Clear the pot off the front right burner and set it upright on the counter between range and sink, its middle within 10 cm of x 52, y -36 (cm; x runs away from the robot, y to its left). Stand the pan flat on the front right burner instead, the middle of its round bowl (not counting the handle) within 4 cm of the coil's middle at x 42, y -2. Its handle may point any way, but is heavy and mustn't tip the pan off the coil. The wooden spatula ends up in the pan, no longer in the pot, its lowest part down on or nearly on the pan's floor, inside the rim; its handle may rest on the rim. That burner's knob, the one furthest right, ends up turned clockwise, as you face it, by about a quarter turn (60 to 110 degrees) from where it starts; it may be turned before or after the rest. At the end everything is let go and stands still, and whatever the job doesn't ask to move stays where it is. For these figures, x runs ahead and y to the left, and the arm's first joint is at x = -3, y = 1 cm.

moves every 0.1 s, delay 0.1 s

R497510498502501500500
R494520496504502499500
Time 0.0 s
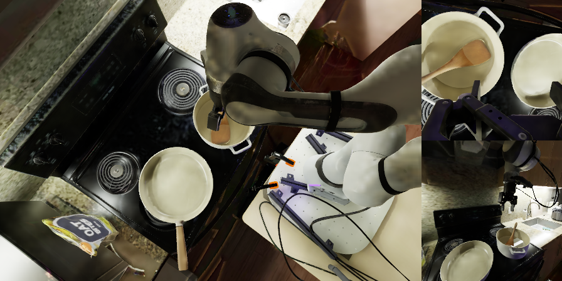C577 R510673306499598480459482410088e616580269

R490533494506504499493
R487543493509505498493
R487544494510505498495
R487545494510505498496
R486544494510506499500
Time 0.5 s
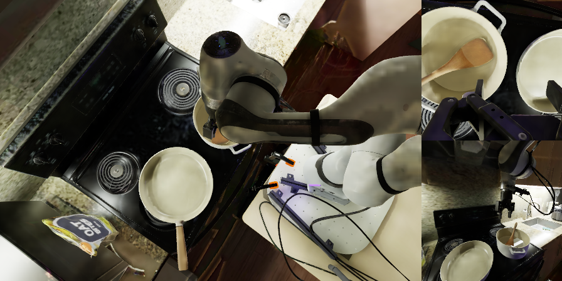C577 R507685303501599486456488411081e612580270

R487542495510506499500
R487541495510505499500
R487537496509505499500
R488533496508504499500
R489527497507504500500
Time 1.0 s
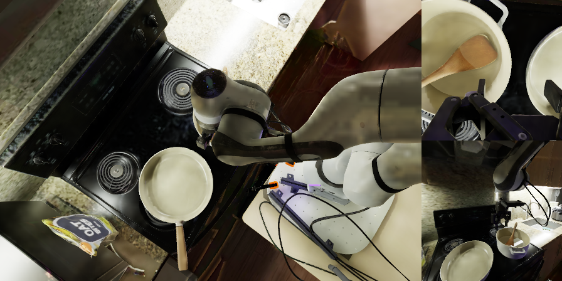C577 R503701300503600496450498413077e604580272

R490520498506503500500
R492516499505503500493
R493513500505502501494
R493511500504502501495
R493510499504502501500
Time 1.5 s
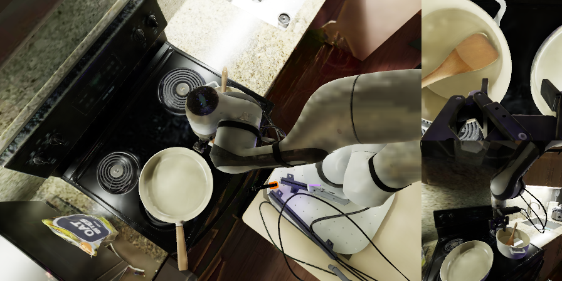C577 R501708299504600501448503415070e598581274

R494510499504502501500
R494510499504502501500
R494510499504502501500
R495507499503501501500
R496504500
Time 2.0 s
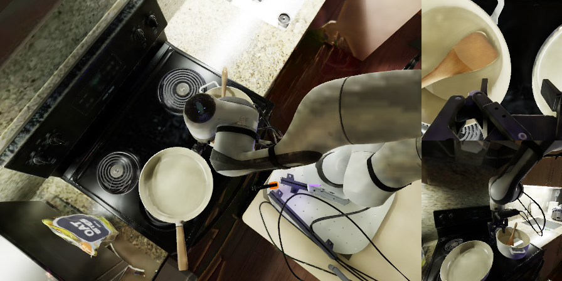C577 R500712299505600504447506416070e595582275

R496502500
R496500501
R496500501
R496500501
R496500501
R496500501
R497500500
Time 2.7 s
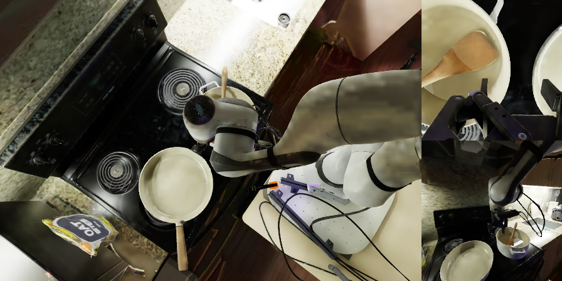C577 R500713299504600504447506416070e594582275

hold
hold
hold
hold
hold
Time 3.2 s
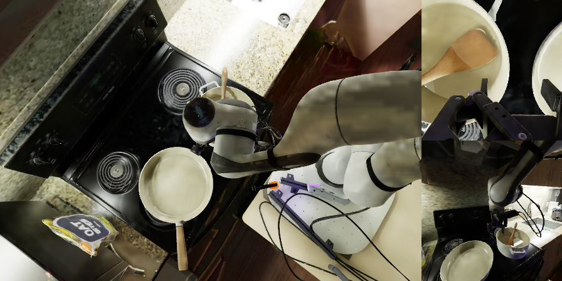C577 R499713299504600506446507416070e594582275

R501511501500500500493
R502522502500500500493
R503535503500500500485
R503544504500500499490
R503548505500500499483
R502549507499501499491
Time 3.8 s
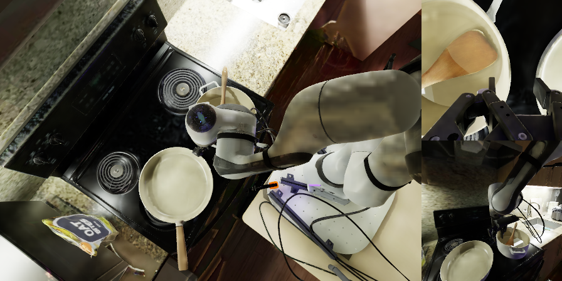C577 R500722298503600506447507416052e589583277

R502545508499501500485
R501542508499501500492
R501528508500501500460
R500515506500501500464
R499504506500501500467
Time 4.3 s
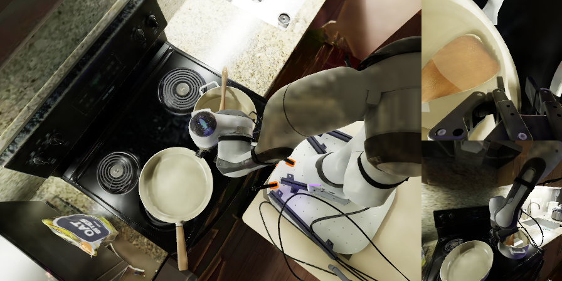C577 R501738299504600505447507416028e578588283

R498498506501500500477
R497497505501500500487
R497497503500500500495
R498497502500501500495
R498497502500501500495
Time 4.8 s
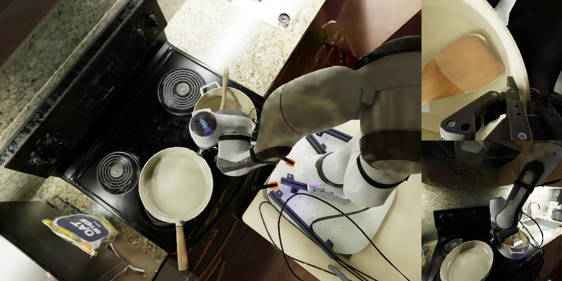C577 R501739300504600506447507416005e577588283

R498497502
R498497502
R498497502
R498497502
R498488502501501499495
R498480502
R499463502503501498495
R500447502505501497495
R501441501505500497495
R501438500506500497494
R502446500505500498493
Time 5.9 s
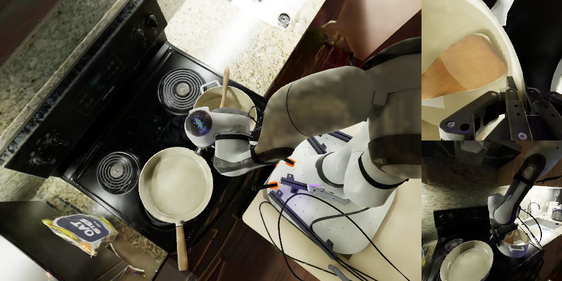C577 R500731300507599508446511416007e580587282

R503456502504500499493
R503465503503500499493
R504472503
R504474503
R503474503
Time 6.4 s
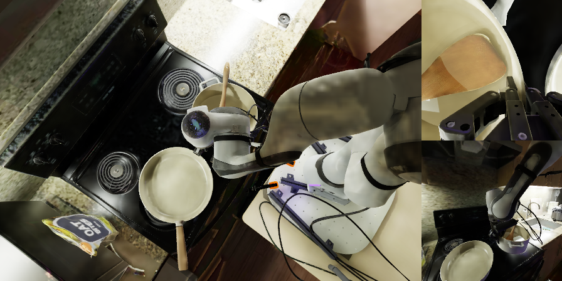C577 R500727300507599510446512417007e584585279

R503474503
R503474503
R502475502
R502476502
R502478502
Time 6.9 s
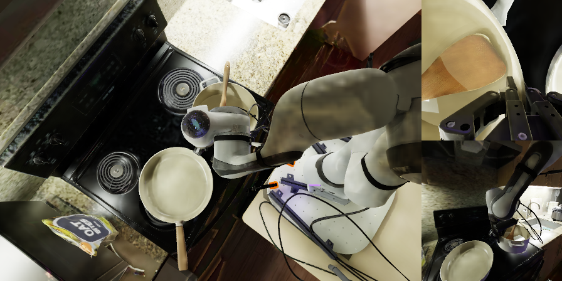C577 R500726300508599510446513417007e585585279

R502478501
R506479515
R510480528
R514481542
R517482552
R519482556501497500493
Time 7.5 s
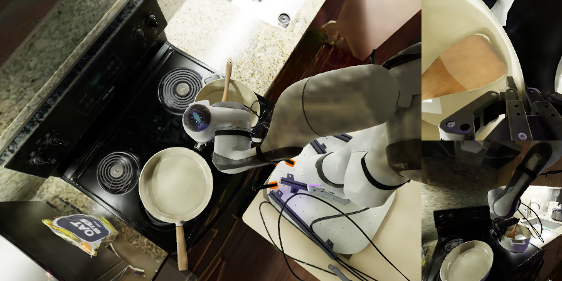C577 R501726306508599510444513418007e585585280

R515482544501497500493
R514483542501496501493
R512484541501496501493
R512485545502496502493
R509485539502496502493
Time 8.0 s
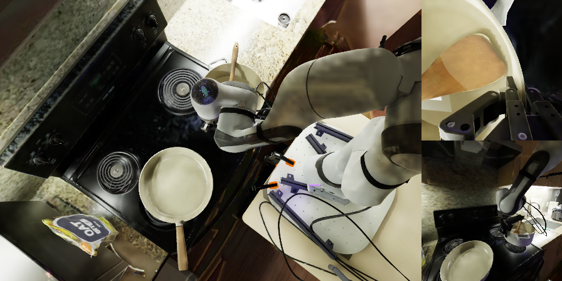C577 R508726322510599510444514418007e586585284

R509486543502496502493
R510487545502496502493
R510488550502496502493
R506488544502496502493
R505489546502496501493
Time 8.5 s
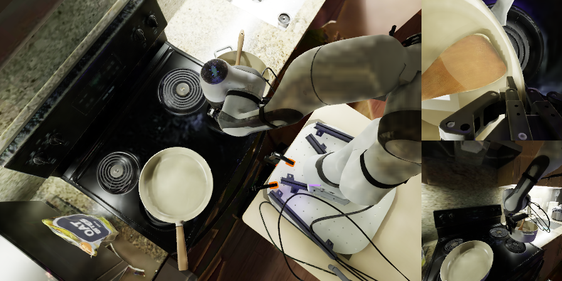C577 R513726336509599510444513418007e587585286

R504489549502496501493
R504489553502496502493
R502489547502496502493
R503489549502496502493
R503489551502496502493
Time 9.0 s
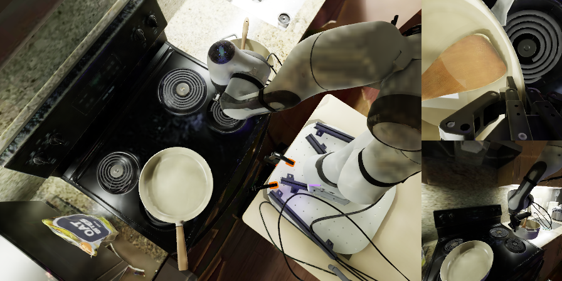C577 R518726350510599510444514418007e586586291

R504489554502496502493
R502488548502496502493
R502488549502496502493
R502489551501496503493
R504489555501496503493
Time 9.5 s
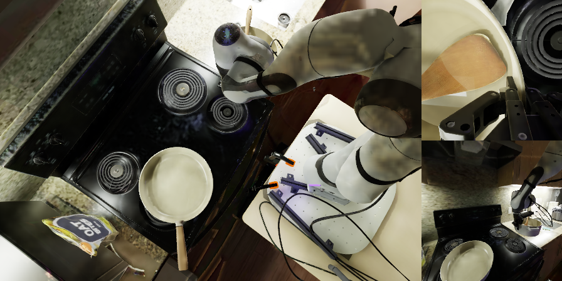C577 R523727365510599510444514418007e584589297

R502488548502497502493
R503491551502497502493
R503494551502497502493
R505497555501496502493
R503496548502496502493
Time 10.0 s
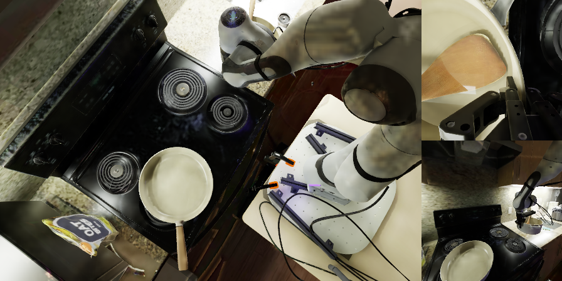C577 R527729377510599509444513418007e583592302

R503504547501497502493
R502511545501497503493
R501517546501497503493
R500513541502496503493
R498519537502496503493
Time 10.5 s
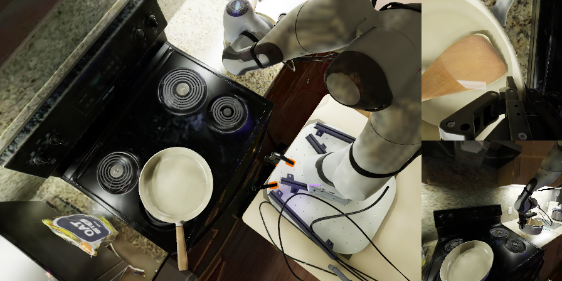C577 R531736389510599507444511418007e579597310

R496521531502496504493
R494521527502497504493
R494519525502497504493
R494511522502497504493
R493506521502497504493
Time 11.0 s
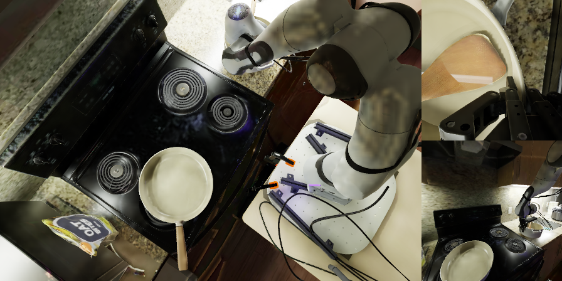C577 R532749394509599506444510417007e575605318

R493501519503497504493
R493499518503497504493
R495500516502497504494
R496502514502497504494
R496504513502497504494
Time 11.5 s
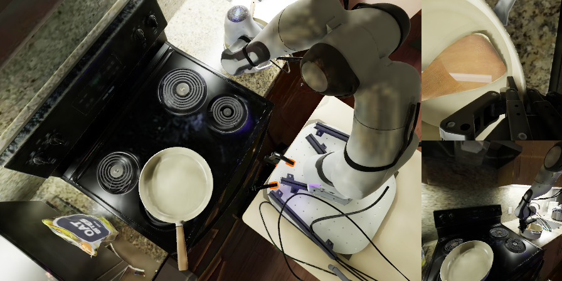C577 R531753396508600506444509417006e574608321

R496506513502497503494
R497508512501497503494
R497507512501497503495
R497505511501497503495
R498503511501497503495
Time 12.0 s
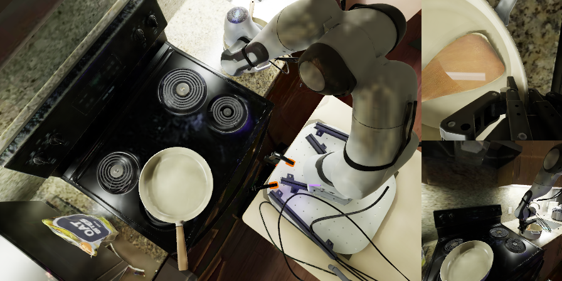C577 R531755396508600506444509417005e574610322

R498502510501497503495
R498501510501497503495
R498501510501497503495
R498501510501497503495
R498501510501497503495
R499501509501497503495
R499501507501498502495
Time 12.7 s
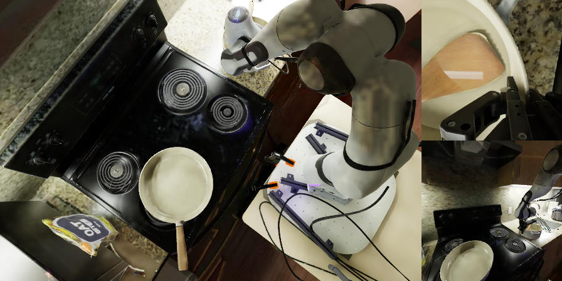C577 R531755398506600506445509417005e574610322

R499501504
R498501501
R498501500
hold
R498501500500499501535
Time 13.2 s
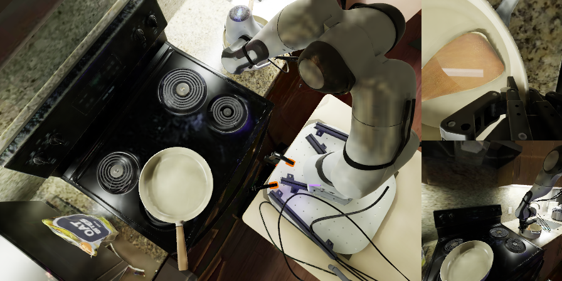C577 R531755399505600507446509416005e574611323

R498501500500499501535
R499501499500500500533
R504505492498501499523
R506508489497501498514
R507509487497501498500
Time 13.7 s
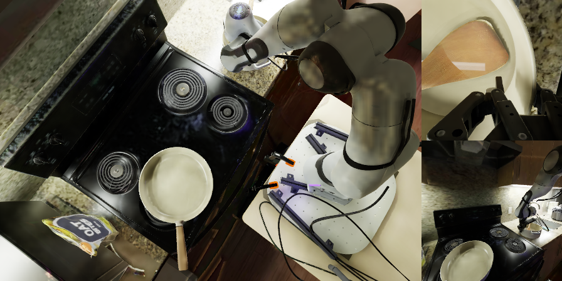C577 R528753402503599510447510416038e574611323

R508509487497501498500
R508509487497501498500
R508509487497501498500
R508509487497501498500
R508509487497501498500
R508509487497501498500
R506508489498501498500
R503491491
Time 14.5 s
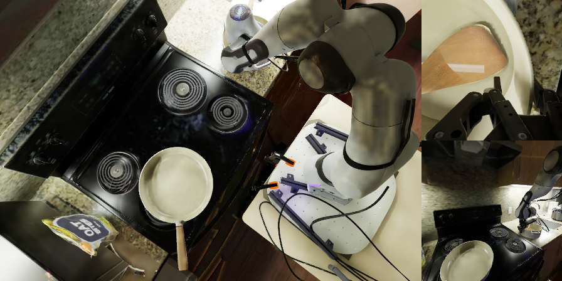C577 R530754400504600508447509416040e574610323

R500475494
R498450493
R498429491
R497416485
R498411479
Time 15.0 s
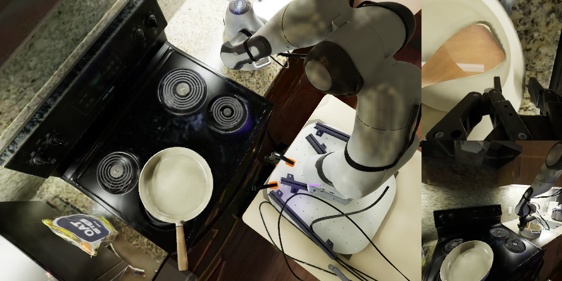C577 R528744400504600508447509416040e576606319

R494423461499500499500
R490437445500499499500
R488461438500499499500
R489479437501499498500
R492490442
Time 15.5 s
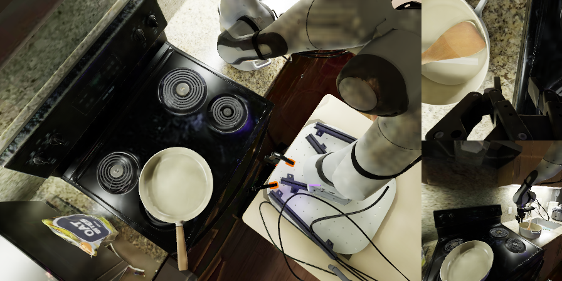C577 R522721388503600508450508414040e583593305

R499495460502500497500
R498495464503500497505
R496495465504499498505
R492494460504499499500
R493494467504499499500
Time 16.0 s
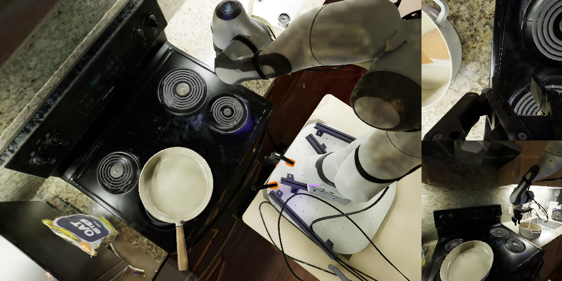C577 R517720370505600506453508412046e585589298

R493493466505499499500
R492493466505499499500
R490493461505499500500
R492494469505499500500
R492494468505499500500
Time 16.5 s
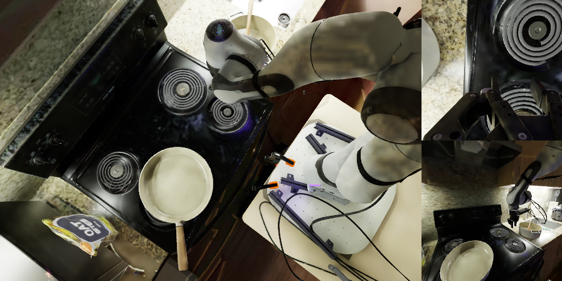C577 R511720354505600507456509411046e586587292

R492494467505499500500
R489494462505499500500
R491494470505499500500
R491494469505499500505
R490494468505499500505
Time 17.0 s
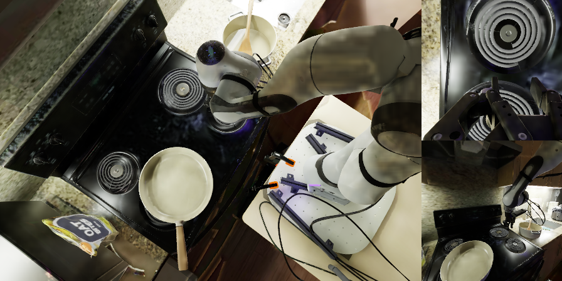C577 R506720340506599509459510409047e586586288

R489494463505499500500
R491494470505500500500
R491494469505499500500
R491494468505499500500
R489494464505499500500
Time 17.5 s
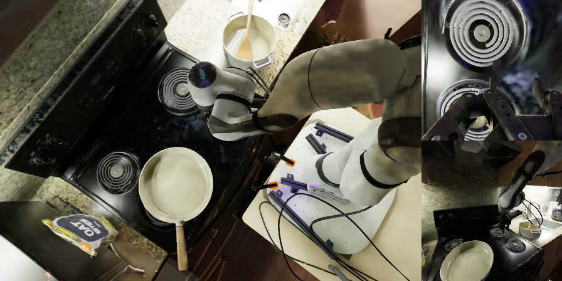C577 R501721328505599510462511408051e586585285

R492494471505499500500
R491494470505499500500
R491494468505499500500
R489494464505499499500
R492494472505500499500
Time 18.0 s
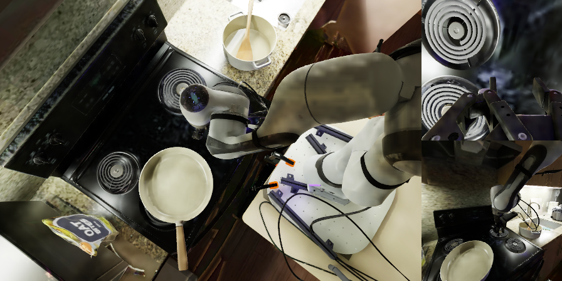C577 R496721314504599511465512407051e585585282

R492494471505500499505
R490494470505500499505
R487494466505499499500
R489494473505499498500
R487494472505499498500
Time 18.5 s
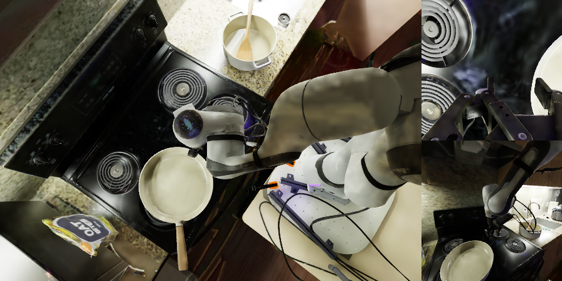C577 R492720299504599513469513406056e584585279

R484495471505500498500
R481497466505499499500
R483498474505500499500
R482500472504500499500
R481500471504500498500
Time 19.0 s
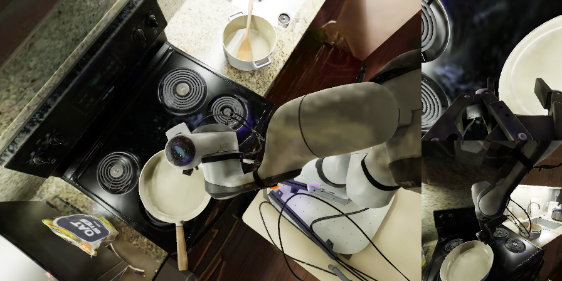C577 R488719285504599514472515405056e582586276

R479500466505499498500
R481499473505500499500
R480500472505500499505
R480500471505500499505
R478500466505499499500
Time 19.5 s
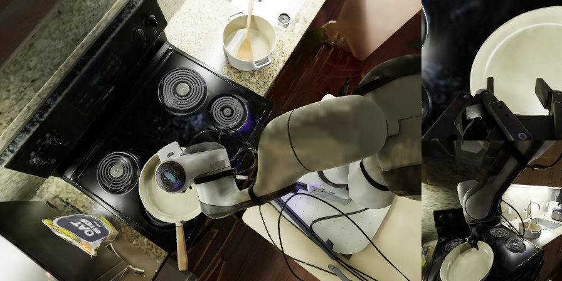C577 R483719272504599515475516404059e578587274

R481500473505500499500
R480500471505500499500
R478500470505500499500
R476499466505499499500
R479499473505500500500
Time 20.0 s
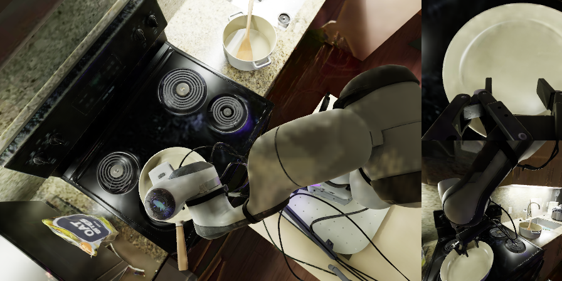C577 R477719256505599517479517404061e572590271

R478500472505500500500
R478501470505500500500
R476502465506500500500
R479502472505500500500
R478504471505501500500
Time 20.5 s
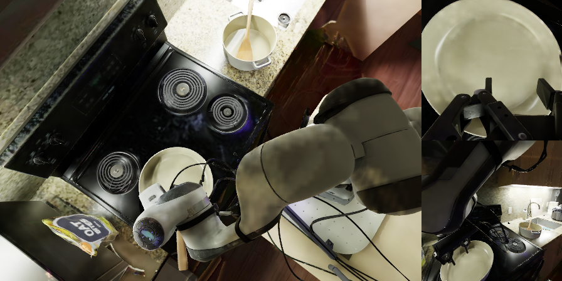C577 R473720244504598517482518403061e566594269

R477505473505501500500
R477506473505502500500
R478506475505502501500
R481504483505502501500
R483504488505502501500
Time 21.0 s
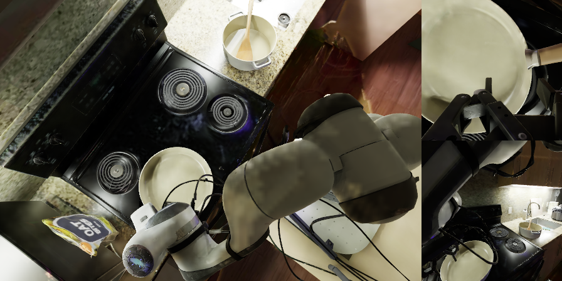C577 R468722230505598518484518403061e560599265

R485503491505502501500
R486502493505503501500
R487502494505503501500
R488501495505503501500
R488501496505502502500
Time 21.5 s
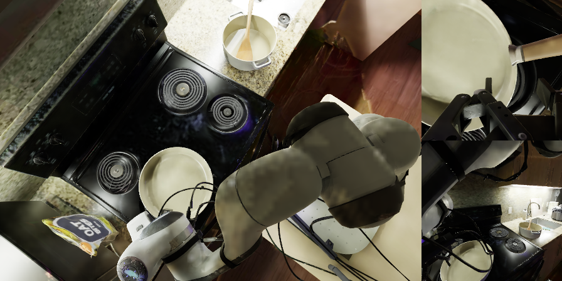C577 R465723226506598518484519403061e557602263

R488501496505502502500
R489501496505502502500
R490500499505502501500
R491500502505503501500
R491499504505503502500
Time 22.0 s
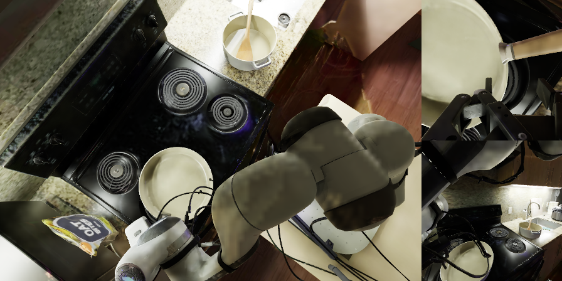C577 R464724223505598518484518403061e555604262

R492499505505503502500
R493498505505502502500
R493498505505502502500
R493498505505502502500
R493498505505502502500
R493498505505502502500
R493498505505502502500
R494499504504502501500
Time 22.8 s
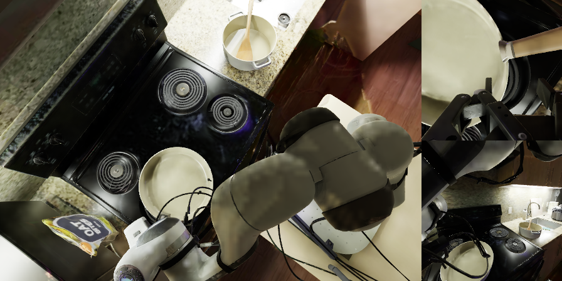C577 R463724223505598519484520403061e555605261

R496500503503502500500
R497500502
R498500502
R498500502
R499500502
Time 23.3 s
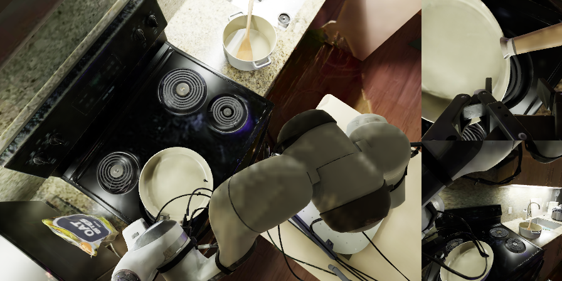C577 R462724223505598522482522404061e554606261

R499500502
R499500502
R499500502
R499500502
R499500502
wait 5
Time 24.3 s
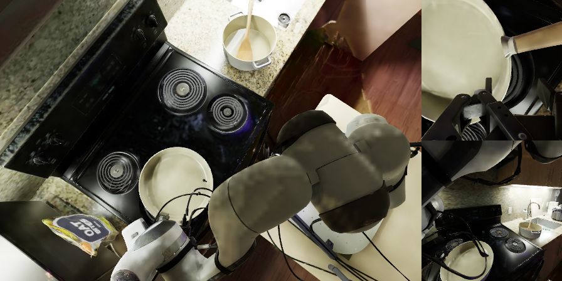C577 R462724224505597522482523404061e553606261

R500509502
R501517503
R501528505500500501490
R500536506499501501490
R499541506498501502484
R500542506498501502492
R500539505498500502487
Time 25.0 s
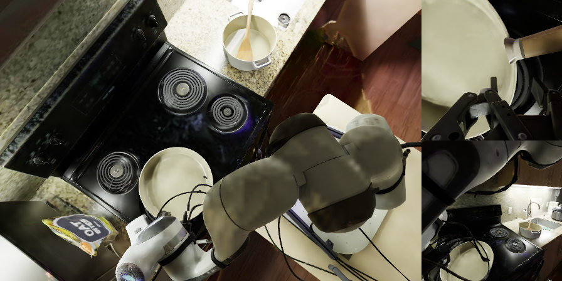C577 R462734227506597524481525405045e550610260

R501535504498500502494
R501522501498500502460
R501512499498500502465
R500503498498500502464
R499499497498499502470
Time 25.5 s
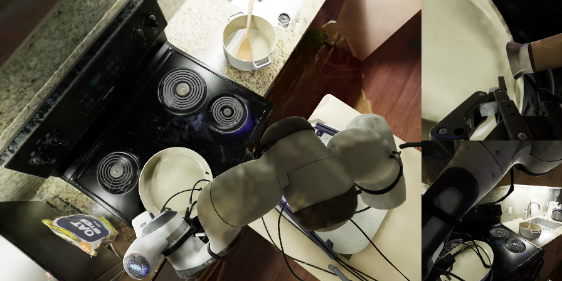C577 R463745229507597524480525405025e546615260

R499499497498499502481
R499499498498499502491
R499499498498500502493
R499499498498500502493
R499499498498500502493
R499499498498500502493
R499499498498500502493
R499499498498500502493
R499499498498500502493
R500491498
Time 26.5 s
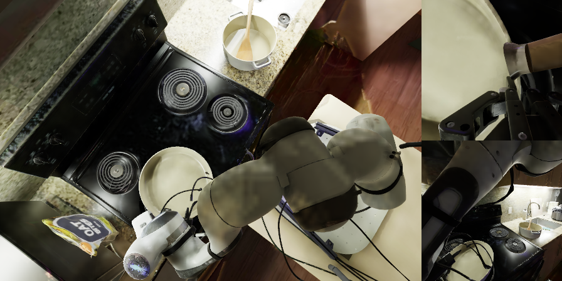C577 R462745229506597524480525405008e547614260

R500483498500499501493
R501468499502499500493
R503454500504499499493
R504449500506500498493
R507446502507500497493
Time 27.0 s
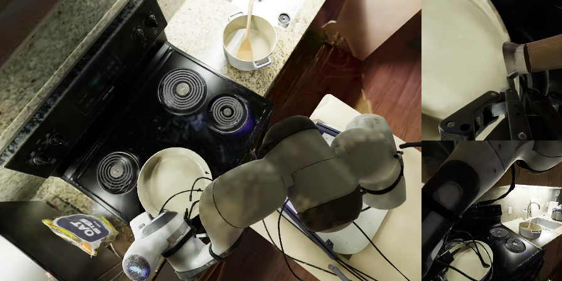C577 R460740228503597523480523405007e548613260

R509455504506500496493
R509465505505501496493
R509474506504501496493
R509479506503501495493
R509481506503501495493
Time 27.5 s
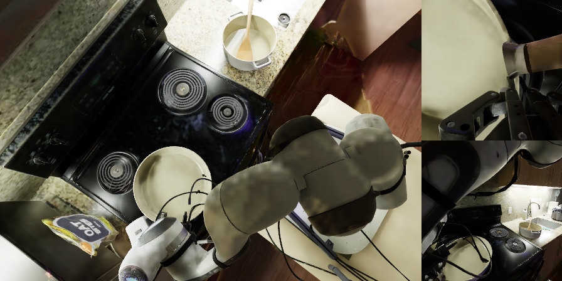C577 R460733227502597526480526405007e551609259

R509481506503501495493
R509480506503501495493
R509480506503501495493
R514481517503502495493
R519481527503504495493
R525481540503505495493
R530480549503506496493
R532479552502506497493
R534479551501506498493
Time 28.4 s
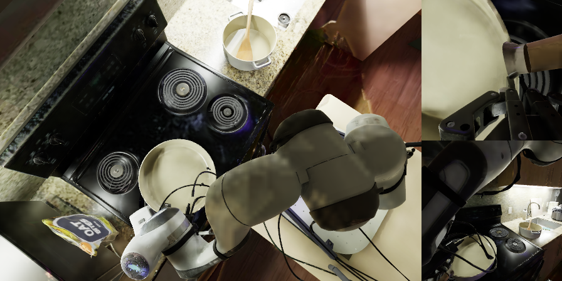C577 R464734236505596527477528407007e552607262

R535479550501506498493
R536479549501506498493
R536479548501506497493
R535480547501505497493
R534480547501505498493
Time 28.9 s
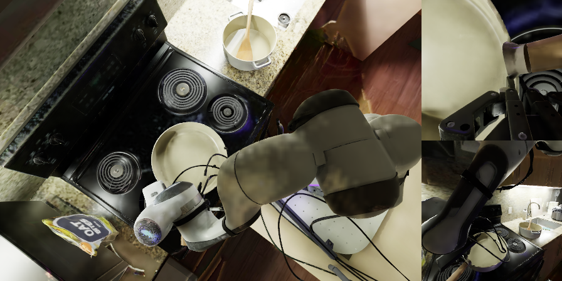C577 R472734254508596527469528409007e558600268

R533481546501504498493
R533481546501504498493
R533481546500504497493
R532480546500504497493
R531480546500503497493
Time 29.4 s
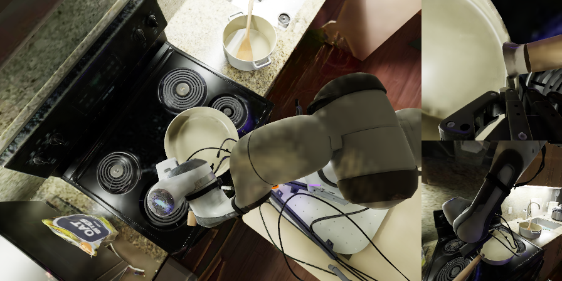C577 R481734271510596527461528412007e564595272

R531481546500503498493
R530482545500503498493
R531482545500503497493
R530482544500503497493
R529483544500503497493
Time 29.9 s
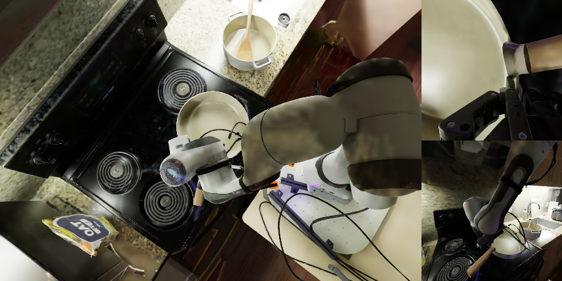C577 R490734288512596526455528416007e570592276

R529484544500503498493
R528485544500503498493
R526494539499502498493
R522501533499501499493
R518505527499500499493
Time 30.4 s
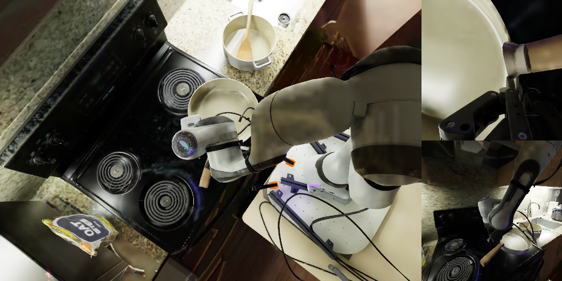C577 R498736304514596524448527419007e573590280

R515506522499500498493
R510503517
R505503512500498498493
R502503509500497498493
R501503508500496498493
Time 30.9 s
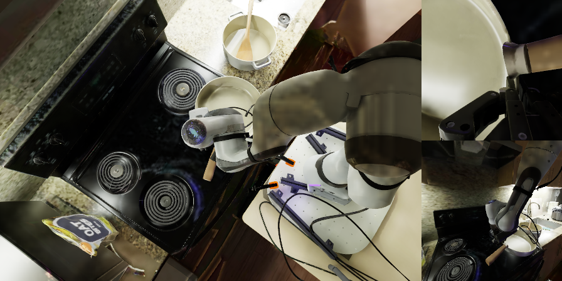C577 R502741309513597521445525420007e572591283

R501503508500496498493
R501503509501496498493
R501504509500497498493
R501506508500497498493
R501506508500497498493
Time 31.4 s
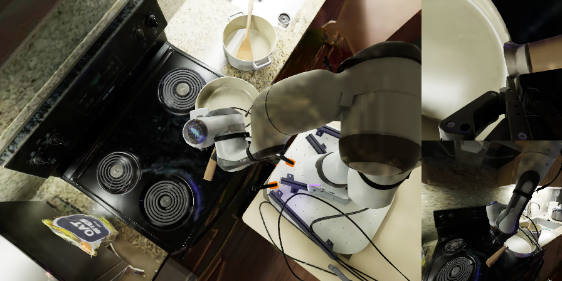C577 R503744310512597520445524420007e571592283

R501504507500497498493
R501503507500497498493
R500501507500497498493
R500501507500497498493
R500501507501497498493
R500501507501497498493
R500501507500497498493
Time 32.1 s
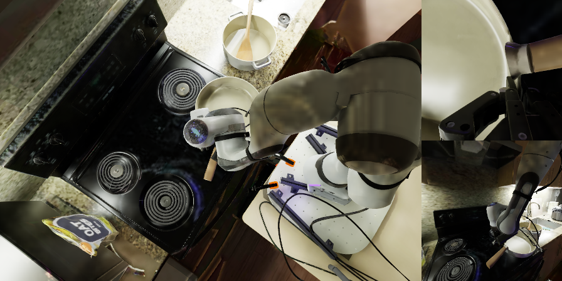C577 R503745310512597520446524420007e570592284

R500501507500498498493
R500501507500498498493
R500501507500498498529
R500501507500498498529
R500501507500498498528
R500501505500497498518
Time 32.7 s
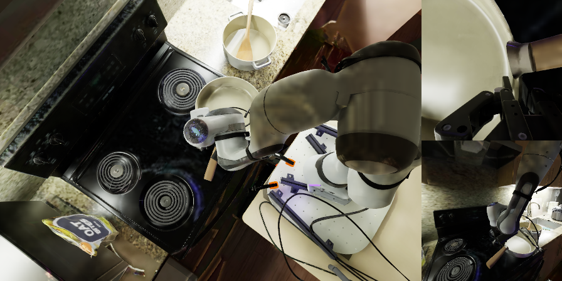C577 R503744310512597520445524420023e570592284

R500501503500498498509
hold
R500502499
R501502498
R501502498
R501502498
R500501498
R500501498
R499488496
R498476493
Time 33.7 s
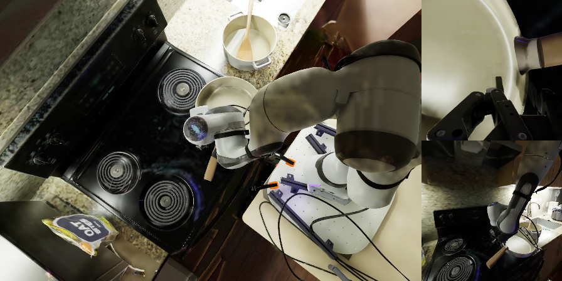C577 R502744312512597520447524419036e571592284

R496454489
R495434485
R501424497499504500500
R508422510499508501500
R518444525498511501500
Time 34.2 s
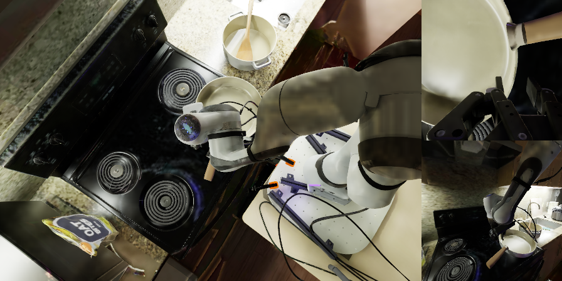C577 R498729311512597522447525419036e578588282

R523467534497512501500
R526486537496513501500
R522498525496510500500
R521501523496510501505
R519502524496510502505
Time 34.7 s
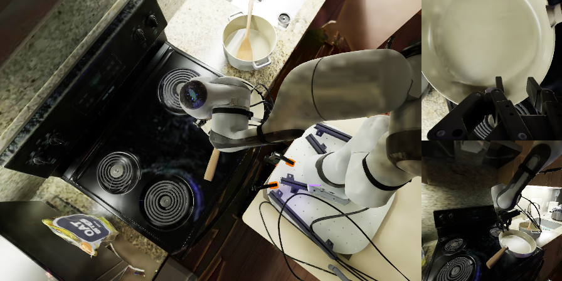C577 R504717326513597520436524427037e587584282

R519502529495511503500
R515502522496509503500
R514502525496509503500
R513503527496510504500
R513503532496511504500
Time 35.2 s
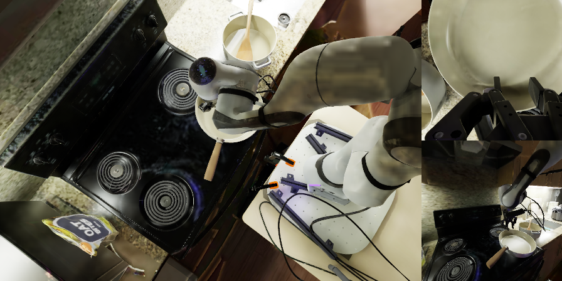C577 R510717338514598517427522435041e588584284

R509504525496509504500
R507504527497509504500
R506504530497510504500
R508504536496511504500
R505504528497509503500
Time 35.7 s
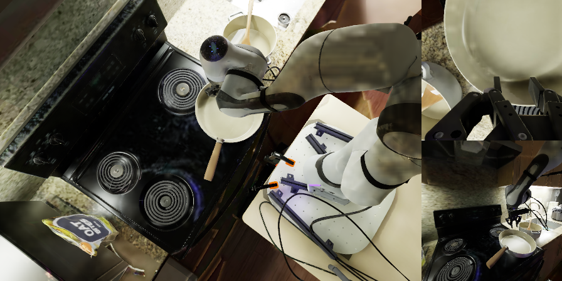C577 R517718353513598514419518445041e588585288

R505504531497509503505
R505505532497510504505
R506505537496512504500
R504505529497509504500
R505505531497509504500
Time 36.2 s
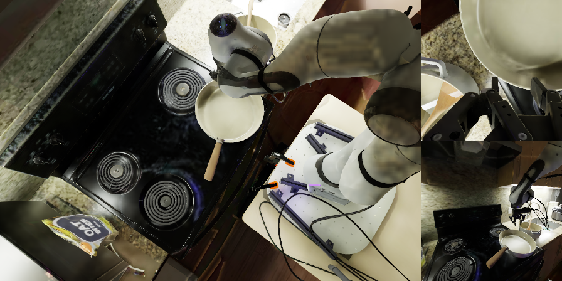C577 R522718367512599511412515455046e587587293

R505505533497510504500
R506504538497511504500
R503504531498509504500
R504504532497509504500
R504504533497510504500
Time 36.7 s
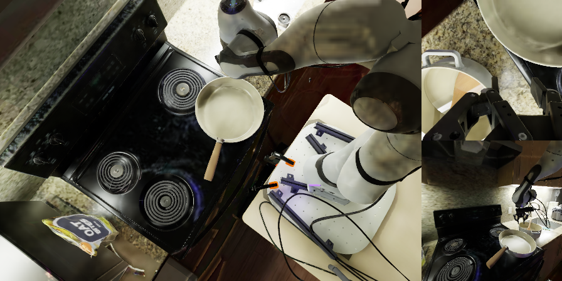C577 R526719379510599509407512464046e585589298

R506504538497511504500
R504504530497509503500
R505504531497509503505
R505504533496510503505
R507503537496511503500
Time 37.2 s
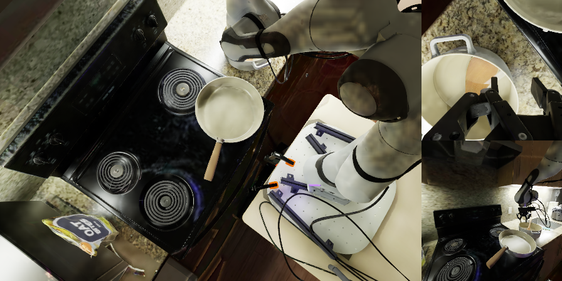C577 R531719394507599507403508476051e583592304

R505502529496509502500
R505503531496509503500
R505503533495510503500
R506503538495511504500
R504503530496509503500
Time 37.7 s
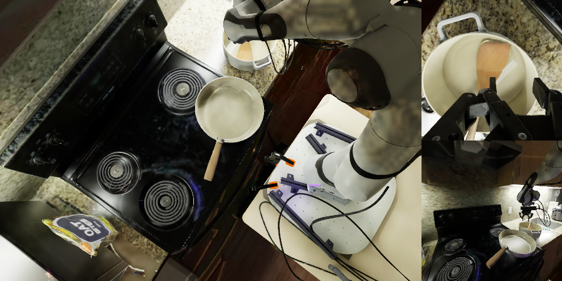C577 R535720406505600505401506487051e581596310

R504504532496509503500
R503504533496510503500
R504503538496511504500
R502503530496509503500
R503507532496508503500
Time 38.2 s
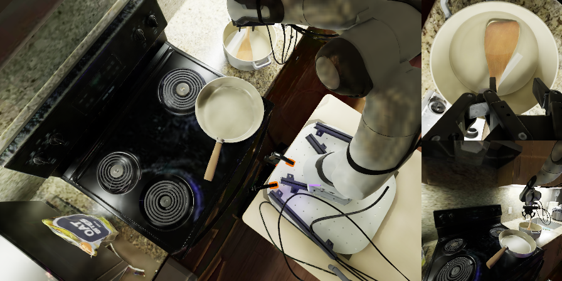C577 R541720420503600504400503499051e580602318

R501510531496507503500
R501511531496506503500
R500511528497505503500
R497509521497504503500
R495508515497502503500
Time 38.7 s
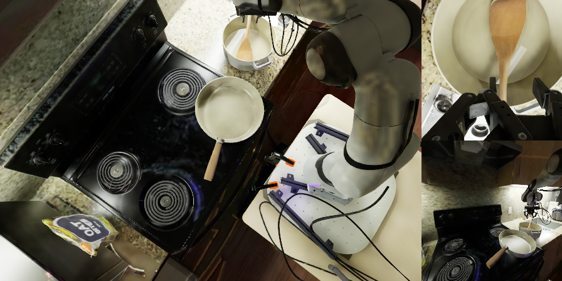C577 R545723432502600502400502507051e579610326

R494507511497501503500
R494507509497501503500
R494506508497501502500
R494506507497501502500
R493505506497501503500
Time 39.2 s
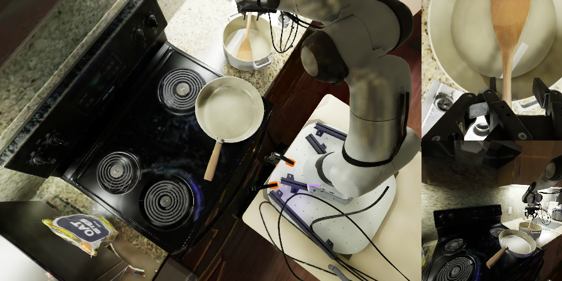C577 R546726437503600502400502508051e579614330

R493505505497501503500
R494504504497501503500
R493503502497500503500
R492501500497500503500
R491500498497500503500
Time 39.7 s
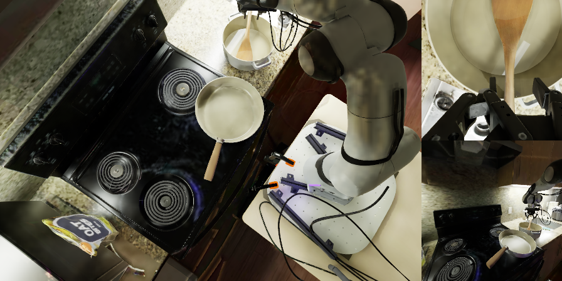C577 R547728440503600502400503508051e579617332

R491499497497500503500
R491499496497501503500
R491499496498501503500
R491499496498501503500
R491499496498501503500
R491499496498501503500
R491499496498501503500
R491499496498501503500
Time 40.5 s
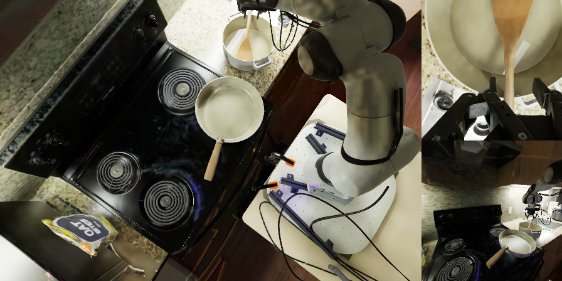C577 R547728440502600502400502508051e579618332

R493499496498500502500
R495500496
R497500498
R498501498
R498500499
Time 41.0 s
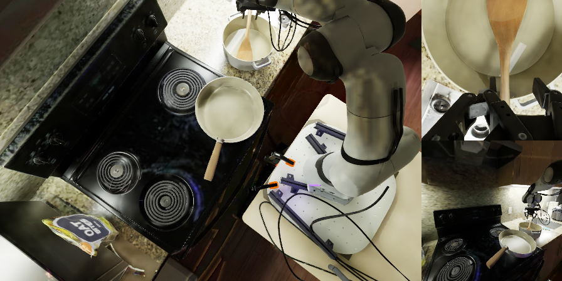C577 R545728439500600500400500509051e578618332

R498501499
R499500499
R499501499
R499501499
R499501499
R499500499
R499500499
hold
R500513499499501500500
R500525500
R501539501500502500495
R502547503501503500495
R501538506
R501537507502502501500
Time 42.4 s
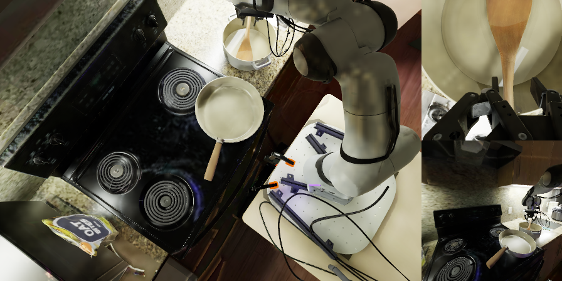C577 R546738437501600498401501510046e577622334

R500535508502503501500
R499524508502502501460
R499514508503502501460
R498505508503502502460
R497500507503502502467
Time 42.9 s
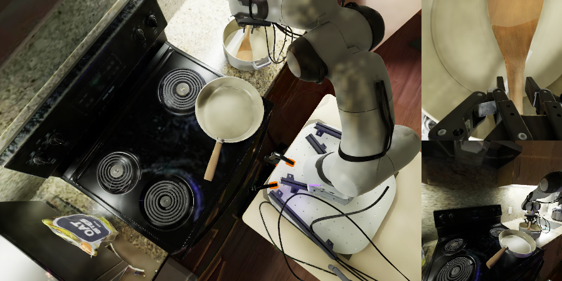C577 R547749438502600498401502511023e576628337

R498498506502502502477
R498499505502501501482
R499500505502501501483
R499500504502501501483
R499500504
R499500504
R499500504
R499500504
R500488504
R500477503
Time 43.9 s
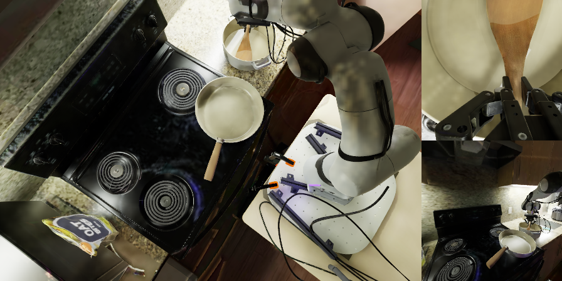C577 R546749439501600499401501511017e576628337

R501456501
R501438498
R503424494
R506418491
R508426489498501497490
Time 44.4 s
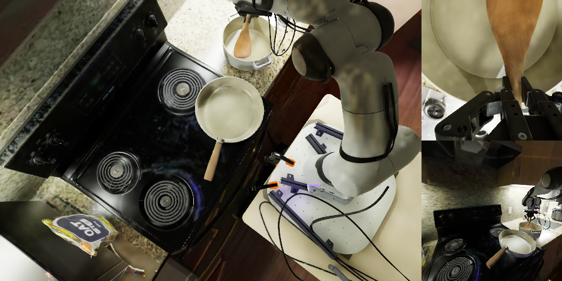C577 R544734442497600501401497512017e578623335

R510439488498501496490
R510462488498501496490
R510481489498501495490
R509494490498501495490
R509499491499501495490
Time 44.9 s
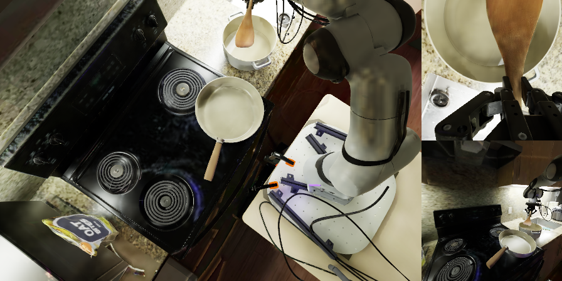C577 R544715442495600501401495511017e581614331

R509499492499502495490
R509499492499502495490
R509499492499501495490
R509499492499501495490
R509499492499501495490
R509499492499501495490
R509499492499501495490
R509499492499501495490
R507499492499501496490
R505498493499501497490
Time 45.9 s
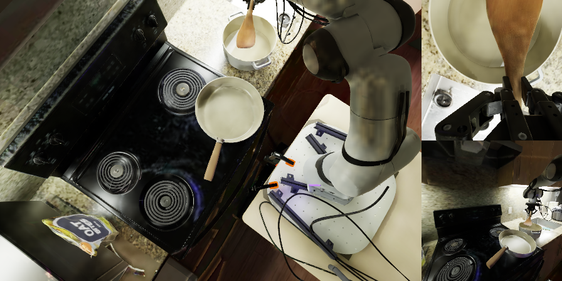C577 R545716441498600500401498512017e580614331

R503497495
R503496496
R503496497
R503496497
R502496497
R502496497
R502496496
R502496496
R502496496
R502496496
R502496496
R501496497
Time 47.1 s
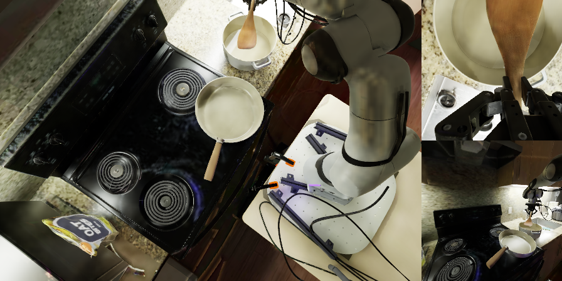C577 R546716440500600500401500512017e580614330

R501497497
R495498486499496500490
R489500474498493500490
R483500462497489499490
R479500456497486500490
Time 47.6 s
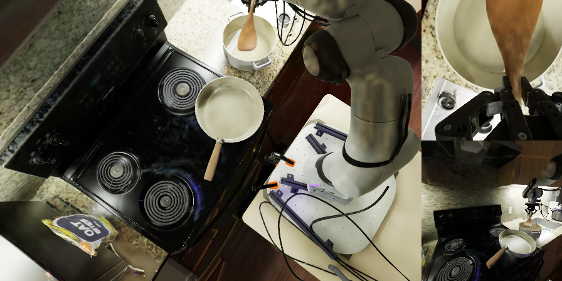C577 R545716436501600498401501510017e580612328

R479499453497484500490
R485499464498487501490
R486499465499486501490
R485500465499485502490
R482501461499484502490
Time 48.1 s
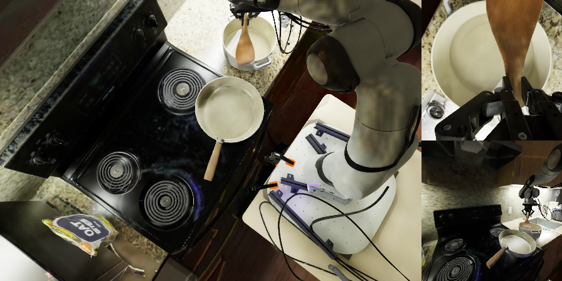C577 R538716420504600493400504496017e578606321

R484501470500487502490
R483500469500487502490
R483500467500486502490
R481500463499484502490
R484500472500487502490
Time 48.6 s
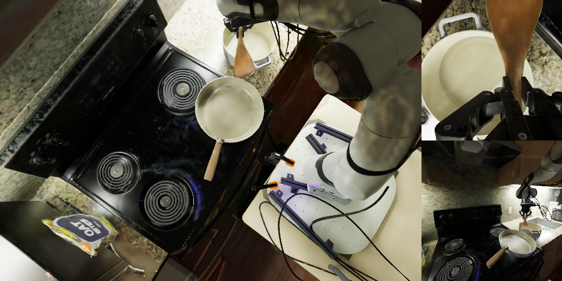C577 R532716406507599490402505481017e578601315

R483500471500487502490
R482500469500486502490
R480500465499484502490
R482500473500487503490
R482500472500486503490
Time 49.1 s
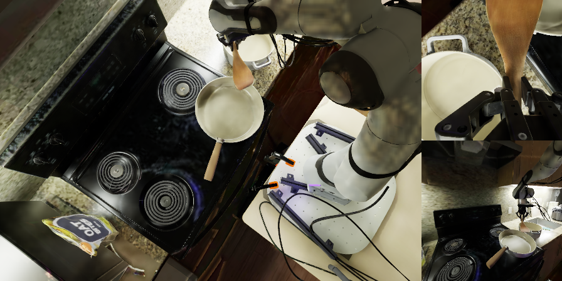C577 R526716392509599487406505467017e578597310

R481500470500486502490
R479500466499484502490
R482500473500487502490
R481499472500487502490
R481499470499486502490
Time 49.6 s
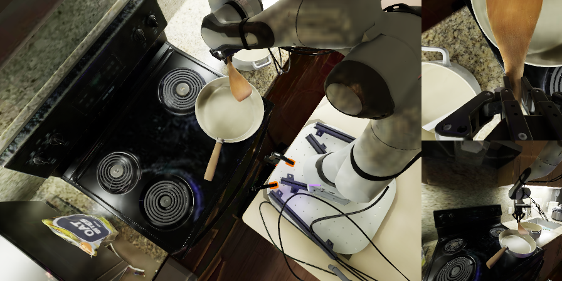C577 R519717378512598486412504453017e578595305

R479499466498485503490
R483499473499487503490
R483502472499487502490
R482504470498486502490
R479506466498485502490
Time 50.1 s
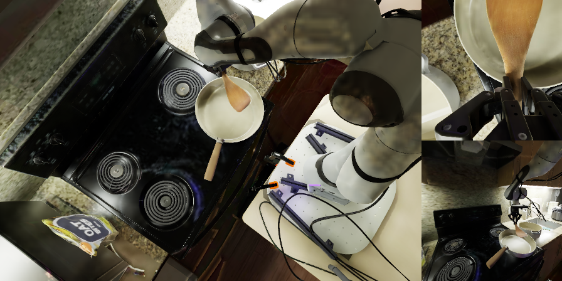C577 R514718365515598485419503441017e578593301

R482505474499488502490
R483515478499489502490
R485524482499489502490
R484534483499489503490
R485530490500492503490
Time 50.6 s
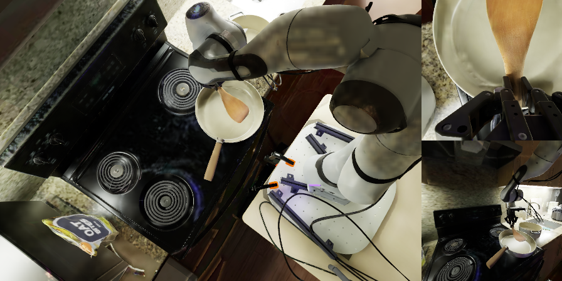C577 R509722353518597484427502431017e576593299

R485537496500494503490
R487542502500495503490
R488540506500496503490
R488536507500497503490
R488528508500497504490
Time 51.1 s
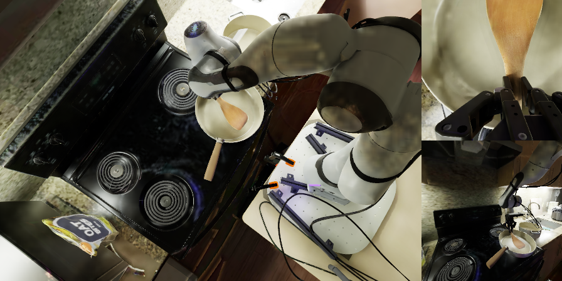C577 R509734348519597484431502428017e572597301

R487522508501497504490
R486516508501498504490
R486513508500498504490
R487510507500498504523
R487508507500498504523
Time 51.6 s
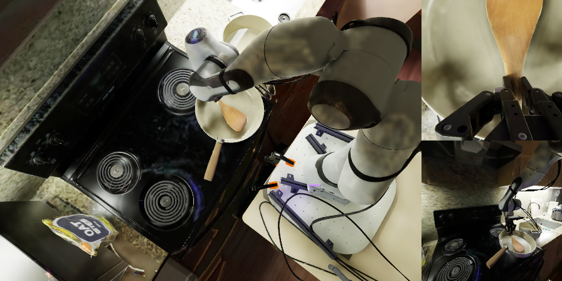C577 R509739349520597484431502428017e569599302

R486507507500498504523
R486507507500498504514
R486507507500498504500
R486507507500498504500
R486507507500498504500
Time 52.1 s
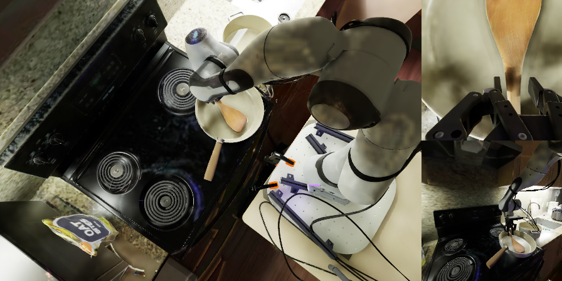C577 R509739349519597484431502428040e569599303

R488507506500499503500
R491505505
R494504504
R496502503
R497500502
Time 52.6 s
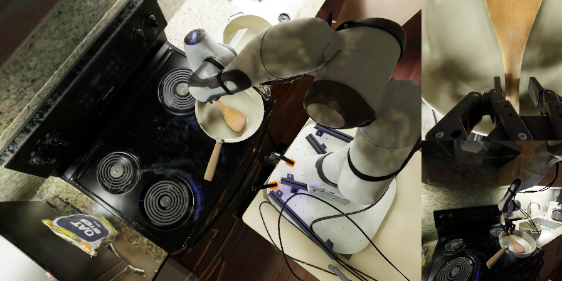C577 R506741350518597485432501426040e568600303

R497488501502500505500
R497476501504499508500
R497456502508498513500
R499439501511498517500
R497433505513498519500
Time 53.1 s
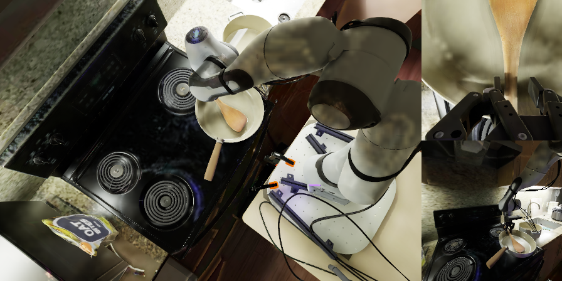C577 R501735354508599493434500425040e572597301

R495435509514497520500
R491448515513497519500
R488462521512497517500
R488475521510498515500
R484480523509498514500
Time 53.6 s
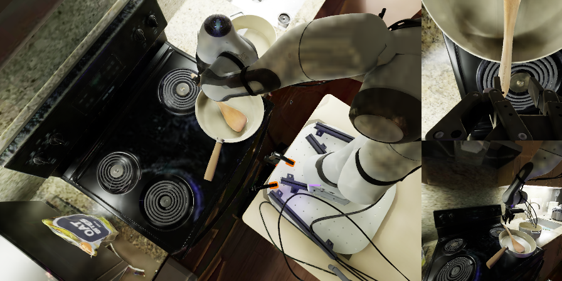C577 R495716361486599510437499423040e582589294

R480481525509498514500
R479482524509498514500
R477482526509498514500
R475483528509498514500
R476485528509499513500
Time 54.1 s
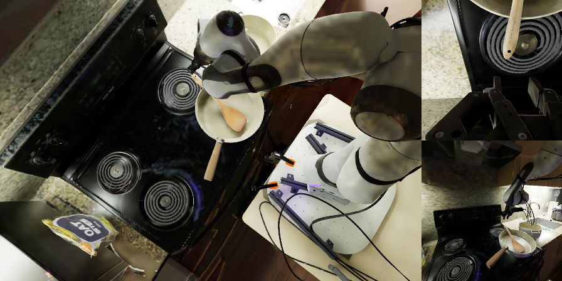C577 R486708372466591523440498420040e582589296

R473485531509499514500
R471484533510498514500
R471485533509498514500
R470484535509498514500
R469483537510498514500
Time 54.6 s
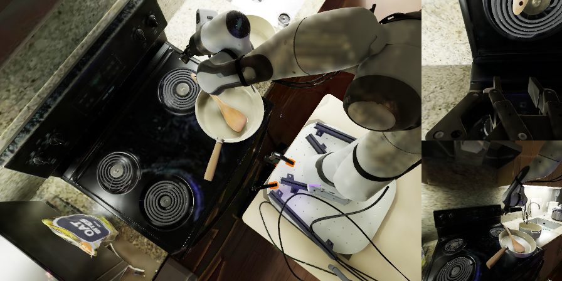C577 R477702382452582532442498419040e581592300

R471484535509498513500
R471485534509499513500
R473486532508499513500
R474488529508499512500
R477490525507499510500
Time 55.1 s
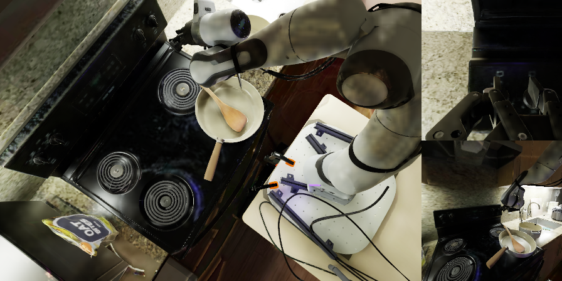C577 R467695394438567541444499417040e581598312

R482493520505499507500
R484494516505498506500
R486493513504498505500
R488493512504498505500
R489494511504499504500
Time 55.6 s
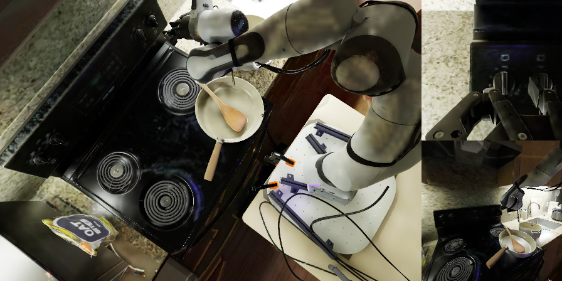C577 R463693399433561543445499417040e581602319

R490495511504499504500
R490495510504499504500
R490495509504498504500
R492496508503498503500
R495498506502499502500
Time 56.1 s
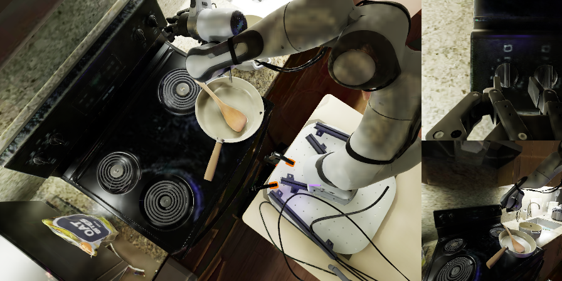C577 R460691401431556545445499416040e581605322

R496498505
R496498503
R497498502
R497499501
R497499501
R497499501
R497499501
R497499501
R498499501
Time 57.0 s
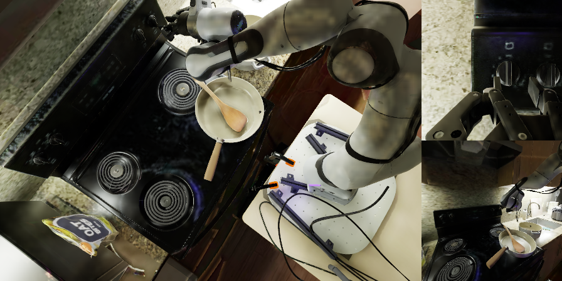C577 R460691402430555545445499416040e581606324

R498500502
hold
hold
hold
hold
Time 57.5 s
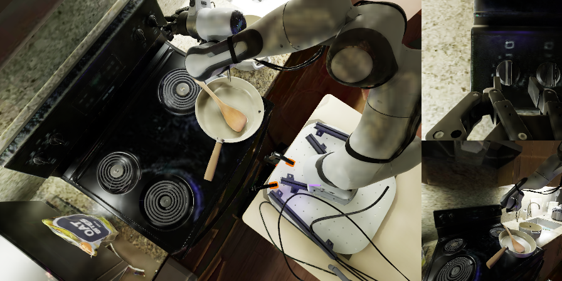C577 R459691403430555545446500416040e581608325

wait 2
R495504503
R489507506501500502500
R484511508501500502490
R481513509502500502490
R482512509502500502493
R485509508
R488507507501500501496
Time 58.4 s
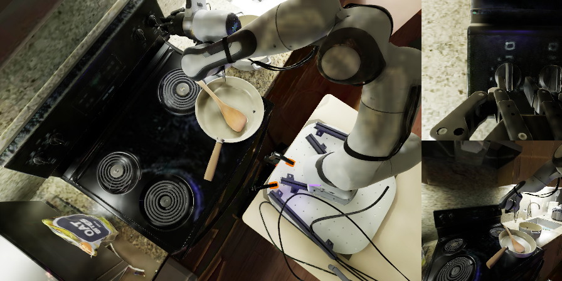C577 R454694405428552546446499416031e578612328

R490505507501500501495
R490504506
R490504506502501501500
R490505505
R491505504
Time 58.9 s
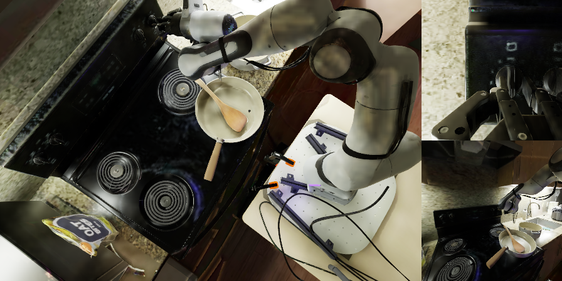C577 R451696407427551546446499416026e576616330

R494503503
R496501503
R498500502
hold
hold
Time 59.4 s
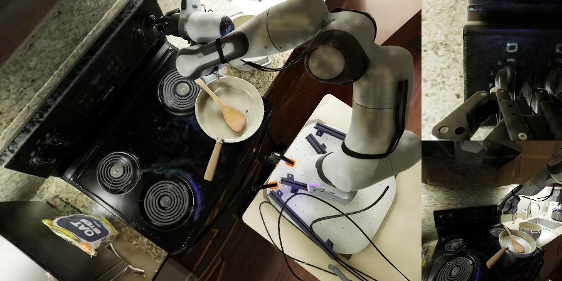C577 R450697408427550546446499416026e575618330

hold
R499500500501500499474
R499500500500500500474
R499499500500500500477
R499499499500500500487
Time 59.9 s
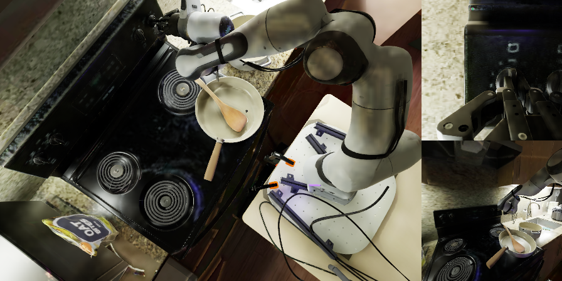C577 R450697408427550547446500416011e574618330

R498499498500500500491
R498499498500500500491
R498499498500500500491
R498499498
R498499498
R498499498
R498499498
R498499498492505505491
R498499498484511510491
R498499498469521520491
R498499498457529527491
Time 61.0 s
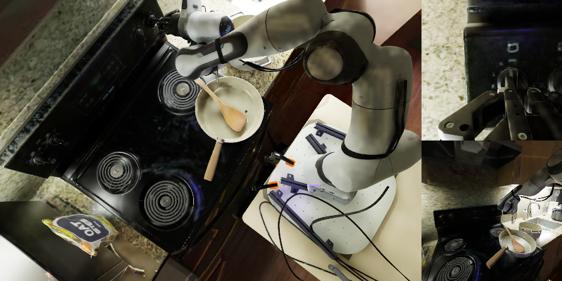C577 R450697408427550547442491419010e575618330

R498499498448535533491
R498499498443538536490
R498498498442539537490
R498498499443539537490
R498498499450534533490
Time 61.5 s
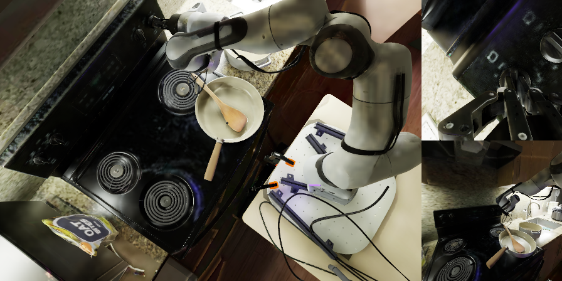C577 R450697408428551547434430474011e577621333

R498497499457530528490
R499497500470520519514e504507506
R499497500482512512508
R499497500489507507508
R499497500493505505506
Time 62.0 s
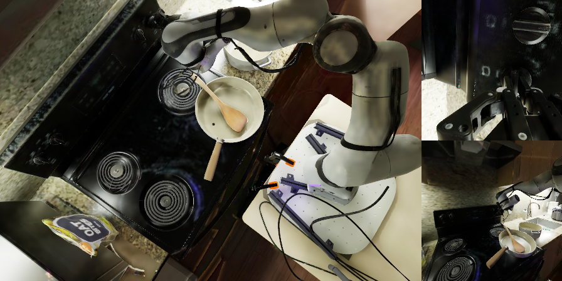C577 R450697408427550547454414521016e579625337

R499497498494503504500
R498497496495502503500
R498497495495502503500
R498497496496502503500
R498497496496502503500
R498497496496502502500
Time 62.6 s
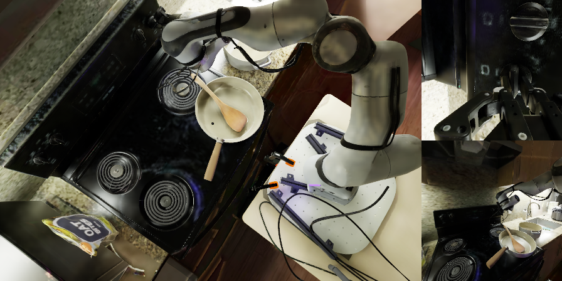C577 R450697409428550548456413524019e579626337

R498497496496501502500
R505492491496501502506
R511488487496501502506
R523478480496501502525
R533472473496500501520
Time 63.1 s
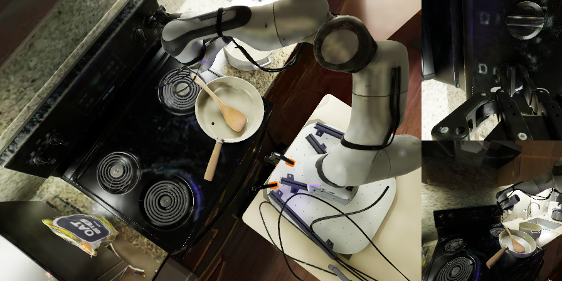C577 R451696409428549548457413524027e580625337

R535470470496500500532e535454485
R534471470497499499522e532451480
R526480473497499499512
R518489476497499499500
R512497480497499499500
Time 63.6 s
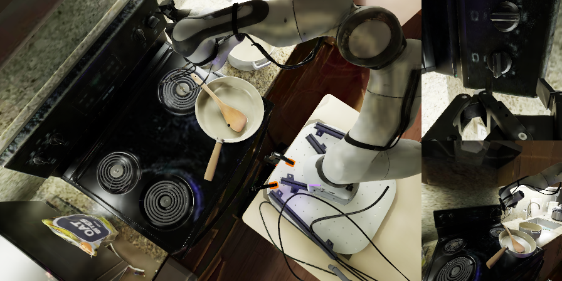C577 R460686404427548549459412526060e588617336

R508500484497499499500
R506500486497499499500
R506498488
R506497489
R506497489
R506497489
R506498489
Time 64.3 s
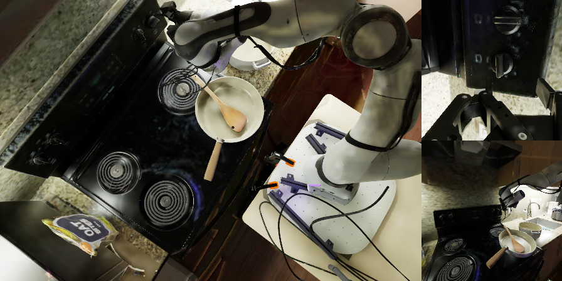C577 R460687403427549548458413526060e589615335

R505498490
R504498493
R503499495
R502500496
R501500497
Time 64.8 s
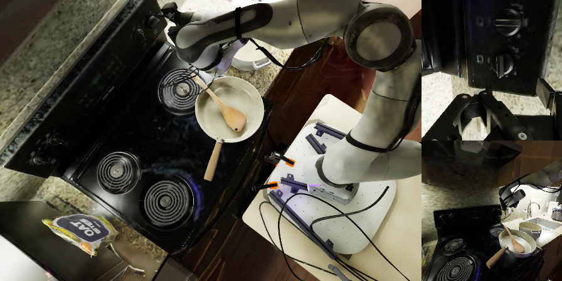C577 R461686401428550548458413527060e590613334

R500500497
R500500496
R500500496
R500500496
R500500497
R500500497
R500499497
R500500498
R500500498
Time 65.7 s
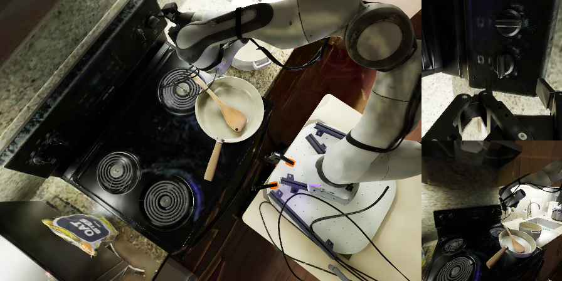C577 R461686401428550548458413527060e590612334

R500500498
hold
hold
hold
hold
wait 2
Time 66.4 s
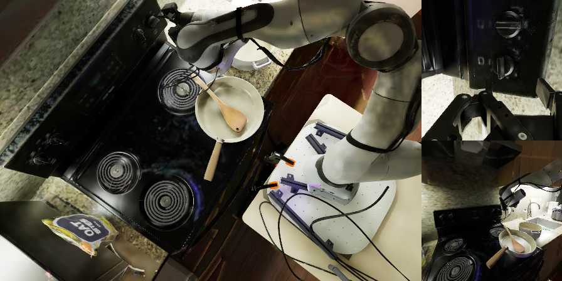C577 R461686400427550547458414528060e590612333

hold
hold
hold
hold
hold
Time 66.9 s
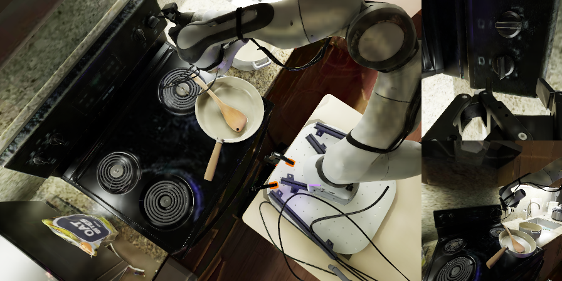C577 R462686400427551547458414528060e590612333

done
